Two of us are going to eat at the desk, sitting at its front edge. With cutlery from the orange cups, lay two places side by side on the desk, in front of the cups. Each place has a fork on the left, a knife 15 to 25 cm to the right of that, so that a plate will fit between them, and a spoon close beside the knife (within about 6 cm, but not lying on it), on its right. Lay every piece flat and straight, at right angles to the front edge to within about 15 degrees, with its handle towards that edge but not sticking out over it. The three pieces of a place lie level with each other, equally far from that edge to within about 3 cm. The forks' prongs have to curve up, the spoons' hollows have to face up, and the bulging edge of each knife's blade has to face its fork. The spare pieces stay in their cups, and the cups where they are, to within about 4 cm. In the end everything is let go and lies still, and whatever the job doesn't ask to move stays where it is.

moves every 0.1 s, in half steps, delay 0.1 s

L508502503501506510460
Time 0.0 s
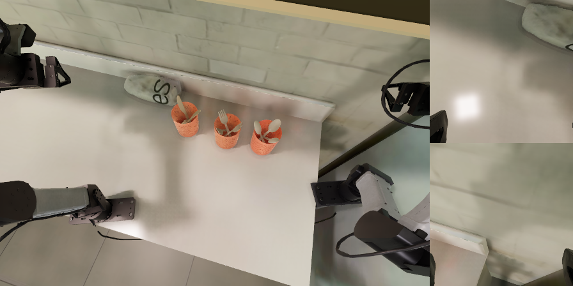C564 R621599344493555583600501508098 L400599343500586551599494509098

L516504505502510520460
L551512511505526533460
L577516513508538541473
L611520516516552548482
L629522519523558552495
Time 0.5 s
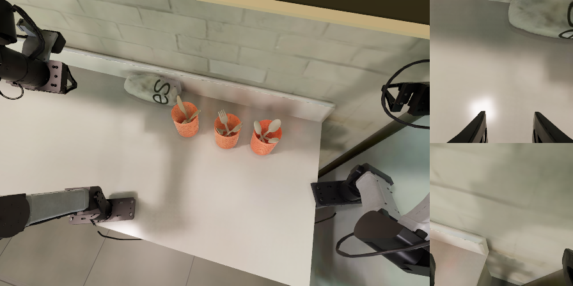C564 R621599344493555583600501508098 L410602344499586550600505494037

L643526521532560551500
L648524525538558550500
L649520521548552542500
L653516520555546537500
L656514512560538527500
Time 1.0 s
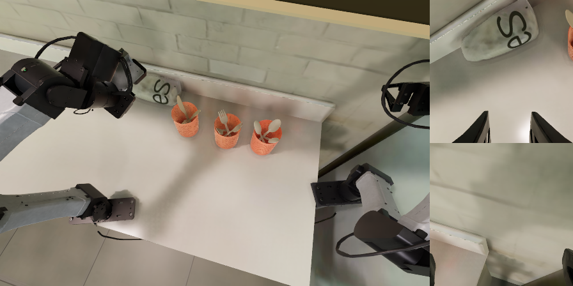C564 R621599344493555583600501508098 L448613343503578563576539448033

L660508510565534520500
L662506502565526510500
L663506494566520502500
L662504484565514490500
L661504476562510481500
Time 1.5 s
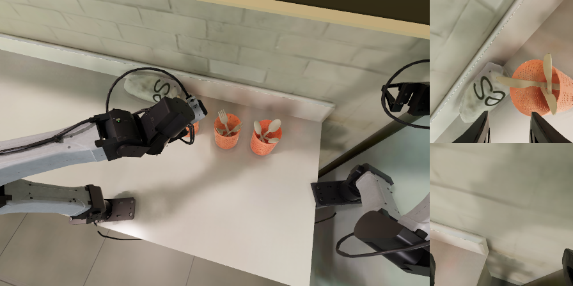C564 R621599344493555583600501508098 L482623337517556581551566444033

L655500470557506471500
L654498465551504464500
L644500461544504458500
L636502458536504453500
L630502455531506449500
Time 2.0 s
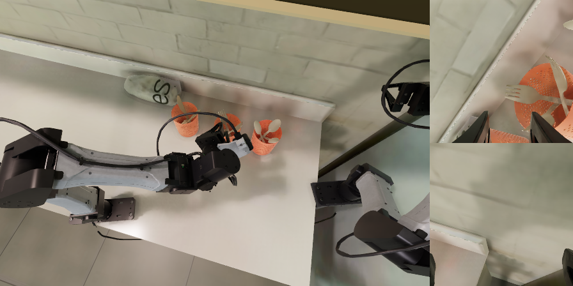C564 R621599344493555583600501508098 L514633327532529590551575458033

L633498454525510444500
L628492455521512444500
L618490458517516443500
L595490466514514451500
L577496473512512459500
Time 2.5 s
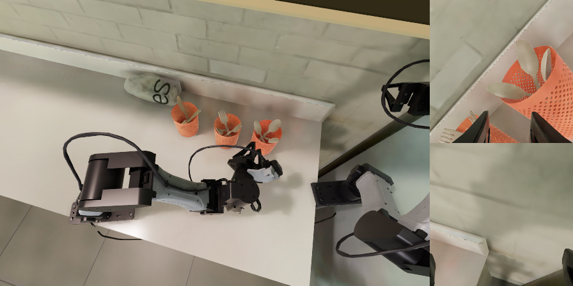C564 R621599344493555583600501508098 L539643317546509588563567461033

L556496481509508471500
L539498487506506480500
L523494492503504486500
L514492495501504490500
L510492495501502494500
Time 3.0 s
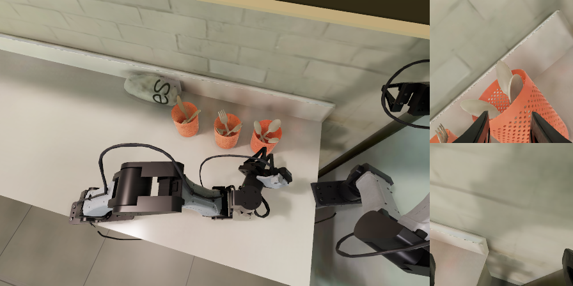C564 R621599344493555583600501508098 L546645315549500587570560461033

L510494495
L510496495
L510496495
L508498495
L506502497
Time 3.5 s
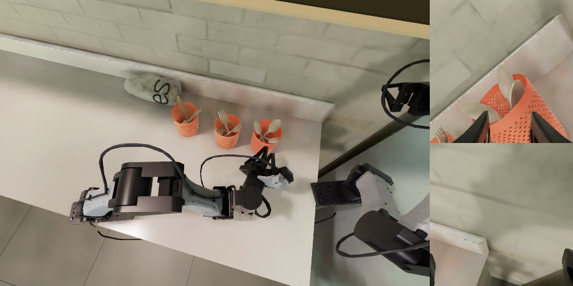C564 R621599344493555583600501508098 L547644315549499587571559461033

L504504498
hold
hold
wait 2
L511500515500502500500
L521504532500504500500
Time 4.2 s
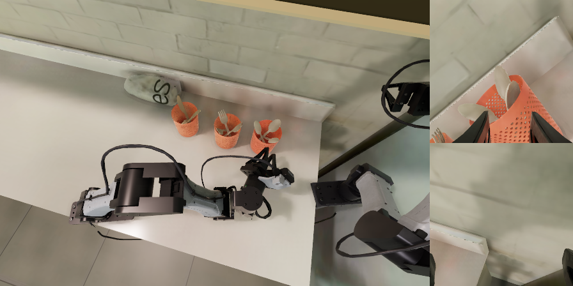C564 R621599344493555583600501508098 L548645314550499587571559461033

L525504538
L518506544
L513508539499500506500
L511508531499500506500
L510506525500498504500
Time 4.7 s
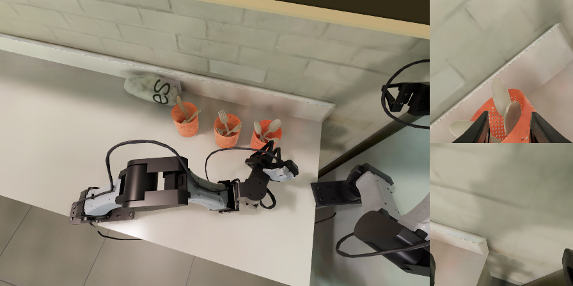C564 R621599344493555583600501508098 L552643320551497586571557460033

L506504525
L502506520
L499506516
L499508510
L499508508
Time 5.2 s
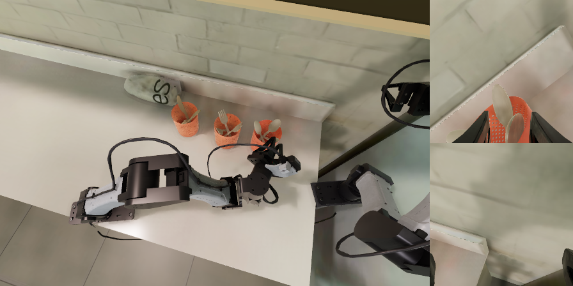C564 R621599344493555583600501508098 L553643323551497586572557460033

L497508508
L497508508
L497508508
L497506506
L498502504
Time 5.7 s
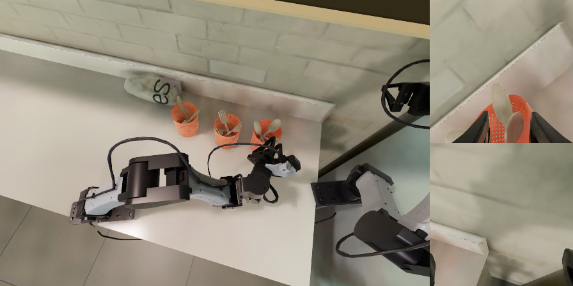C564 R621599344493555583600501508098 L553643323550498586571558460033

hold
hold
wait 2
L500500498500500498494
L500498500500500498494
L500500500500500498489
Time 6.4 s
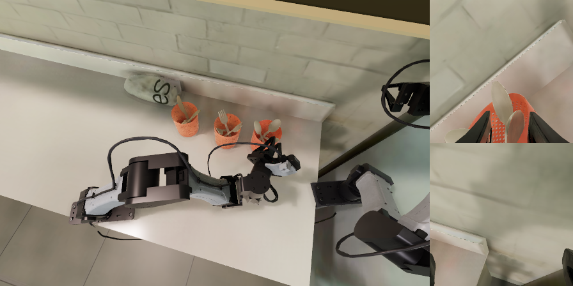C564 R621599344493555583600501508098 L553644324550498586570559460029

L500500500500500498489
L500500500500500498489
L500500500500500498490
L500500500500500498492
L500500500500500498494
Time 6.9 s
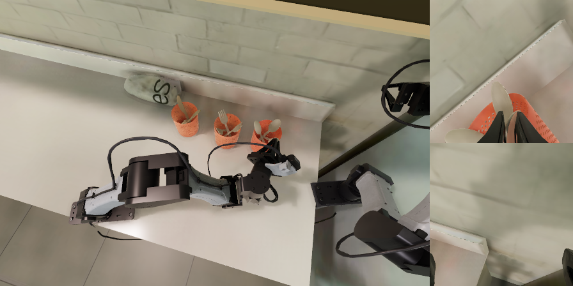C564 R621599344493555583600501508098 L553644324550498586571559460009

L500500500500500500495
L500500500500500500495
L498496500491500491495
L496492500482502480495
L484468495474500476495
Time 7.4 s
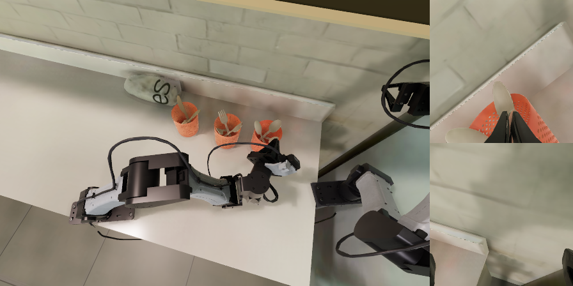C564 R621599344493555583600501508098 L553643324550497586573556460005

L475446490468500475504
L468406473475500486500
L467370459484500495500
L472352451494502499500
L475356444500506504500
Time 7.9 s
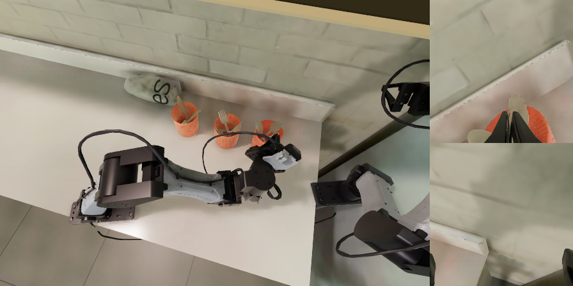C564 R621599344493555583600501508098 L550630321551503586578542453005

L480380452500506500500
L483394462501504494500
L486416477501502492500
L485430485501500492500
L485444491501498494500
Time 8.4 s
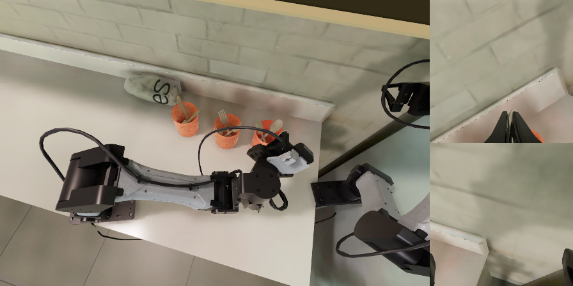C564 R621599344493555583600501508098 L549613314556502583576540448005

L485450493501498494500
L484452495501498494500
L484452495501498492500
L484452495501498492500
L484452495501498492500
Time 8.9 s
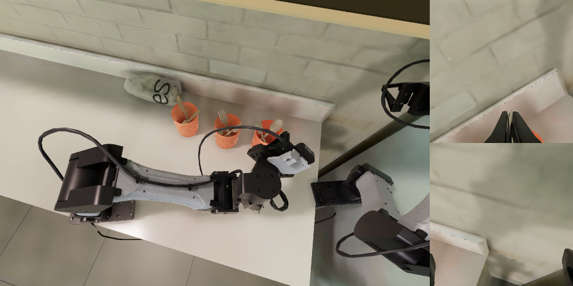C564 R621599344493555583600501508098 L549612313556502583576540448005

L484456495501498494500
L490472497
L496492500
L502508500
L502514500
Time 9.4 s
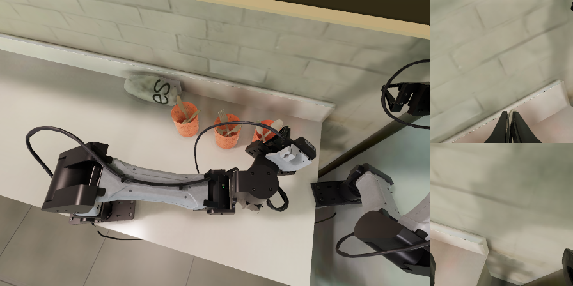C564 R621599344493555583600501508098 L547605313555499584578536449005

L502512500
L502510500
L502510500
L502510500
L502508500
L502508500
L502508500
L515526487488514499500
L526542474476528496500
L534572455452544494500
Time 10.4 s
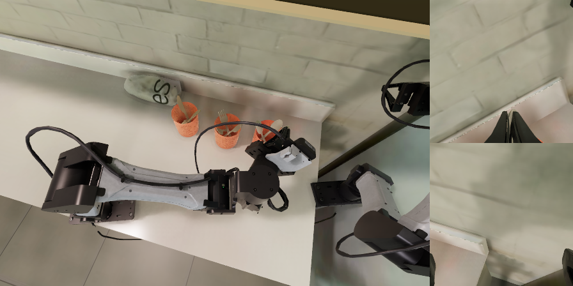C564 R622599344493555583600501508098 L548606312556501583577536447005

L538594437432556494500
L527610420410560498500
L518612409391560502500
L508614406381552510500
L498616411376542519500
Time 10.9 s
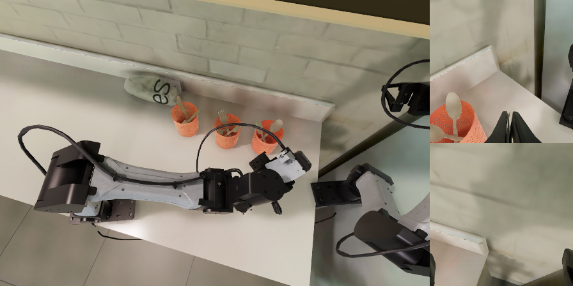C564 R622599344493555583600501508098 L554624300579531553554506416005

L489608415375532529500
L490592413375526533500
L489594415376522539500
L483610418377520547500
L476618426383516552500
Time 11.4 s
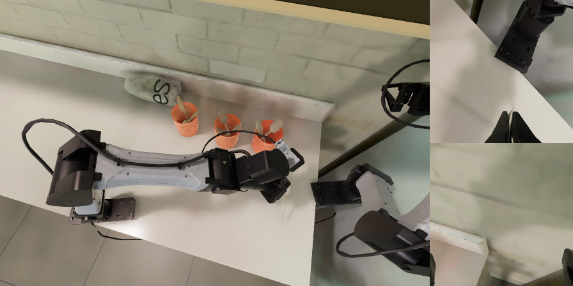C564 R622599344493555583600501508098 L555641290576564504542454422005

L474612431389514554500
L479602444407512548500
L486594457422510541500
L489580469445510529500
L492570481464510519500
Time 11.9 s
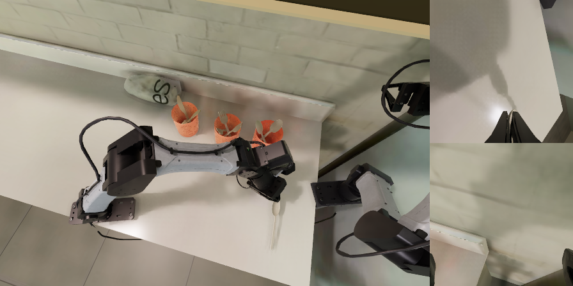C564 R622599344493555583600501508098 L554664283555574460556433451005

L495546490479506510500
L502530496490504505500
L504512500494502501500
L502506502
L498508500
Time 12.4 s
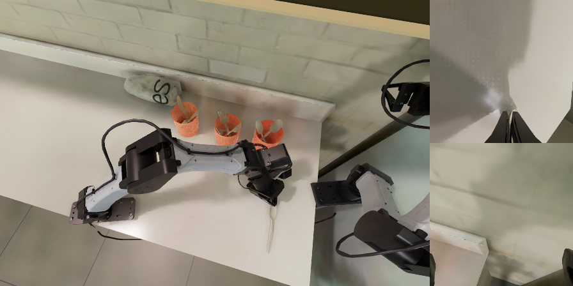C564 R622599344493555583600501508098 L554672282549573452559432456005

L498508500496502502500
L498508500496502502500
L498508500496502504500
L498508500
L496506502
L494504501
L496502502
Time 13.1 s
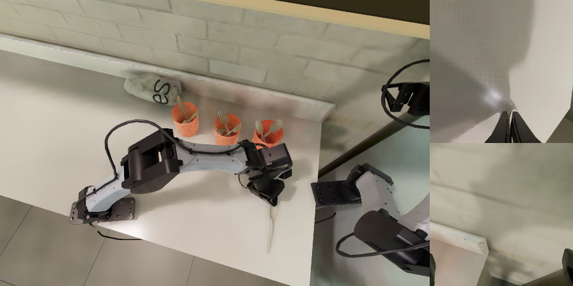C564 R622599344493555583600501508098 L554672282548572451559431457005

hold
hold
hold
hold
L500500500500500498514
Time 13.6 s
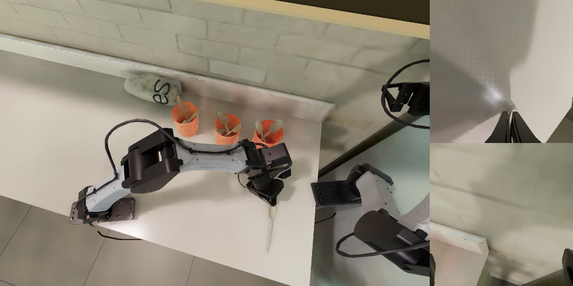C564 R622599344493555583600501508098 L553673282548573450559432457005

L500500500500500498511
L489488507502500502507
L477478514506500505500
L464452521510502505500
L456422526514504501500
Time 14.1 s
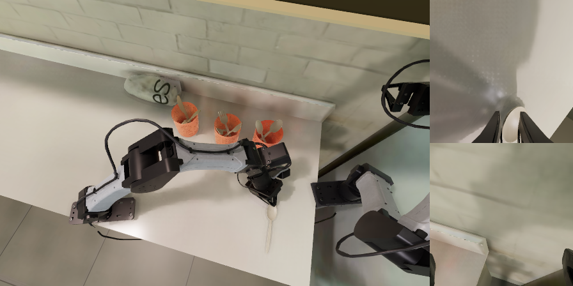C564 R622599344493555583600501508098 L553673282547573450560432457016

L436380543523514492500
L421350555529522485500
L401350576536530479500
L386370586540534479500
L371402593542538482500
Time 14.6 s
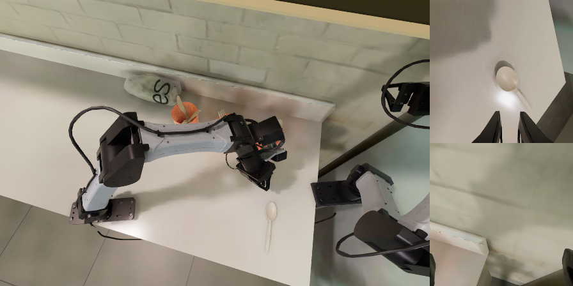C564 R622599344493555583600501508098 L542651293548576455550435443016

L365424594542540484500
L363440596544542484500
L365444598546542482500
L365452600550544480500
L369458601552544479500
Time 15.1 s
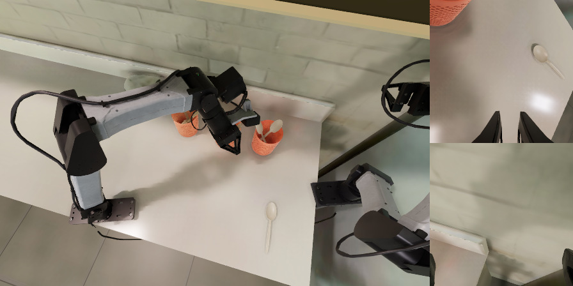C564 R622599344493555583600501508098 L519637317551579465529446421016

L372472603554544481500
L376484605556544483500
L391498603554540485500
L403506596549538486500
L423508576541532490500
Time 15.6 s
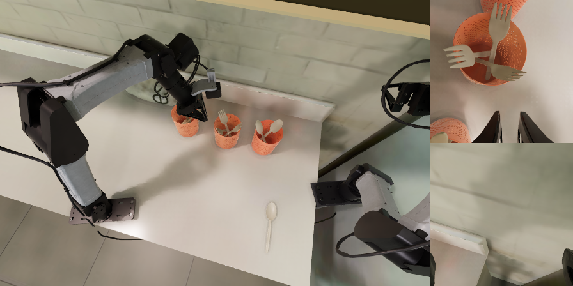C564 R622599344493555583600501508098 L498634340555580477509467406016

L440512563535526493500
L460514539522518496500
L474516522512510499500
L485514507504506502500
L492512499
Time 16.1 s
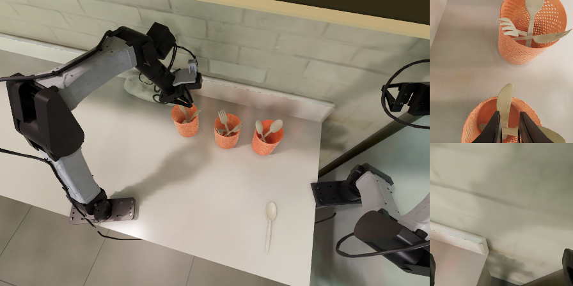C564 R622599344493555583600501508098 L486635353558580486496486401016

L496510496
L497506494
L495504493
L495502493
L495502493
L497502494
L497502494
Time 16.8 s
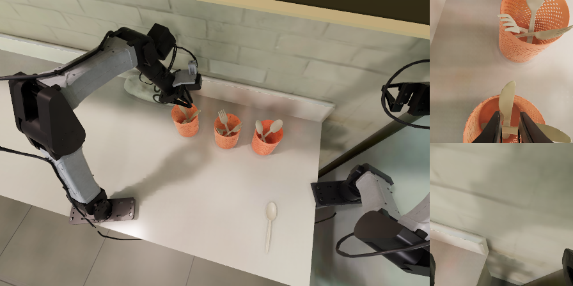C564 R622599344493555583600501508098 L485636354557581486494487401016

L496500496
L498498496
L500496498
L500494500
L500492500
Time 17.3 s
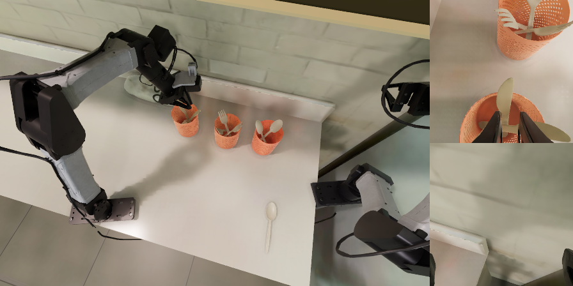C564 R622599344493555583600501508098 L485637353556581485495486401016

L502492500
L513506507504496498520
L525520516506492497520
L527528512506492497511
L528528506504496498500
L526522504
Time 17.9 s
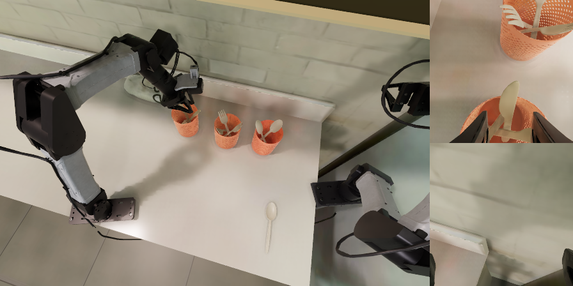C564 R622599344493555583600501508098 L486641353556582487497486401035

L524520506
L518524502
L514524499498498500500
L512516499
L510510503
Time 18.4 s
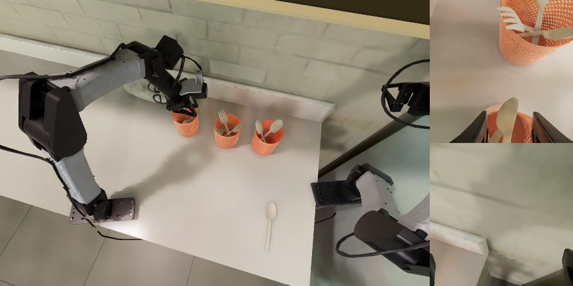C564 R622599344493555583600501508098 L489644353557581487496487401035

L508510505
L506510505
L506510503
L506510503
L506510503
L504510500
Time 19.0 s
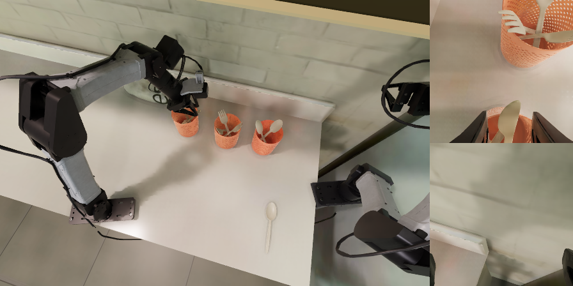C564 R622599344493555583600501508098 L490644353557581488497488401035

L502510500
L500510500
L500506500
hold
hold
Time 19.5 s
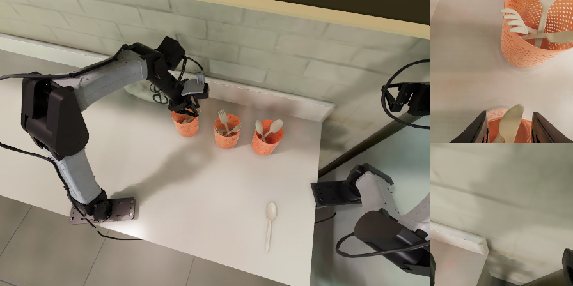C564 R622599344493555583600501508098 L490645353557581488497487401035

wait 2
L500500500500500500494
L500500500500500500494
L500500500500500500489
L500500500500500500489
L500500500500500500489
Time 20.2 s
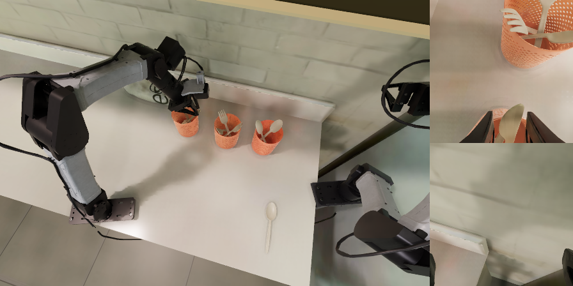C564 R622599344493555583600501508098 L490645353557581488497487401024

L500500500500500500489
L500500500500500500490
L500500500500500500492
L504486496483494486492
L509474493466486473495
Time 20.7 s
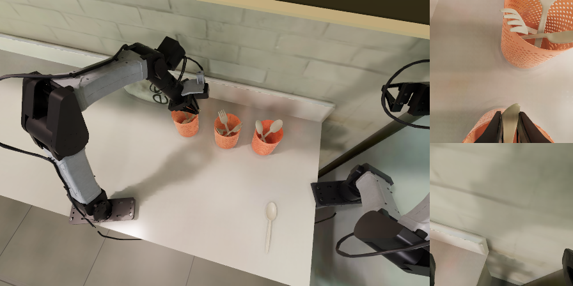C564 R622599344493555583600501508098 L490645353557581488497487401014

L506454501448478455504
L499436514439474444500
L500404522462482454500
L510372525491494467500
L530350501506494499500
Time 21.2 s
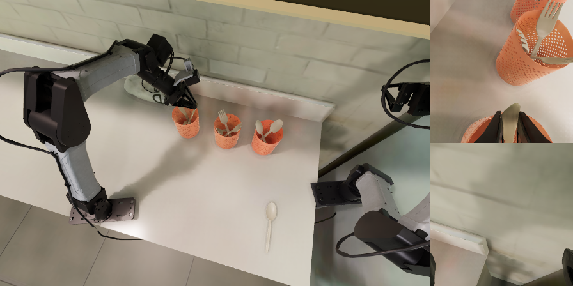C564 R622599344493555583600501508098 L488642356573565479506464407014

L542348476508488523500
L544374458493478530500
L536398453481468528500
L515430469482470519500
L505448486489478509500
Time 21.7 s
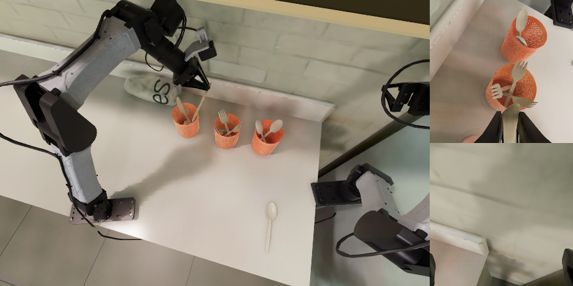C564 R622599344493555583600501508098 L500613353572568486513467406014

L496476498493486505500
L496490500496492504500
L494494503498494502500
L496494504
L496492504
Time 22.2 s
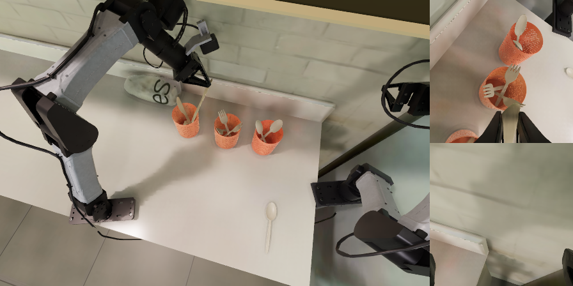C564 R622599344493555583600501508098 L500609352571570488521463409014

L498492504
L498492504
L498492502
L500492502
L500492500
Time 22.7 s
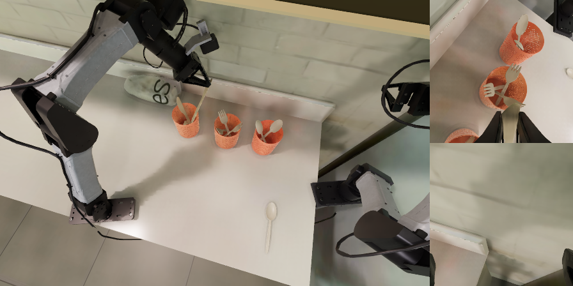C564 R622599344493555583600501508098 L500610353570570488522463409014

L500492500
L500496500
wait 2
L507510491492494505500
L516520481483488513500
L536538461472482520500
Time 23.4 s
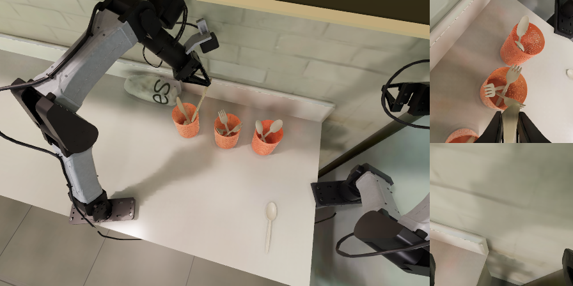C564 R622599344493555583600501508098 L500609353570570489522464410014

L555552443462480525500
L577574424457476532500
L586588415454470538500
L589594407462468541500
L587592405470466542500
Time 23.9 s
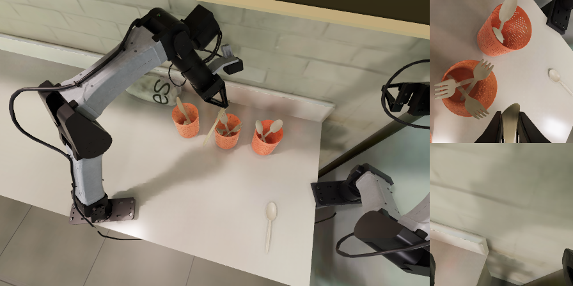C564 R622599344493555583600501508098 L514619338559578479538450422014

L583592407480466540500
L581598407486464541500
L577602404490462541500
L573604402494462540500
L567602398493456536500
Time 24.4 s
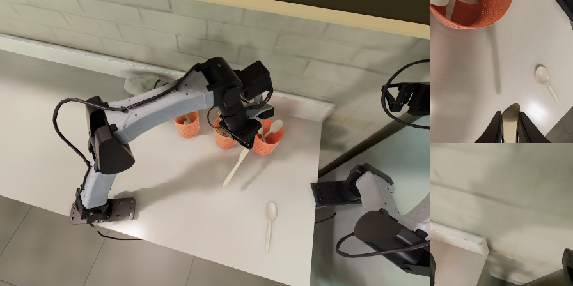C564 R622599344493555583600501508098 L531635313540588476561455435014

L562602395489450533500
L551604396479442532500
L545612398469438533500
L531614422467442531500
L519612439467448529500
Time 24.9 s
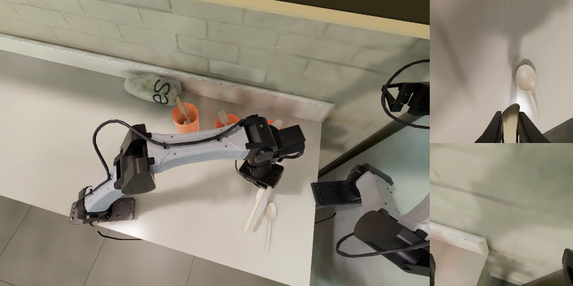C564 R622599344493555583600501508098 L542654289527593474583464457014

L507598468476462524500
L499588484482476519500
L493572491491490513500
L486560495495496512500
L484544495497500510500
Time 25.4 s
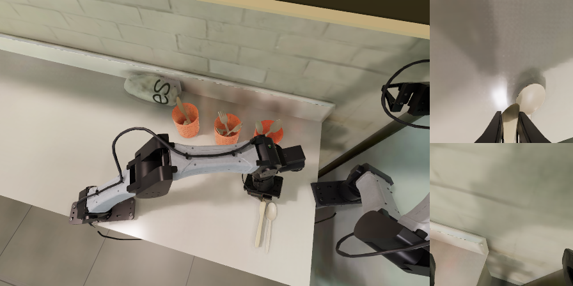C564 R622599344493555583600501508098 L545667284523592469592469477014

L486536495497500510500
L484534495497500510500
L484532497497500510500
L484532497497500510500
L484532497497500510500
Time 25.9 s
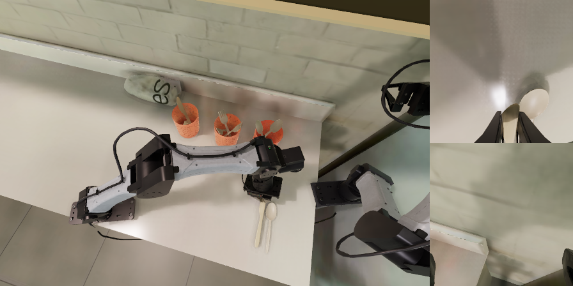C564 R622599344493555583600501508098 L545668284523592469592469477014

L484528495497500508500
L488520495497500506500
L496508498
hold
hold
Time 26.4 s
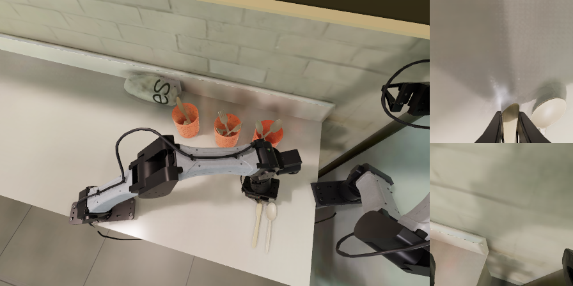C564 R622599344493555583600501508098 L543672283520593468593472477013

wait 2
R490508495488494499460 L502498502500500500514
R479518490476486498460 L502498500500500500511
R455518486462468495460 L493480507502500502506
R441514481453456492480 L485460513
R423510481443446487489 L478430526510494505500
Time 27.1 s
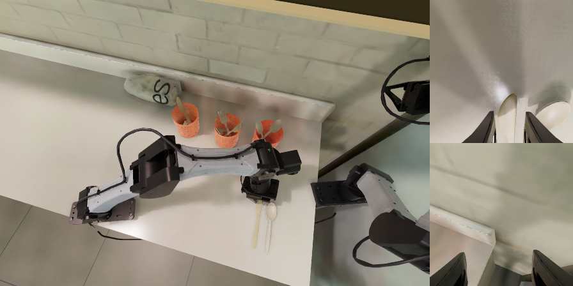C564 R616601344484564575598502520046 L543673283519593467594473477024

R413510480437440482500 L470406542518488506500
R409518488436450474500 L457370579547468508500
R414522492438464470500 L442342607576452509500
R411538502449494465500 L431342622598438507500
R413546512459518464500 L429354626610430504500
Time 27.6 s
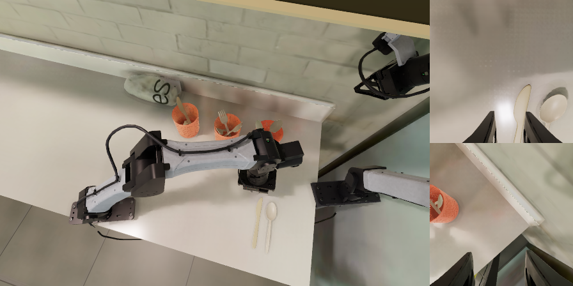C564 R593603345468588535580506559040 L537660293515598489598484486024

R417554509479544468500 L425388618612428502500
R429552512494562473500 L418418609614428502500
R437552508512572483500 L414436607614432500500
R441556511523578492500 L418432609619438494500
R445558511532582503500 L427428600615452488500
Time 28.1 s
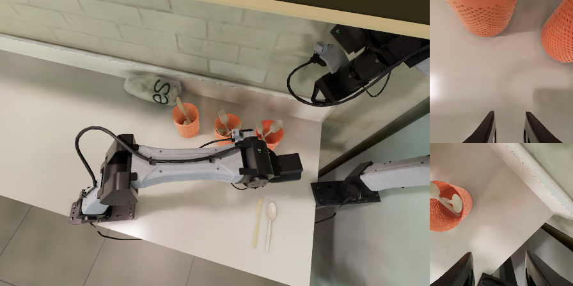C564 R573615344488596525588499548040 L525648309502585553598488515024

R445552513539584512500 L434426591610464488500
R447550511544584522500 L443430573593476488500
R445548509548580530500 L455432560579484489500
R453546506547572534500 L466442541557492493500
R457542506545564536500 L472454526538496499500
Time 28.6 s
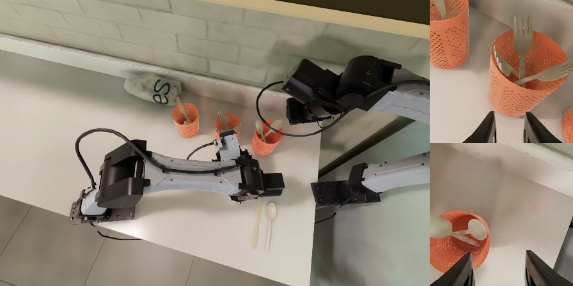C564 R561629340496590544599499510040 L513646321488547587594478525024

R469532507539552532500 L481460514524500500500
R477526506534542527500 L485464511518500502500
R490518503525528516500 L487466509514502503500
R500512500517518508500 L489466507512502501500
R506504505512510501500 L490468505512502503500
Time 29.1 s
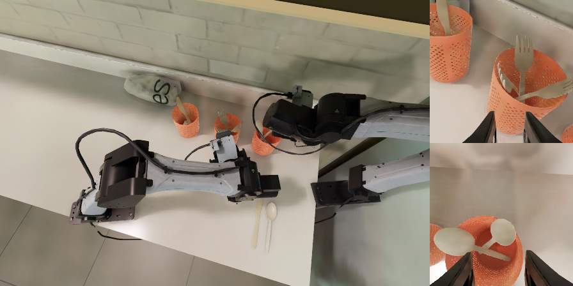C564 R556637338495581559598515488040 L512644322487539591594475524024

R509500507510508497500 L490468505512502503500
R509498509508506495500 L490470505510502501500
R511498507508504495500 L490474503506502501500
R511498507509504493500 L492478501
R511498507509504493500 L498488500
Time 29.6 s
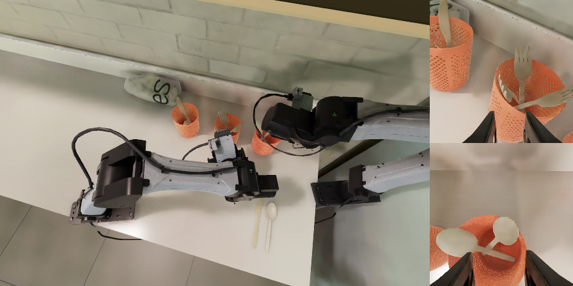C564 R555637338495580560598517486040 L511641323487535593594474522024

R510500505507502495500
R508500505505502494500 L500506500
R508500503 L500506500
R504500500 L500506500
L500506498
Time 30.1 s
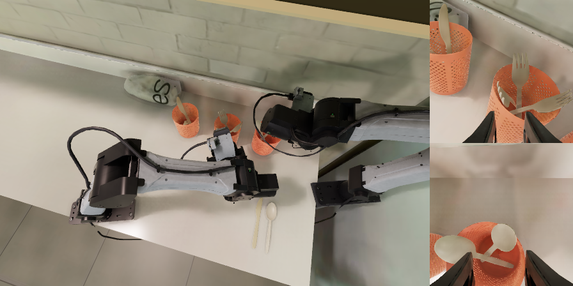C564 R556637339497578563598516485040 L511640323488534593594473522024

L500506498
L500506500
L500506500
L500506500
L500506498
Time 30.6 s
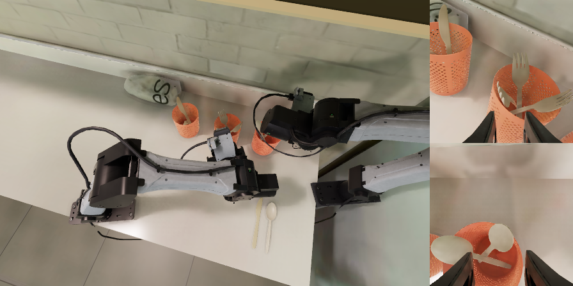C564 R557637339498578563598515485040 L511640323488534593594473522024

L500506498
R491508511505494508500 L500506500
R484518523511486515500 L500506500
R490530527507488511500 L500506500
R490524527505492508500 L502504498
R485514529503496508500 L500504500
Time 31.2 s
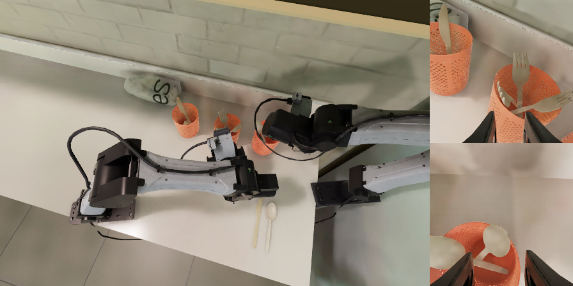C564 R557642340496577564598515489040 L511640323488534593594474522024

R486516525501496506500 L500504500
R494518520 L500504500
R499520516500498502500 L502504498
R497514510
R495508506
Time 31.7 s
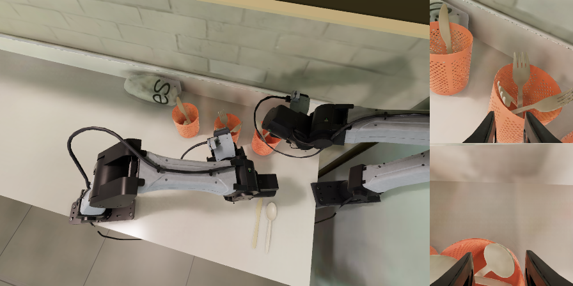C564 R557644344495575566598517488040 L510640323488534593594474522024

R494506503
R494506503
R496506504
R496506504
R496506502
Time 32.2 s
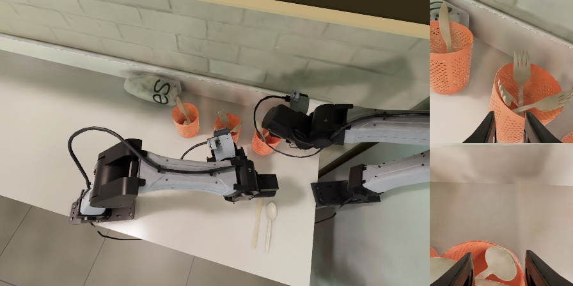C564 R557644344494575566598517489040 L510640323488534593594474522024

R496504500
hold
hold
hold
hold
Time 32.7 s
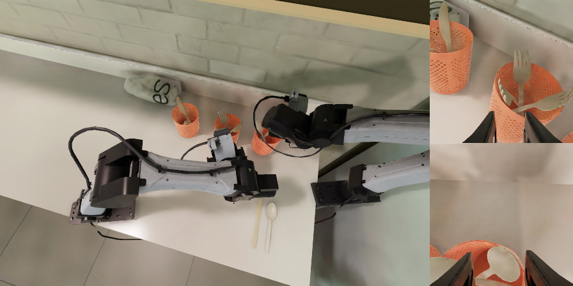C564 R556645345493576565598518490040 L510641323488534593594474522024

hold
R502500500500502500494 L500498500500498500507
R502500500500502500494 L500500500500498500507
R502500500500502500489
R502500500500502500489
R502500500500500500489
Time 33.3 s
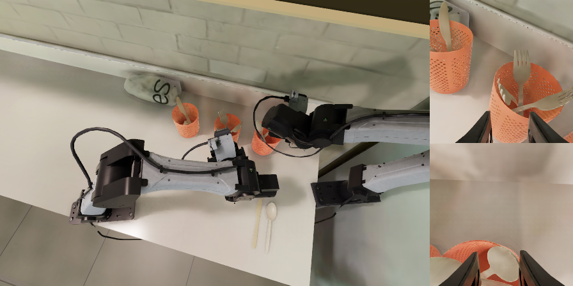C564 R556645345493576565598518490029 L511641323487534593594474523030

R502500500500500500489
R502500500500500500489
R500500500500500500490
R500500500500500500492
R500498500500500500494
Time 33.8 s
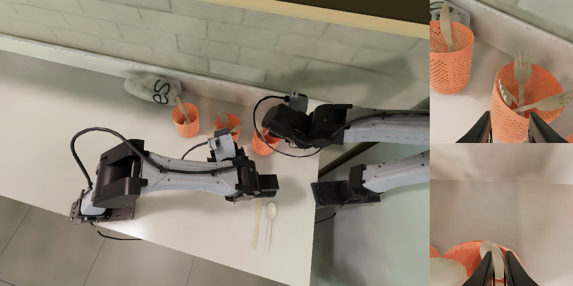C564 R556645345493576565598518490009 L510641323487534593594474523030

R510486503513502491495
R522472506526504482495
R528448498539500469500 L506504519502506498500
R531428489548496460500 L511508537504510498500
R537406485527494464504 L504512543502510498500
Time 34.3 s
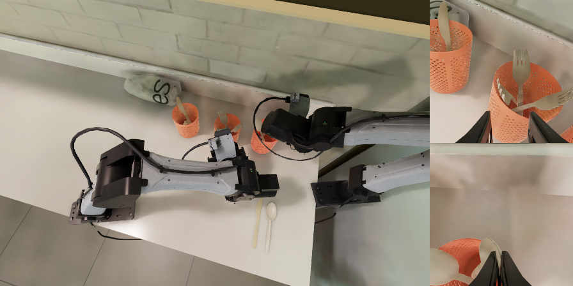C564 R558643345497571570599513491005 L511641323487535593594474522030

R543388488506496472500 L496498546502506496500
R537378495485498491500 L501482538505504492500
R533376495474498502500 L503478530505504490500
R519396492467496513500 L498484524505502494500
R503414486466494517500 L492488521
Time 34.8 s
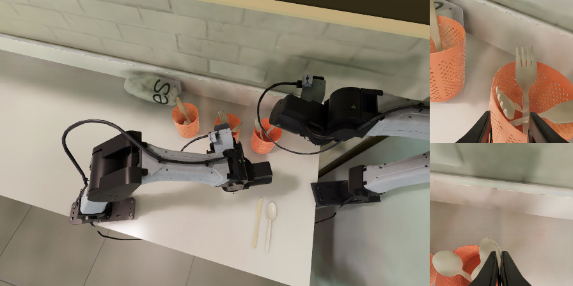C564 R561624343501568573600505494005 L510647330489535593595478520030

R499440488475494516500 L492484517505500494500
R495450493485496515500 L493482511
R497472494491496507500 L493482507
R499484494496496504500 L493482505
R498492496 L493482505
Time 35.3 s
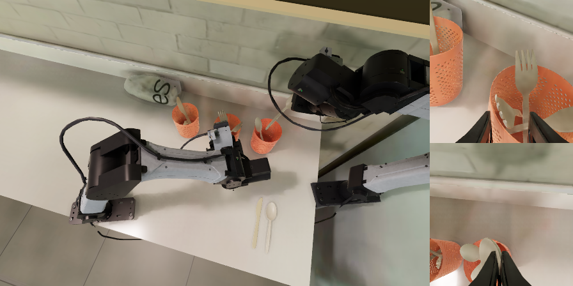C564 R561610343493577564598516492005 L510647332489535593595477520030

R498492498 L493482505
R498492498 L495482506
R498492498 L498484504
R498492500 L500488502
R498492500 L500496500
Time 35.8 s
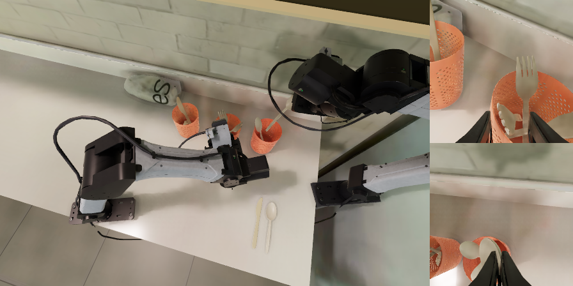C564 R561610343492577563599516493005 L509645333490535593595475520030

R498494500
hold
hold
hold
hold
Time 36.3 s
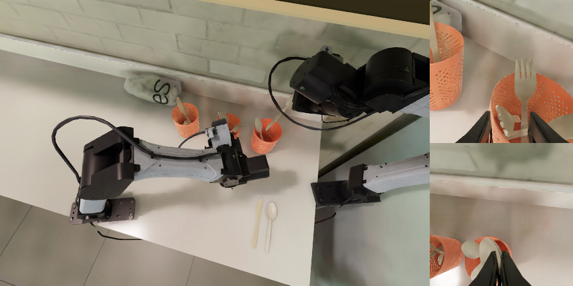C564 R561610343491577563598516494005 L509645333490534593595475519030

hold
hold
L500502500500500502494
L500502500500500502494
L500502500500500502489
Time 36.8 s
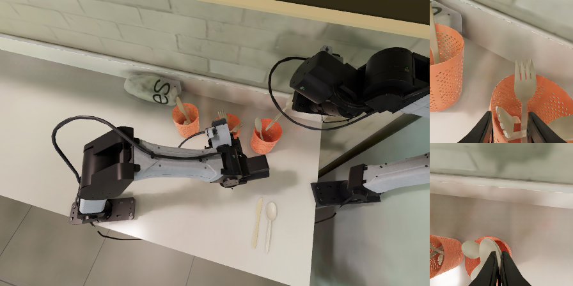C564 R561610343491577563598516494005 L509645333490534594595475519026

L500502500498500502489
L500502500498500502489
L500502500498500502491
L500502500500500500493
L502502500500500500495
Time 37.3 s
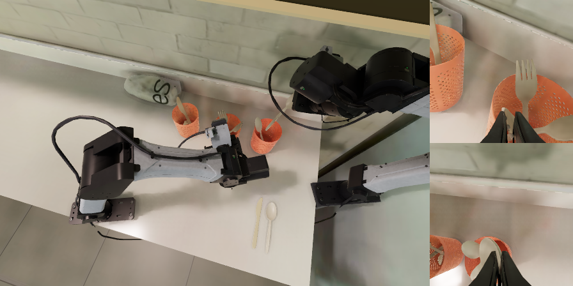C564 R561610343491577563598516494005 L509645333490533594595475519007

L502502500498500500495
hold
L498498498496506524500
L494494495492512549500
L497474492486520571504
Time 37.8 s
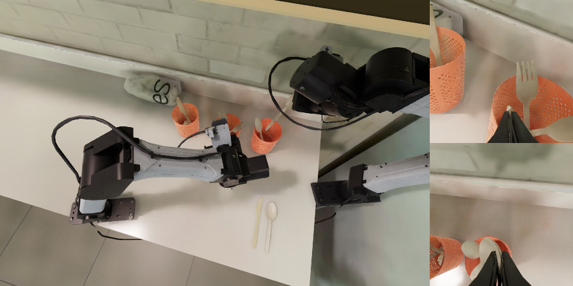C564 R561610343491577563598516494005 L508644333489534594596479519002

L499462486478526584500
L496426474473518556500
L491400465470510523500
L473386459474494480500
L452380458478482450500
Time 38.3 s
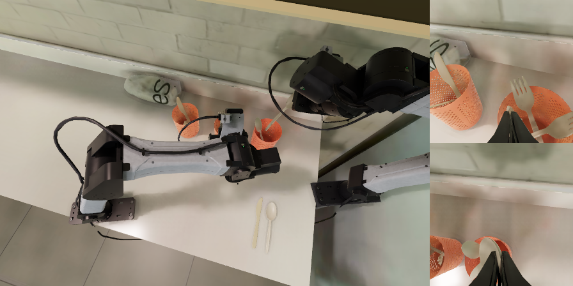C564 R561610343491577563598516494005 L510630332488540591599507510002

L441384463481478438500
L447392469484478436500
L464424477488486451500
L479452484491492467500
L489480489494496481500
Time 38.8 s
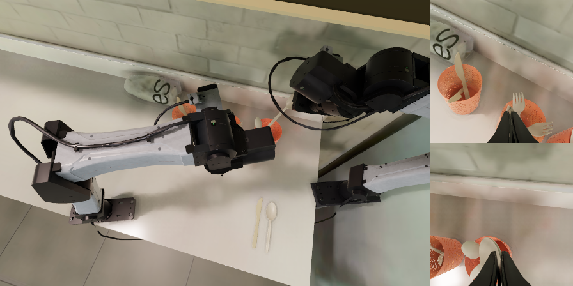C564 R561610343491577563598516494005 L502609327493549587595477520002

L497490492495498488500
L499492492495500490500
L499490494497500490500
L499490494497500492500
L499490494497500492500
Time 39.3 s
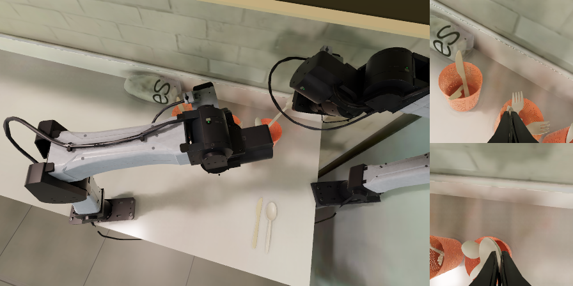C564 R561610343491577563598516494005 L502609327494550586594475522002

L499490494497500492500
L498492496499500494500
L500494496
hold
hold
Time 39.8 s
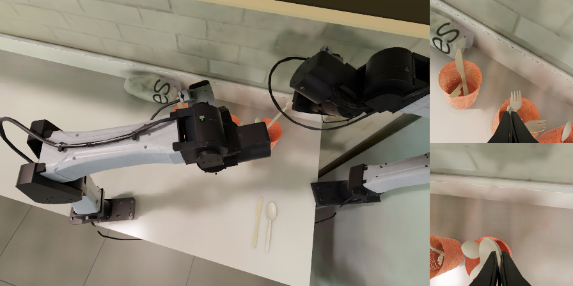C564 R561610343491577563598516494005 L501607326495551586593472522002

hold
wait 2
L492510499491508515500
L480518496481516530500
L463530493468530549500
L449536487458540565500
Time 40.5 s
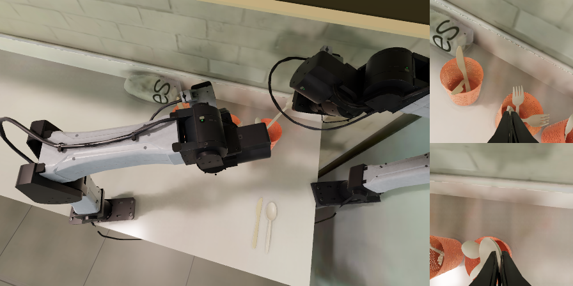C564 R561610343491577563598516494005 L501609325496555583596478519002

L427546489445550575500
L413556488434560585500
R479510488491496507500 L405568486426566582500
R456518478485492513500 L403572483421572577500
R421532461474484520500 L403572481416574565500
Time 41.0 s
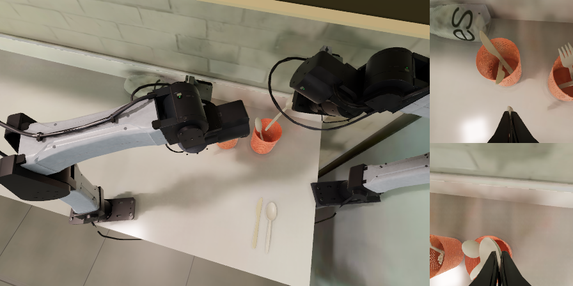C564 R560610342491578562598517494004 L488615325490577563598520492002

R392544446466478525500 L407572482411574554500
R366556430458472526500 L407574482408572540500
R349562418453470528500 L409576480407572528500
R341564414453468528500 L412580478407568512500
R339566409453468528500 L415580480406564500500
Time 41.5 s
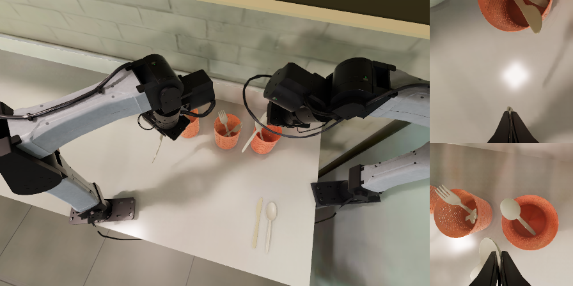C564 R540621332475588542597526503004 L469628327480596521579529446002

R341566412453470528500 L416580478407558482500
R341564412453472528500 L418580479408552470500
R343568412453472528500 L418588477410540454500
R345570410451472528500 L422592477411530442500
R349574414449474528500 L422604471413510436500
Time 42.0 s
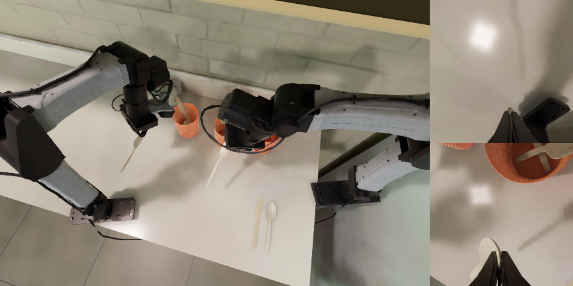C564 R512637317461592511592537511004 L447642328490596472566485426002

R351576417449474530500 L426606469419494435500
R364584428447476527500 L443604465431480444500
R377588435446478525500 L457596466442474453500
R402588453450480520500 L479582468459480466500
R424586471455484514500 L492568473472486477500
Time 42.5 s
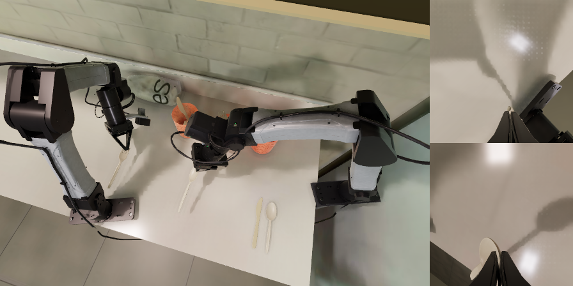C564 R488658305454586479587549509004 L429663325521572434563438453002

R451570488467486509500 L504546474481494484500
R468558501477490508500 L506530474483496488500
R482540502486492505500 L508516475485496491500
R488530499492492503500 L508508475485496493500
R490518495494492503500 L508504475485496493500
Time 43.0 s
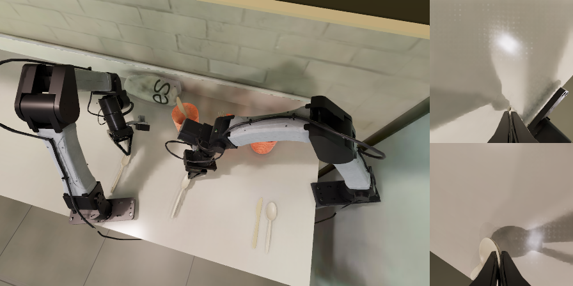C564 R482673304455582464587550504004 L428671324526567430562433458002

R493512493496494504500 L508502475485496493500
R495508493496494504500 L508502475485496493500
R494508495496494504500 L508502475485496493500
R496508496496494504500 L506500478487496493500
R497510494496494504500 L503498484490498495500
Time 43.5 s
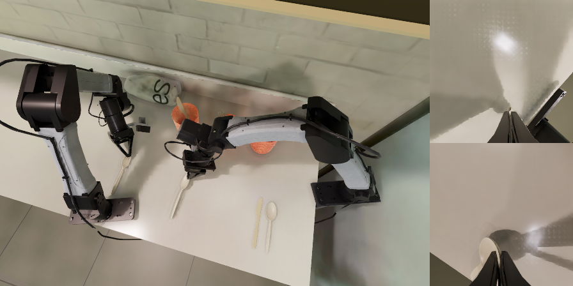C564 R481674304454581463586551505004 L428672323527564428561431461002

R498510496 L501494492494498495500
R500506496 L501494494
R500504498 L501494494
L501494494
L500496496
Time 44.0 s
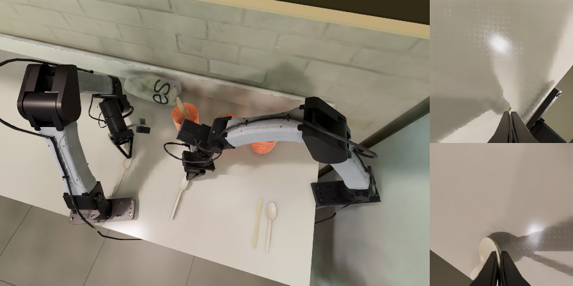C564 R480675303454580461585552506004 L429672322530562427560429463002

hold
R502504500
R502502500
hold
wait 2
R502502500500502498514 L500500500502500502514
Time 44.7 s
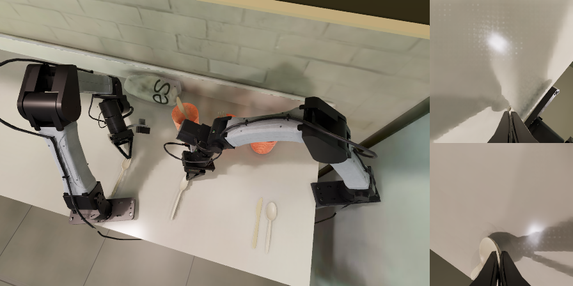C564 R480675303454579460585552506004 L429672321530561427560428464002

R502502500500502498512 L500500500502502502510
R516490503505502494508 L493484505502500504506
R527480508507504491500 L487468513501498506500
R541452516519502492500 L481444532513494515500
R550422523531500493500 L477424550526490524500
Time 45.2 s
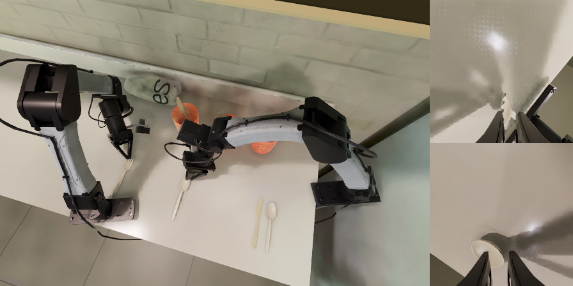C564 R482675303456581462587550506016 L429670321530560426560428466012

R565376532558482501500 L491404576550482551500
R575346537582466505500 L506390591564476574500
R581360539596444506500 L530396587567466584500
R579390533600428501500 L547414578563460586500
R577432537599418489500 L552440567559446580500
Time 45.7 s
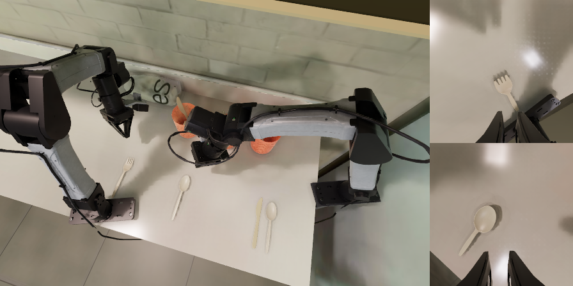C564 R491654309456589487581545537016 L432653335511587452580464453012

R574458545598416481500 L552454569564438574500
R570464548595414474500 L556458571573432565500
R566456548593414472500 L561456578581430557500
R558450545589412468500 L567456582590426546500
R556450545588412464500 L571458585597422537500
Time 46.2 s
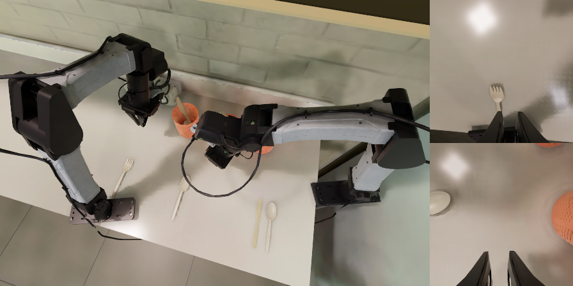C564 R502648315466593516550503587016 L447645341481596480596513474012

R556454545586414455500 L573466585600420525500
R556458547585414449500 L577470585605418517500
R554458547581418443500 L581470583608420506500
R554458547578420437500 L587468582613422498500
R554458545574422432500 L583468578608428487500
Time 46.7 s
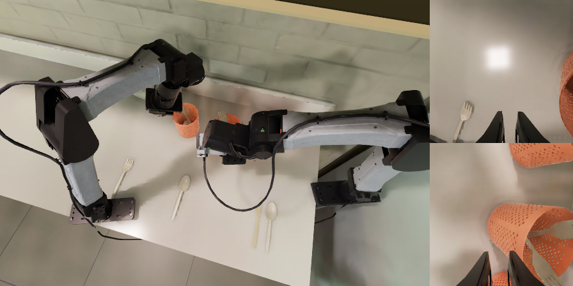C564 R510646322477587543494455589016 L462641347464592516592532523012

R554460543573424426500 L582468574602436483500
R555460541569428422500 L568470566588448480500
R551460541567432420500 L561472560578458479500
R549462538559440423500 L544474546558472481500
R545464534553448426500 L537474537544482484500
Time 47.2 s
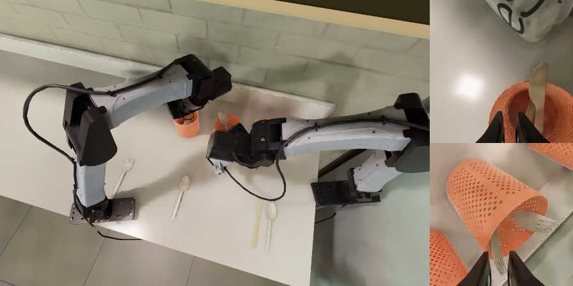C564 R519646329489575566435445552016 L474640352458581541580512558012

R538462527544460440500 L527474535533490487500
R532464521536468451500 L523476534529494491500
R525470512525480468500 L519478532525496492500
R520474506518488481500 L519478532523496492500
R512472503513494493500 L519478532523498492500
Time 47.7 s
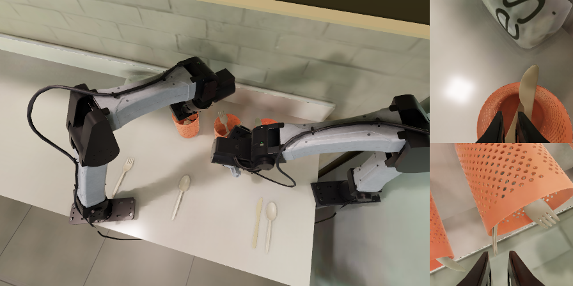C564 R525646333496564577410464526016 L476639353458579545578506563012

R510474501510496497500 L519478530523498492500
R510476501508498499500 L516482525519498494500
R510476499508498501500 L513486517514500495500
R510476499508498501500 L507492511508500497500
R508476499506498501500 L502500504
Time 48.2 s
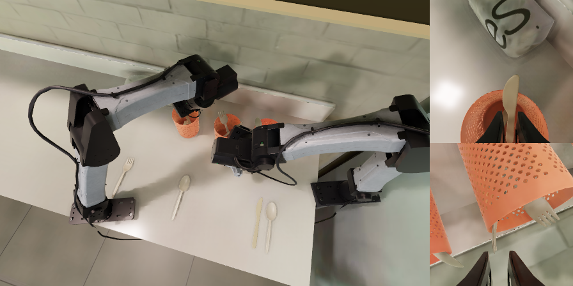C564 R525645334496562578409466523016 L478637356460576552577498564012

R504480500
R504488500
R504498500 L496502496
L496502496
L496502496
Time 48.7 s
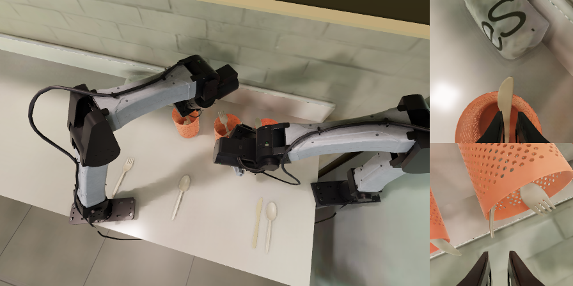C564 R526642334495560580409464522016 L478637357460575553577496564012

L496502496
L496502498
L496502498
hold
hold
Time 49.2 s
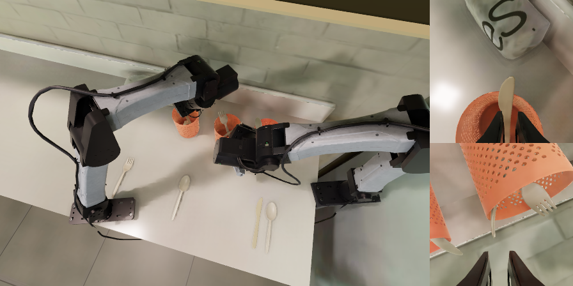C564 R526642334496560580409465522016 L478637357460575553577496564012

hold
hold
hold
R493508507498492502509 L497512512499500494523
R487518515493484505509 L496524524499500488523
R488526523496488504506 L492530527499502490513
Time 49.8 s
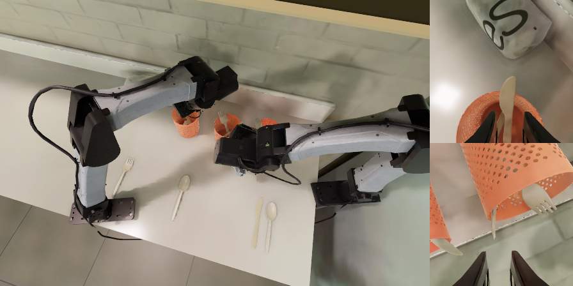C564 R526643334495560580409465521019 L478638356460575552577497564022

R487528531496494504500 L489522529503500492500
R483526531 L494510526505502492500
R485528529 L498506522505502492500
R490528523 L496504518505502492500
R494526520498502502500 L493502513503500494500
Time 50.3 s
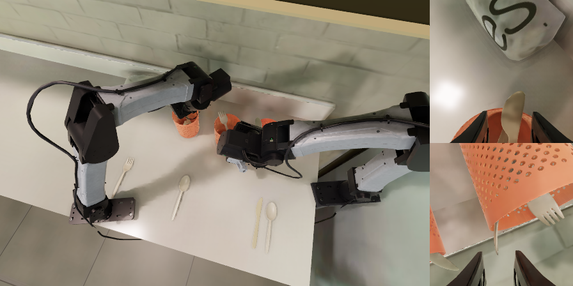C564 R527646338492561579408466517024 L474646360459576550577499564035

R495524514 L495494510503500494500
R493520509 L499494506
R493520507 L500494504
R493520507 L500494504
R495520508 L500494504
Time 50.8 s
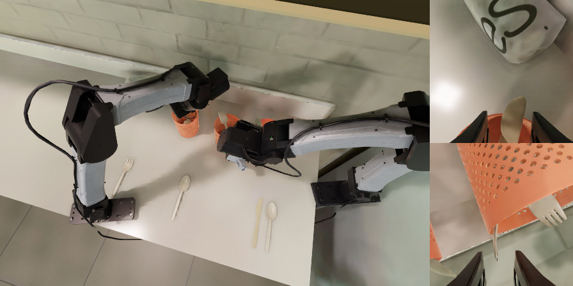C564 R527647339491561579408465517024 L474646361459576551576498564035

R495520508 L500494504
R495520506 L502494504
R498516502 L502494502
R498508500 L504494500
L504494500
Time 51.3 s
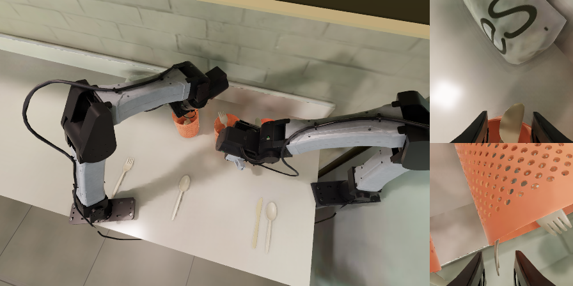C564 R526649340492562578408465518024 L473646361460576551577497564035

L502494502
L502496502
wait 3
R500500500500500500494 L502498500502500498494
R500498500500500500494 L502498500502500498494
R500498500500500500489 L502498500502500500489
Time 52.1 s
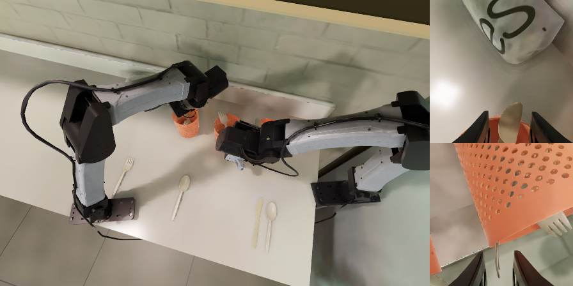C564 R526649340492562578408465518021 L474646361461577551577496564031

R500500500500500500490 L500502500500500500489
R500500500500500500491 L498502500500500502489
R500500500500500500494 L500502500500500502489
R500500500500500500495 L498504500500500502490
L498502500500500502492
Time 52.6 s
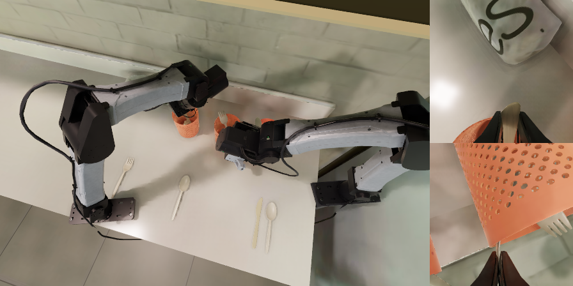C564 R526649340492562578408465518003 L474645362462577552577495564014

R504484500501488484500 L490486495510488501493
R508468503501478470500 L483470490522476500495
R526436504501478470500 L467442491530470503495
R546410506498484476504 L453414492534470507504
R566382504496494500500 L447388503517490514500
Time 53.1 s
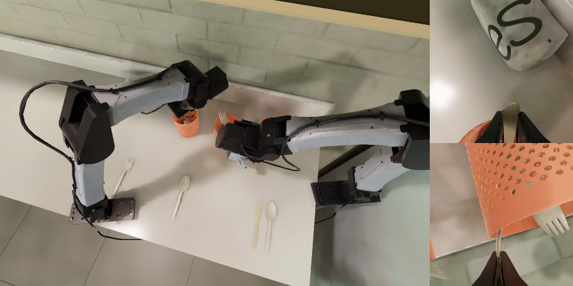C564 R527646341493563578404476511002 L471643361457573553570491570013

R574364503492504519500 L448370518500510520500
R565372492485504535500 L454366520484530517500
R548386484478502542500 L454370518472542518500
R528418482483500537500 L461394505471544513500
R517438487489500529500 L478418496471544509500
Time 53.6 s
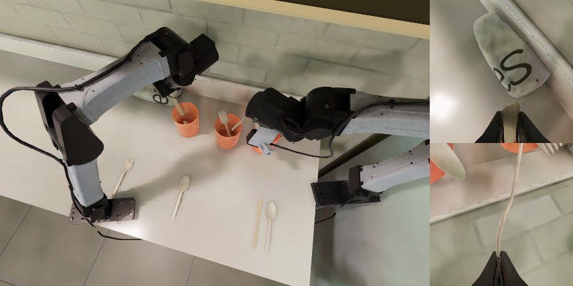C564 R538623342485565574408463514002 L465619365458571557576493564013

R507464491494500518500 L489452491477532506500
R505476494497500512500 L496470496486522503500
R503478494497502512500 L498486498492512501500
R502478496499502512500 L500494500496506500500
R502476496499502512500 L500494500
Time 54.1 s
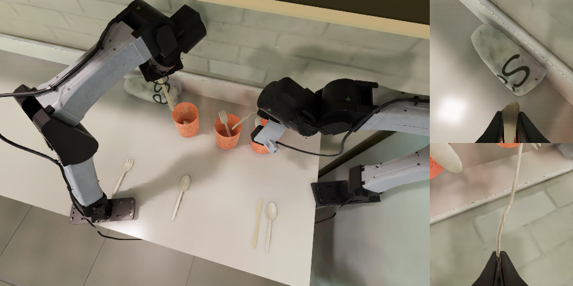C564 R539620341480567571410459514002 L462610365465575557585500552013

R502476498499502512500 L500494500
R502478498499502510500 L500494500
R502484500501502506500 L500494500
R500494498 L500494500
L500494502
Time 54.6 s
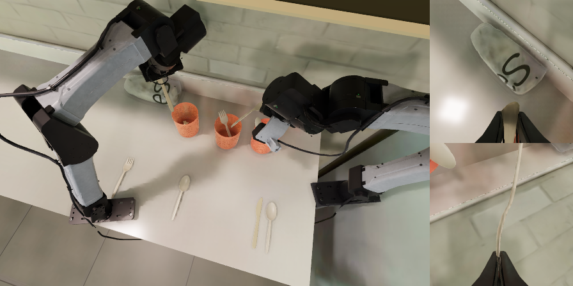C564 R539617340478566571412454515002 L462610365466575556586501552013

L500494500
hold
hold
hold
R479510488493490507500 L509506487494506497500
R456518472485480515500 L516514473490512495500
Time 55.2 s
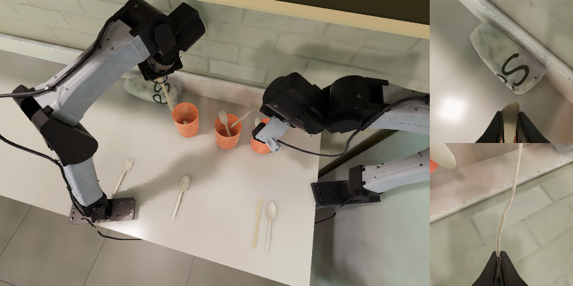C564 R540617340478566571413454516002 L462609365466575556586500551013

R425540443472464524500 L523536444480520496500
R403560421461452529500 L527558422474526498500
R385576393453440534500 L537582395466536497500
R372578378448432540500 L543596379464544495500
R369580368448426542500 L544602371463548491500
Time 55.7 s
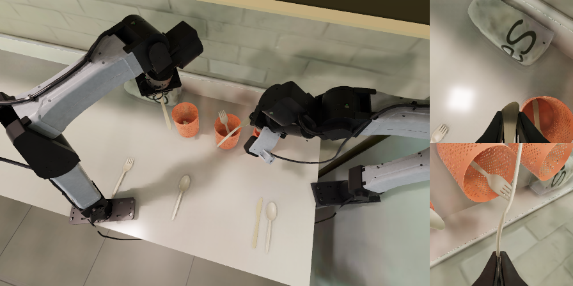C564 R528626330457574552417445509002 L464616351474583549592506539013

R369580366450424544500 L544602367463550489500
R373586368452424544500 L546604370461554485500
R379584367454424544500 L546610370459556484500
R395588376460428545500 L546618372455558486500
R408588385464432543500 L545624374453560486500
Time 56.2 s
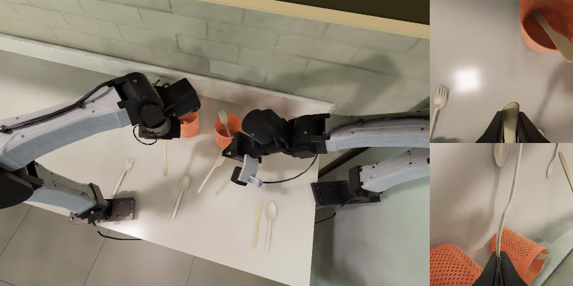C564 R509647308432573507427432499002 L468635324492594532600507504013

R434588408473446536500 L540630389447552487500
R450584427477458530500 L535632401445544487504
R471570447486470523500 L528622434447526489500
R483562462490478517500 L520620456448514495504
R500500500500500500500 L500500500500500500504
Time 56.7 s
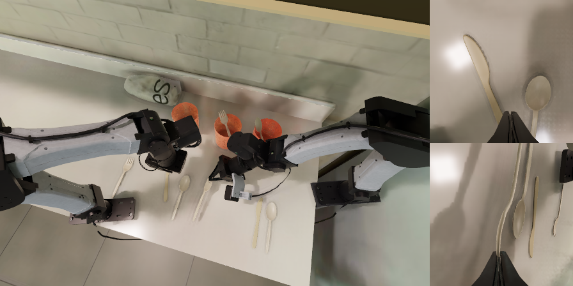C564 R501668296427565480434425495002 L472657306502600502597499476002

R500500500500500500500 L500500500500500500500
R500492500 L500486500504500498504
R496496496 L498508496
R499498494 L495518493495500508500
R499500494 L495518493495500508500
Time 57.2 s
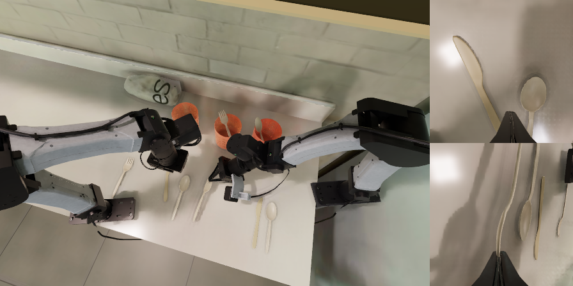C564 R501670297427566481434425495002 L473657307505600501597495476000

R499500494 L495518493495500508500
R499498494 L495518493495500508500
R499498494 L495516493495500506500
R499500494 L496510496
R499500494 L496506496
R501500494 L496506496
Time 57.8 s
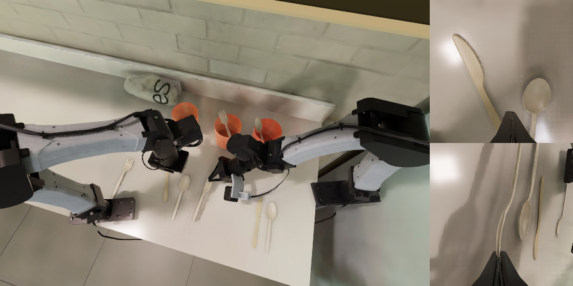C564 R500669297427565481434425495002 L472658306503600499597497476000

R500502496 L496506496
R502504496 L496506496
R502504498 L498504498
R502506498
R504506498
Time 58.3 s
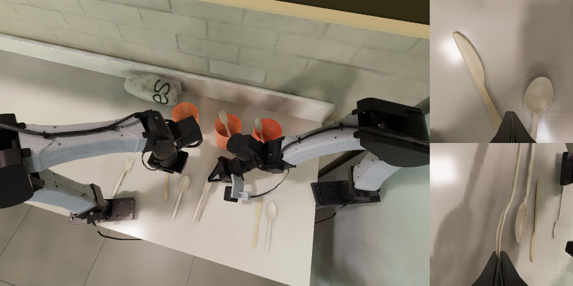C564 R500669296426564480435424495002 L472659306502600498597498476000

R504506500
R504506500
R502508482497490506500 L496500500510488505535
R499510466493482513500 L490502501519478510535
R503526470493484509500 L485506493535466515521
R504536482498492502500 L481506486547460516500
R501522492 L482504476559456511500
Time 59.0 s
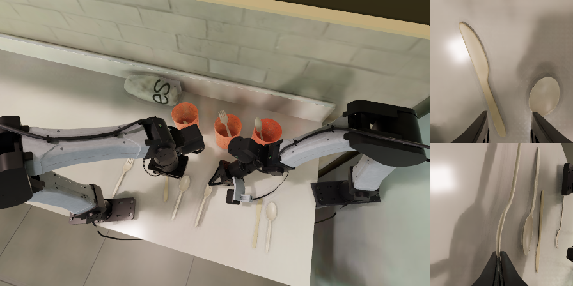C564 R501672293426562474437423495002 L471661303495600505598505483034

R498508496 L484502473570454504500
L485500467575460493500
L485500465576464483500
L485500469569474474500
L489498471561480467500
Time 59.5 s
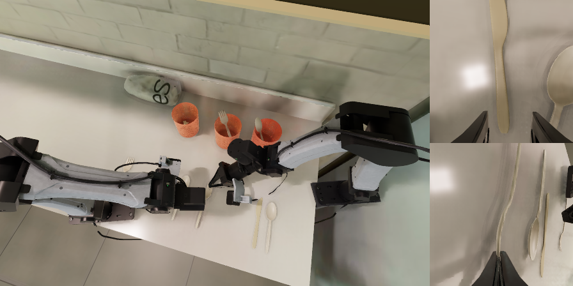C564 R501674293426561473437422495002 L467665291487593535599515498034

L492496479549488468500
L495494484539494469500
L495494493528498478500
L494494497519502488500
L495490506513500493500
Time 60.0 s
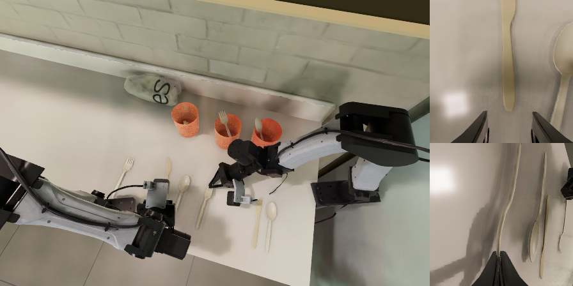C564 R501674292426561473438422494002 L464667281499582558600500502034

L499490508510500495500
L499490512510500497500
L499490512510500499500
L499490512510502499500
L499490512508502499500
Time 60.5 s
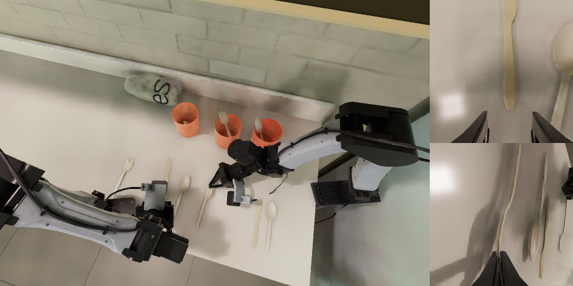C564 R501674292426562473438422494002 L464668281501581559600498502034

L499490510508502501500
L497492508
L495494506
L496496502
L498498500
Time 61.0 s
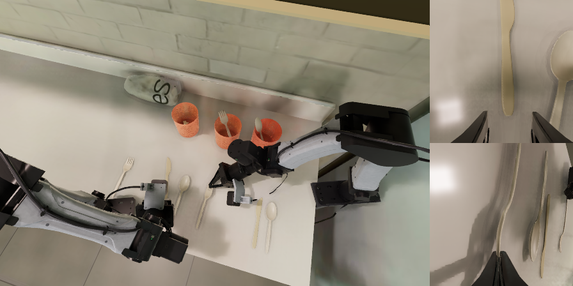C564 R501674292426562474438422494002 L464667282502579562600497501034

L498498500
hold
hold
hold
hold
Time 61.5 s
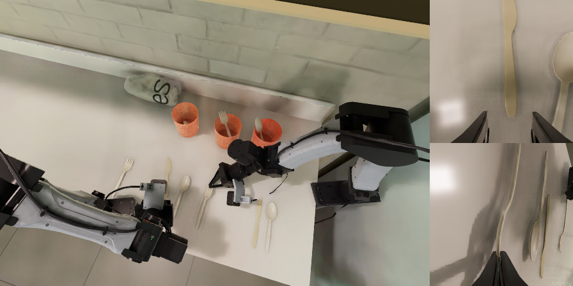C564 R501674292426562474438422494002 L463666283501578562600498501034

L509512511503498494500
L516524522507498491500
L516534525505500492500
L510538527
L510534523500502498500
L510530519
L505526516500502500500
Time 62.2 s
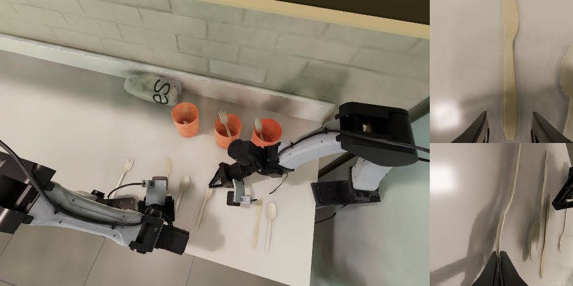C564 R501674292426562474438422494002 L464671287501577564600496503034

L499522514
L499516510
L501512506
L506508505
L506508505
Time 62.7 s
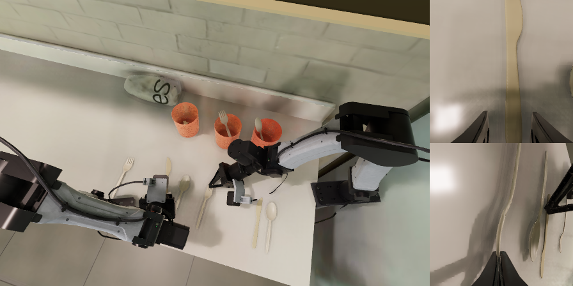C564 R501674292426562474438422494002 L463673288501577564600496503034

L504508504
L502508504
L502506504
L502504502
hold
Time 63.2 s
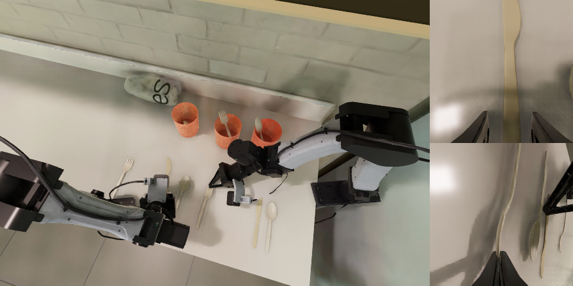C564 R501674292426562474438422494002 L463674289502577564600496502034

hold
hold
hold
R500498500500500500514 L498504498498498500494
R500498500500500500511 L500504498498498500494
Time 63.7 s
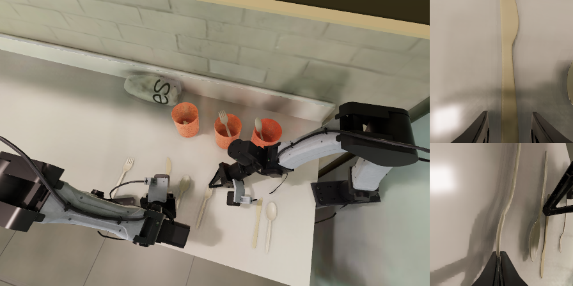C564 R501674292426562474438422494002 L464674289502576565600496502034

R518494502498498496507 L498504498498498502489
R536488503497494490500 L496504498498498502489
R557464509495498486500 L496504496496498502489
R567434514491502485500 L498504496496498502489
R575396543487520487500 L498504496496498502491
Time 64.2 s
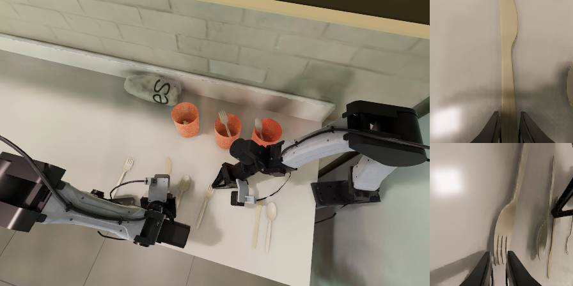C564 R506673293429565472434425494013 L464674290502576565600496502015

R579378565483534486500 L499504494496498500493
R582380592473550486500 L492480497498498504493
R583390606465560487500 L486454501499498508495
R577410623461566490500 L494444499498498504495
R573418633458568496500 L508438499498500496504
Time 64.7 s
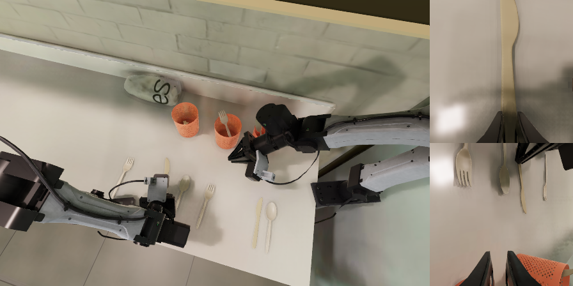C564 R518649311424564487435427519013 L463673289499577564600499503012

R569430631462564503500 L510452501503502494500
R565438626465560507500 L504468504506502497500
R555448603473548510500 L499478506506502499500
R546452588479540510500 L501478506506502499500
R531456561487526509500 L503480506506502499500
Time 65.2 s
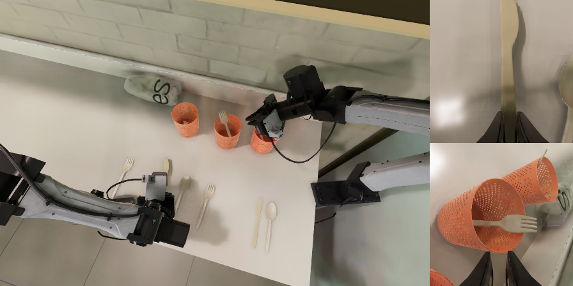C564 R530640339423563509452434558013 L463668288500579562600497504012

R520458542495516510500 L503480506506502497500
R510466521497508508500 L508480505506502497500
R505474508497504506500 L508482505506502497500
R500474504499502506500 L507488507506502497500
R500474502 L503494506
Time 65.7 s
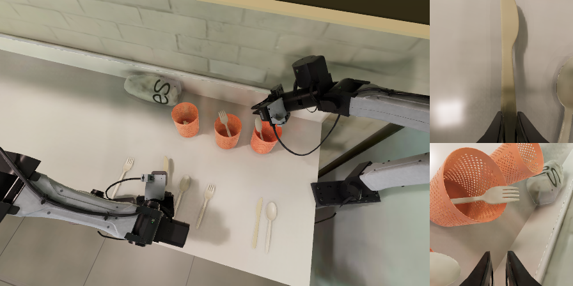C564 R533637346423562514459435564013 L463667289500578562600497504012

R500474502 L502498504
R500474502
R500474502
R500476502
R500484500
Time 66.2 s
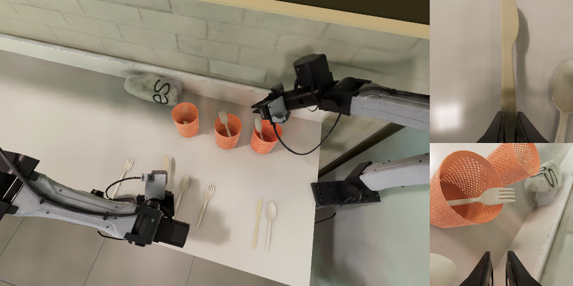C564 R533635346422561515461434564013 L464666289501577564600496503012

R500494500
R502502500
hold
hold
hold
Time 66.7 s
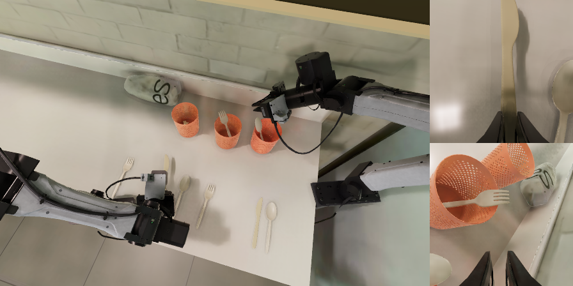C564 R533634346421560515461434564013 L464666289501577564600496503012

hold
L496496504505514512507
L493488507510528527500
L493476511516548546500
L493464515521564562500
L497454514527578577500
L503446514531586585500
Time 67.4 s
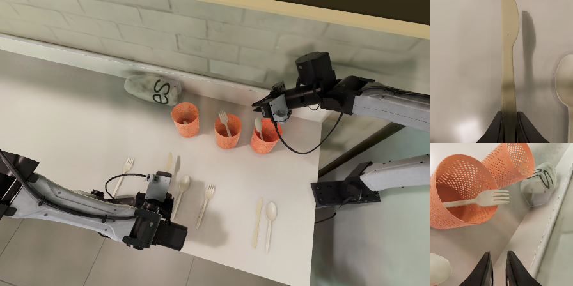C564 R533634346421560515461434564013 L463663290502573569597514482012

L505442512532588591500
L505442514534586597500
L507442513535584600500
L507442511537580602500
L507442511537578604500
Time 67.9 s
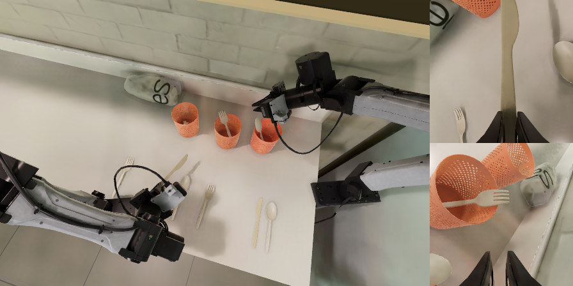C564 R533634346421560515461434564013 L464655291506561579558562447012

L509442511539574604500
L511444509539570606500
L511446507541568608500
L512448505542564610500
L512450505542562610500
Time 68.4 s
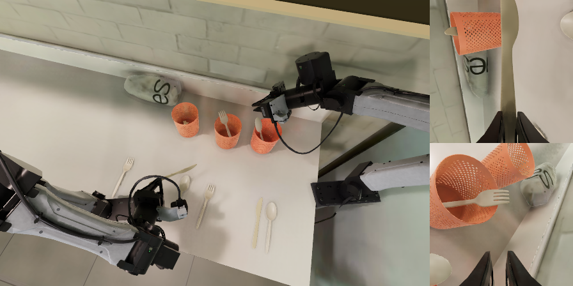C564 R533634346421560515461434564013 L465648292510549586496587451012

L512452505544558612500
L514456503544554612500
L514460503546550613500
L514466501548548613500
L514474501546544611500
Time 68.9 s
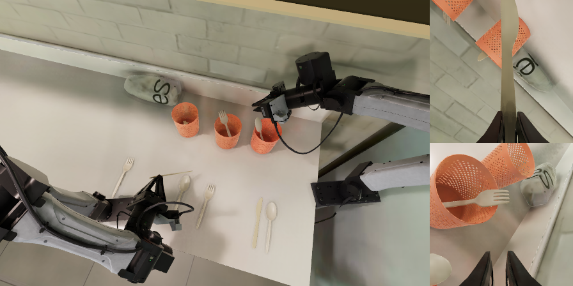C564 R533634346421560515461434564013 L467641292516534593427567489012

L512482501545540606500
L508500501540532594500
L506514501535526583500
L504530500525518562500
L502542502516512546500
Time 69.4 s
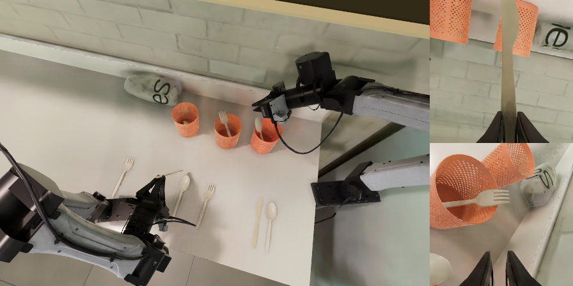C564 R533634346421560515461434564013 L469641292522522595404519518012

L496548500505504531500
L492550499498498522500
L488552481478496524500
L481558464457496530500
L481568444435498532500
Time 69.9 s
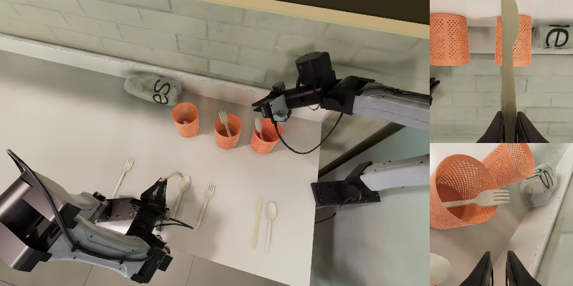C564 R533634346421560515461434564013 L468648291522525594403504522012

L480578432419498533500
L482592426409502534500
L487602419403504534500
L493606423403508534500
L498596432407512530507
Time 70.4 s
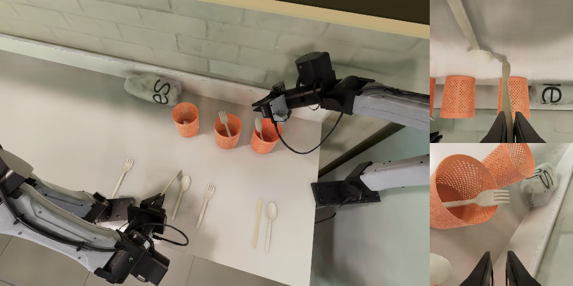C564 R533634346421560515461434564013 L466658281518566573403502522009

L501588446415512525500
L500500500500500500500
L500500500500500500507
L502492500
L502502502494494499500
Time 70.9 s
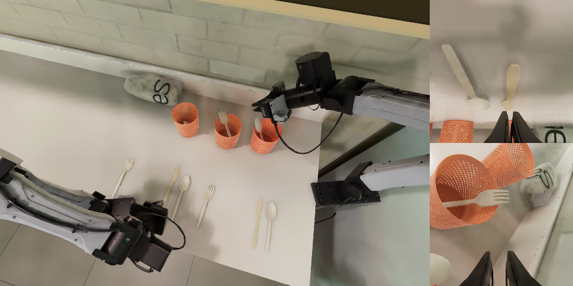C564 R533634346421560515461434564013 L464665279512582556403499523005

L502502498494498499507
L505502494494500499500
L503502494494500499500
L503502494494500499507
L503502494
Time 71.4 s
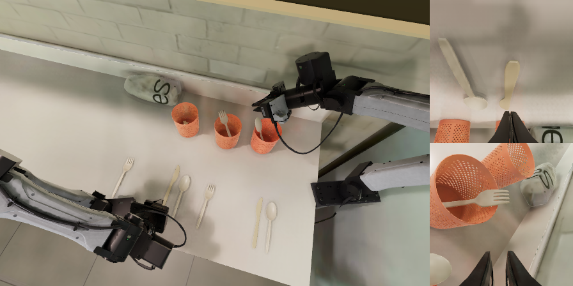C564 R533634346421560515461434564013 L464665280512582556402499521001

L503502494
L503502494496500502507
L502502496
hold
hold
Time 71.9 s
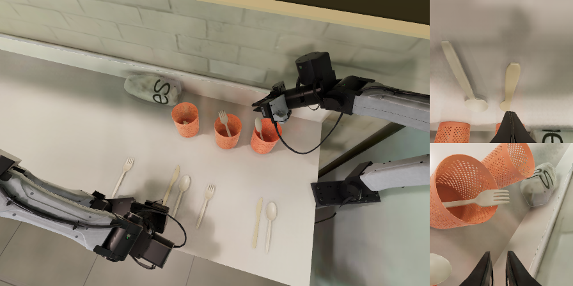C564 R533634346421560515461434564013 L464666279511583554402499521000

hold
hold
L500498498497484490534
L498496496492470481534
L498496496487448467520
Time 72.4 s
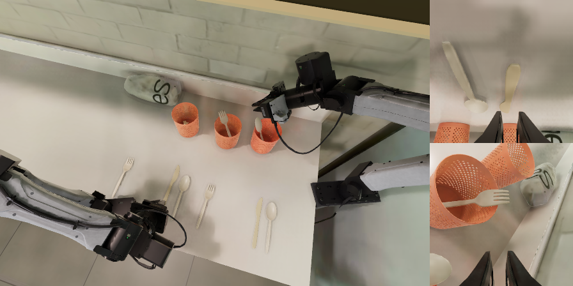C564 R533634346421560515461434564013 L464666279511584554402501519023

L496494496484430456500
L494490495481414444500
L494488495477402438500
L494488495476396434500
L494490495476392434500
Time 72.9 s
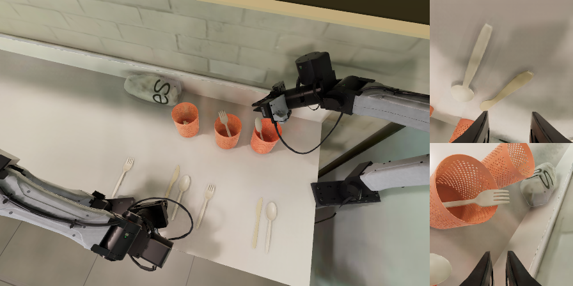C564 R533634346421560515461434564013 L464665278513586550407527476033

L494490497476390434500
L496492498476390436500
L498492498476390436500
L500494498476390436500
L500494498478388436500
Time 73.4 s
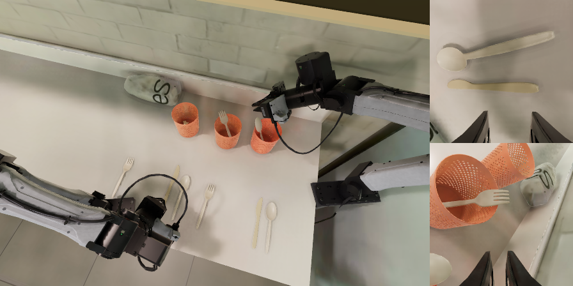C564 R533634346421560515461434564013 L463664278515588546453547425033

L500496498478388436500
L502498500478388436500
L502498500478388436500
L502500500480388436500
L502502500479388438500
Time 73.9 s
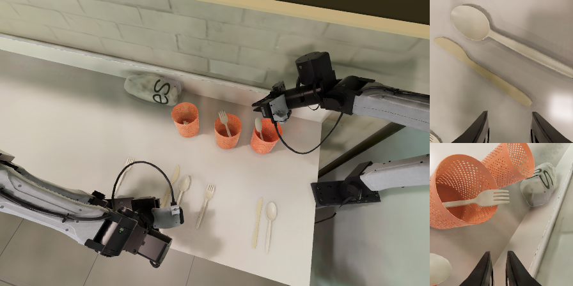C564 R533634346421560515461434564013 L463664278517588544524540412033

L502504502479388438500
L502506504481390440500
L499506506483400446500
L497506506484408452500
L493506507489426461500
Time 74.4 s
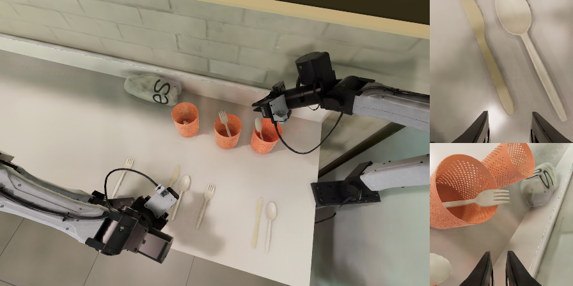C564 R533634346421560515461434564013 L464664278519588544577515438033

L491506507493438469500
L489506509496458480500
L489506509499474488500
L489506509501486494500
L489504509502490496500
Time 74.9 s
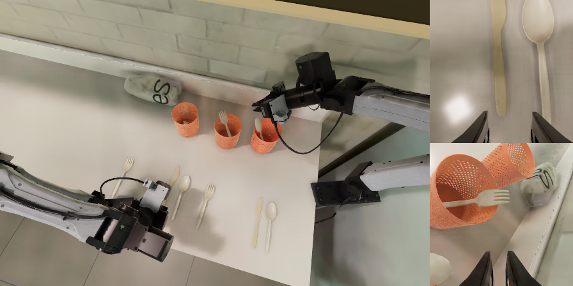C564 R533634346421560515461434564013 L464665278519587545594497467033

L491504507502494498500
L489504507504494498500
L491502507
L495500506
L499498506
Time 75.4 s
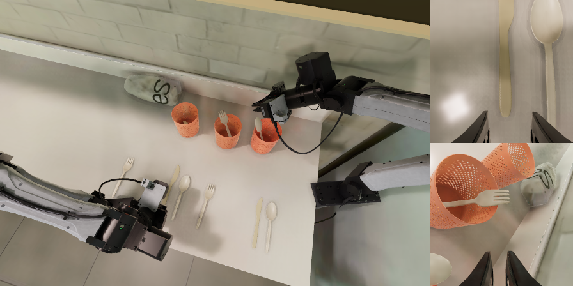C564 R533634346421560515461434564013 L463665278518587546596495472033

L500498504
L500498504
hold
hold
hold
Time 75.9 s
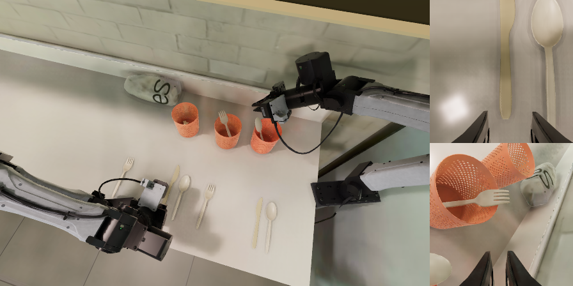C564 R533634346421560515461434564013 L463665279518586547596495472033

hold
hold
L507516511498504500500
L518532520498506498500
L518540524498506498500
L521536516498506496500
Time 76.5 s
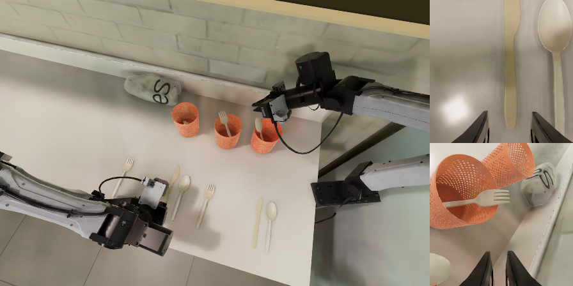C564 R533634346421560515461434564013 L462668281517586547596496472033

L521530510498508496500
L521526508498506496500
L515522509498504498500
L509520509498502500500
L508514505
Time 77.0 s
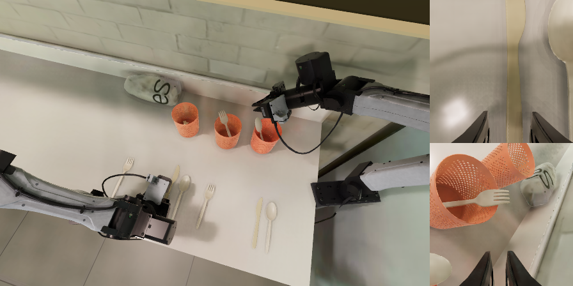C564 R533634346422560515461434564013 L463673285518586547596496472033

L510510501
L510506497
L508504499
L508504499
L506504499
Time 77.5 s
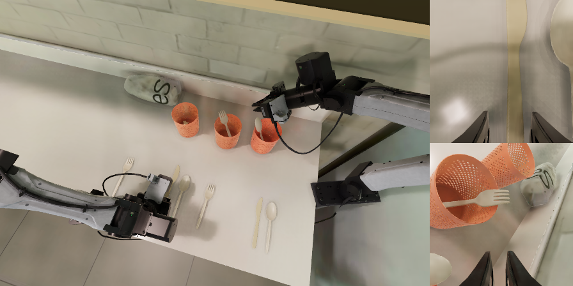C564 R533634346422560515461434564013 L463674285518586547596496472033

L506504497
L504504496
L502504496
L502504496
L500504496
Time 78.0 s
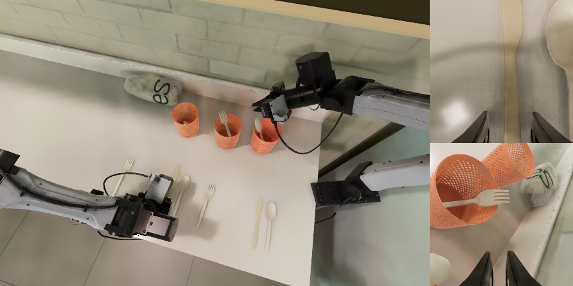C564 R533634346422560515461434564013 L464674286519586548595496471033

L501504494
L501504494
L500504496
L501504494
R500498498500500500513 L501504494498498500494
R502496498500500500513 L501504494498498500494
R502496498500500500508 L499504494496498502489
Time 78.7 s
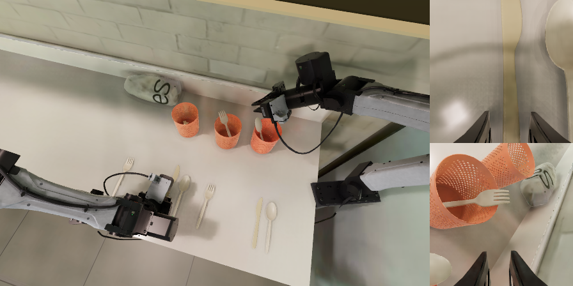C564 R533634346422560515461434564021 L464674286519586548595496470030

L497504494496498502489
L497504494496498502489
L497504494496500502489
L496504496496500500491
L496504496496500500493
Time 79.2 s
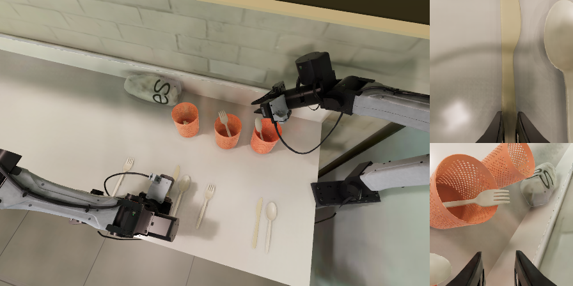C564 R533634346422560515461434564025 L464674286519585549595496471012

L488490501503500508494
L479476508509502515495
L480456516522514526495
R500496500 L484438525533524535504
R500496500 L498430528542540542500
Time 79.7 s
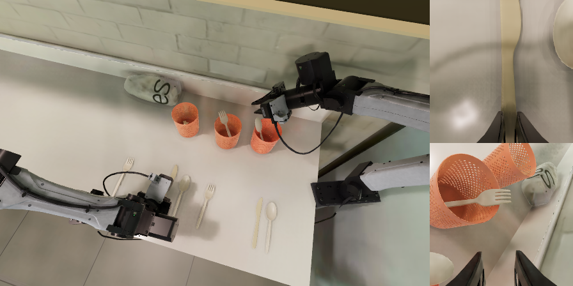C564 R533634346422561514461434565025 L462673286513586550595504469011

R500496500 L501428534552550547500
L499434538556554551500
L501438538556556553500
R489510487486500495500 L503438538555554555500
R480520472471502489500 L507438535553554557500
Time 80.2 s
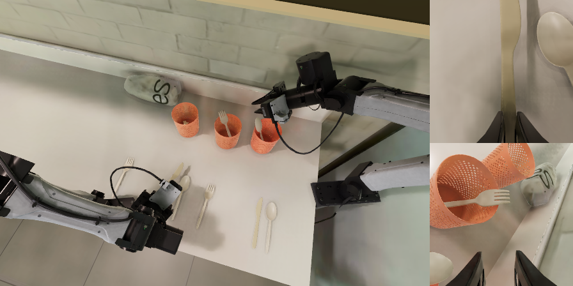C564 R534634346422560515461434564025 L463666288506576565577538449011

R455528446453502482500 L509438533553554559500
R432536426442500475500 L509440531553554559500
R408546404433502464500 L509440531551554561500
R399552395430508456500 L511440529551552563500
R393562392432514450500 L514440527548550565500
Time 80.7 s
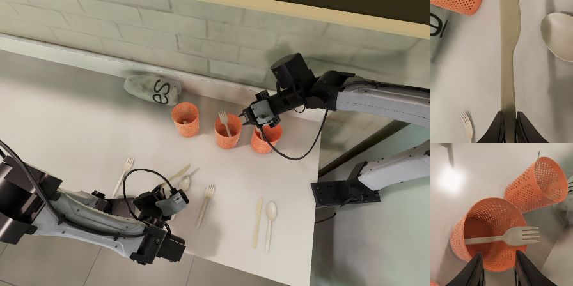C564 R521637334429570494452458577025 L463662291502560580541573445011

R395570392437520446500 L514442523548550567500
R406578401446524447500 L514446521546546566500
R413578412454526450500 L517448518545544564500
R430572428466524457500 L517452514539538556500
R441562441473522465500 L519454510534534547500
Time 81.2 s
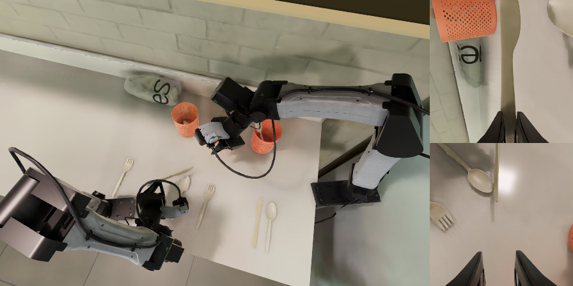C564 R498647314449582472450498587025 L462658294502542591496591458011

R460546458482516476500 L517460508525526532500
R468534471489508485500 L518466504518520522500
R481524484495504490500 L516470501515516513500
R489520491497504494500 L516472501513514509500
R497520492497502494500 L516472501511512507500
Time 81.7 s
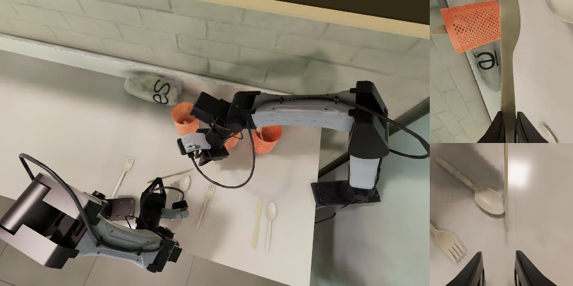C564 R490652308455583468456510589025 L463657295504536593479592466011

R497522492499502494500 L514472501511512507500
R497522492499500494500 L514472501510510505500
R497522492499500494500 L512476501510510505500
R497520492499500494500 L508482501506506503500
R498514496 L504490500
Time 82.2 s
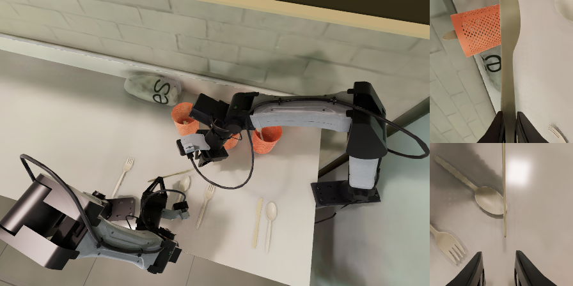C564 R490654307456584468456511589025 L464655295507532594475592470011

L502496500
R498496502
R498496502
hold
hold
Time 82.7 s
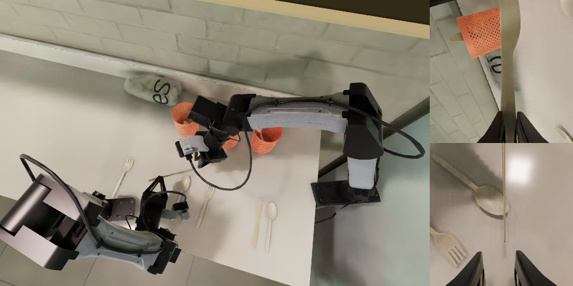C564 R490655307457584468457512589025 L465654295508531595474593472011

hold
R482520496498502504500
R462536495495502506500
R461546490497502506500
R467542487
R473524488499500506500
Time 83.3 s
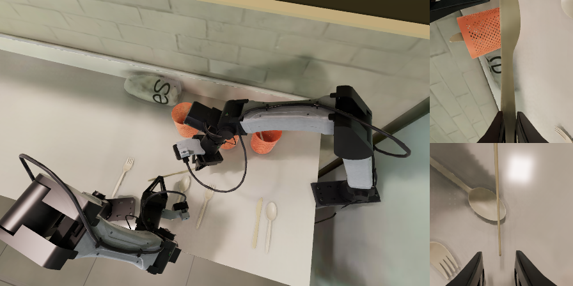C564 R487660306458585467458514590025 L465653295508531595474593472011

R477514490501500506500
R485518493
R489518493500498502500
R490510495
R492504497
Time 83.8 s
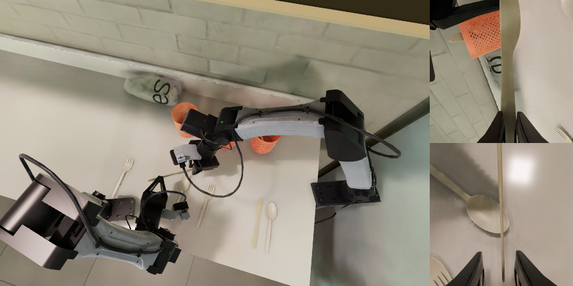C564 R484665304458584467458514590025 L465654295508531595474593472011

R492500499
R490496499
R492496499
R492496499
R492496499
R494498497
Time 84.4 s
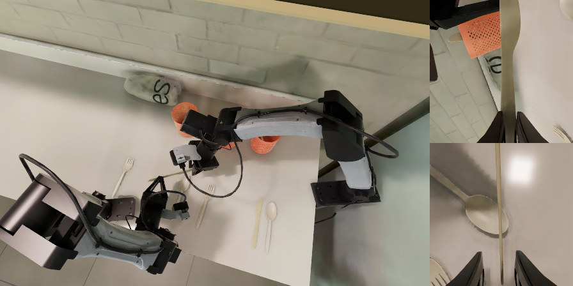C564 R484665304457584467458514590025 L465654295508531595475593472011

R496498498
hold
hold
hold
R500500498500500500494
R500500498500500500494
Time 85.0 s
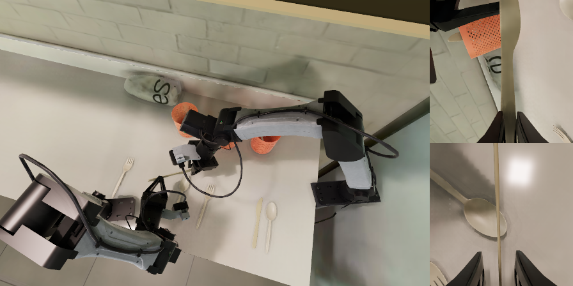C564 R483665304456584467457513590024 L465654295508531595475593472011

R500500498500500500489
R500500500500500500489
R502500500500500500491
R502500500500500500494
R502500500500500500495
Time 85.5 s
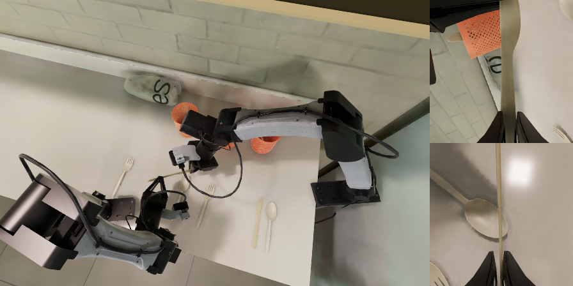C564 R483665304456584467457513589006 L465654295508531595475593472011

hold
hold
hold
L500498500500500500519
L500498500500500500519
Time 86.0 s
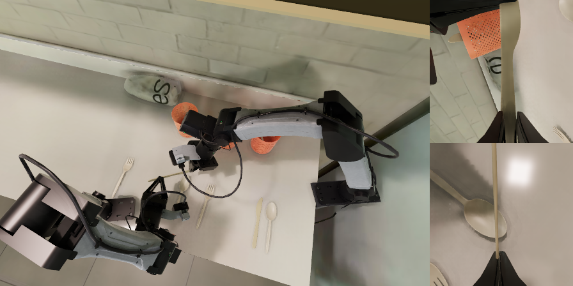C564 R483665304456584467457513590001 L465654295508531595475593472014

R502502500 L487492483495500512512
L475486468488498523500
L466464455469498535500
L458444450454498544500
L453420466434506542500
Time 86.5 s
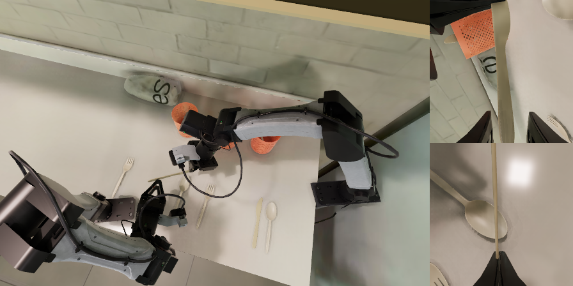C564 R483665304456584467457513589001 L463651290507542591470588462029

L450410477424516543500
R489496507515490511500 L450406496425534530500
R477490512530478521500 L457408504430546518500
R463484515551464535500 L461410511448558499500
R452476516568452544500 L469408511461566485500
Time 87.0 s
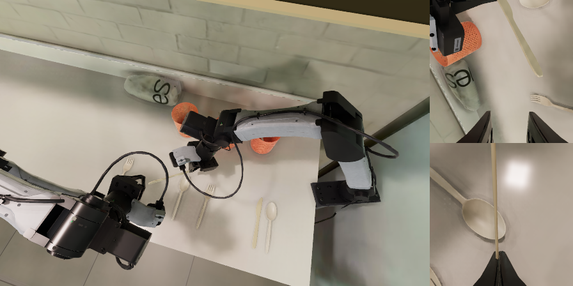C564 R482666304455584469451506587001 L457630288516580559462560429029

R445472513586444550500 L475412512480564474500
R438460517598438555500 L481412512495560467500
R434454516601440557500 L491422507507550466500
R434452518602444555500 L504430504511542467500
R440460517590454548500 L514446501510530473500
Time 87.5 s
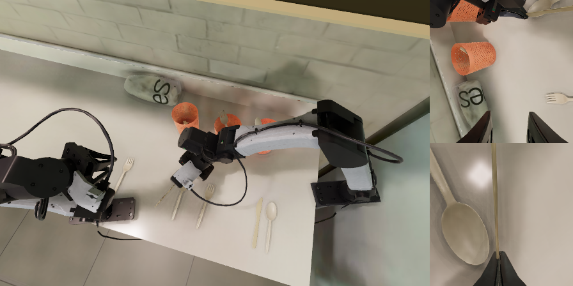C564 R476670302443581487427458554001 L444613294545579541456560433029

R446464515580464543500 L520454502508520475500
R457478514561478536500 L533464495508522481500
R469496511546488528500 L537470491506520482500
R481508510526496518500 L539472493505516484500
R491522509511502509500 L534474497503512484500
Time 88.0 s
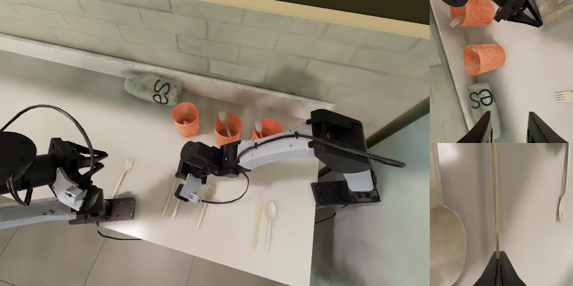C564 R471671301430571502430431516001 L442610294552575541455565438029

R495520510506504505500 L530474503503504484500
R495512510504504502500 L528474504503502484500
R495504510504504502500 L528476500503504486500
R493500509504504502500 L522480502503502488500
R493502509504504502500 L514486505501498492500
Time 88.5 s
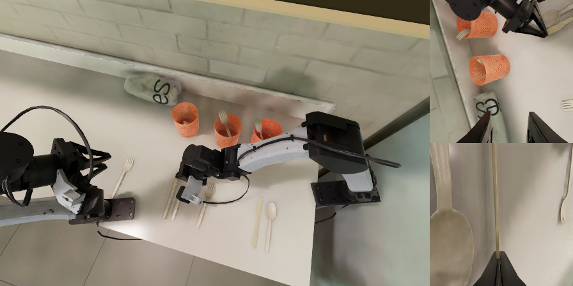C564 R471674301429570502431429514001 L444608293557573538454567441029

R495502510504506502500 L505492508500494496500
R495502510504504502500 L502498504
R497502508
R498500504 L502502496
L496502502
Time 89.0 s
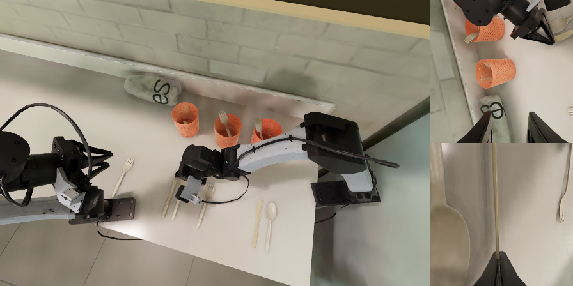C564 R471674302428569505432428514001 L446607293559570539457569441029

L494502503
L494502503
L494504501
L496504500
L500504496
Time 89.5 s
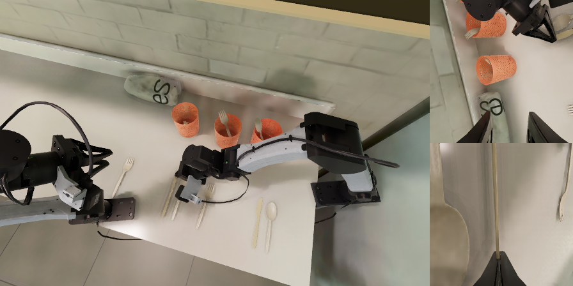C564 R471674303428569505432428514001 L446607295558570541459569440029

L498504496
R500500500500500500511 L498504496
R500500500500500500511 L500502496
R512490497498500498508 L500502496
R524482496499500494500
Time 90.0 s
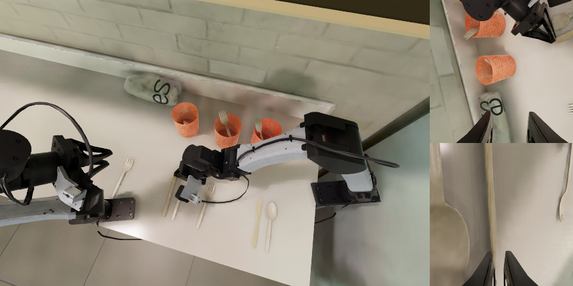C564 R471674303428569505432428514010 L446607294558571541458569441029

R543460496497500494500
R557432495495500493500
R571388512490504497500
R578360529488508503500
R591364556482518502500
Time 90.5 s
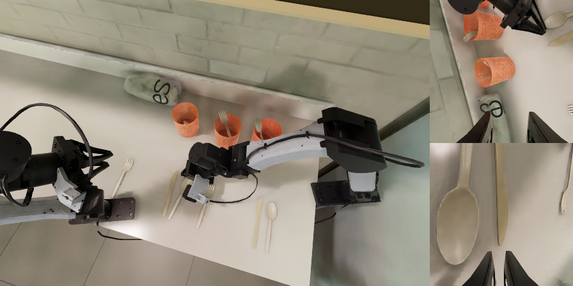C564 R477670302431572504429431514010 L446607294558571540457568441029

R603384583476528498500
R608410600472536496500
R607428604468538493500
R605438606468542497500
R603440608468544501500
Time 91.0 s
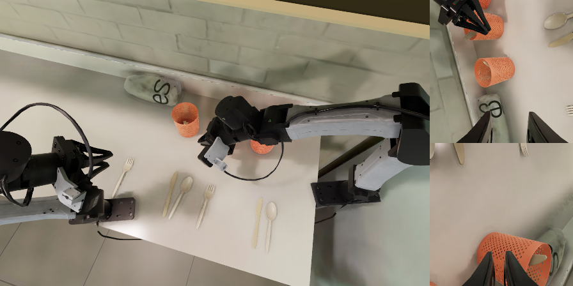C564 R494644323429570512438431536010 L446607294558571540457568440029

R601440607467548505500
R599440609469548507500
R589444600473546510500
R578440593477542512500
R562440574483534515500
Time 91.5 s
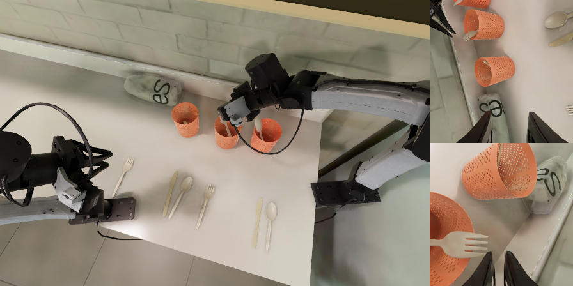C564 R512637350434571525456437564010 L446607294558571540458568440029

R551440561487528515500
R537448537493520513500
R526452524497512512500
R515458507497506510500
R508458499499504510500
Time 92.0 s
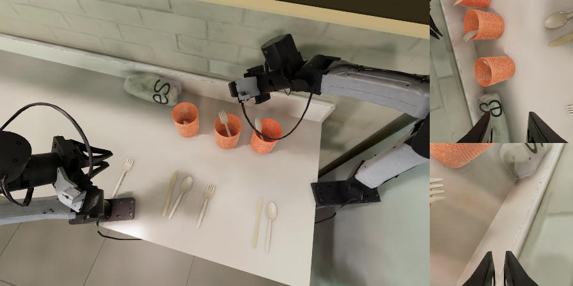C564 R520633363436570532470439573010 L446607294558571540458568440029

R504458496499502508500
R505460494499502508500
R505460494499502508500
R507464495499502508500
R505466494499500508500
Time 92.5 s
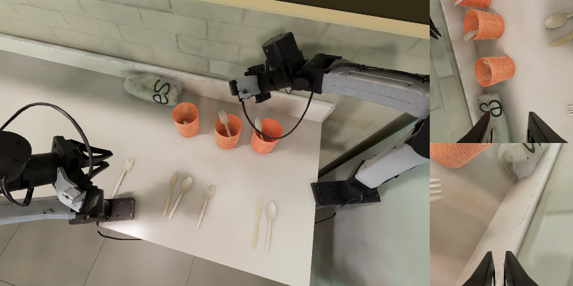C564 R520632363436570532471439574010 L446607294558571540458568440029

R502476498
R502490500
hold
R502508498
R500506500
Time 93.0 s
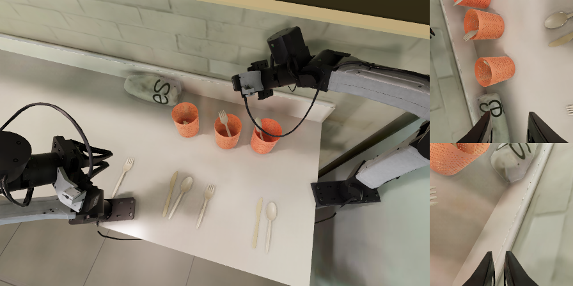C564 R520627363433567532473438574010 L446607294558571540458568440029

R500506500
R500506500
R500504500
R500504500
R500504500
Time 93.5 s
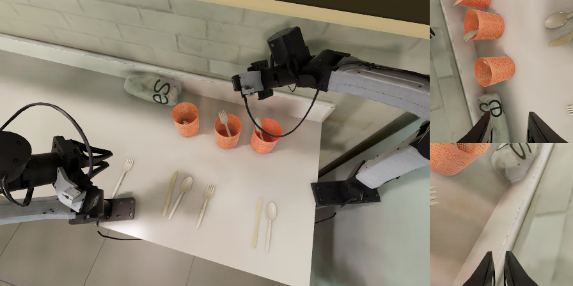C564 R520627363433567532473438574010 L446607294558571540458568440029

R500504500
R500504500
R500504500
R500504500
R500504500
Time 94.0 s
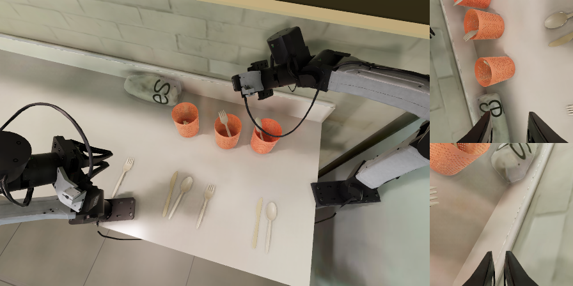C564 R520627363433567532473438574010 L446607294558571540458568440029

R500504500
R500504500
R500504500
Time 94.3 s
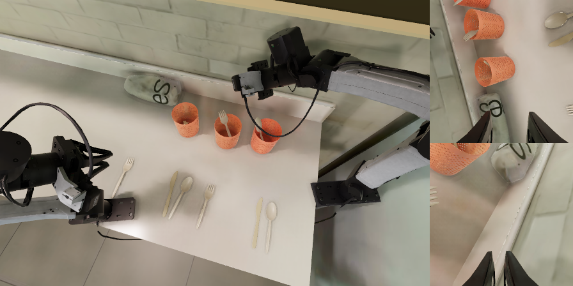C564 R520627363433567532473438574010 L446607294558571540458568440029

R500504500
R500504500
done
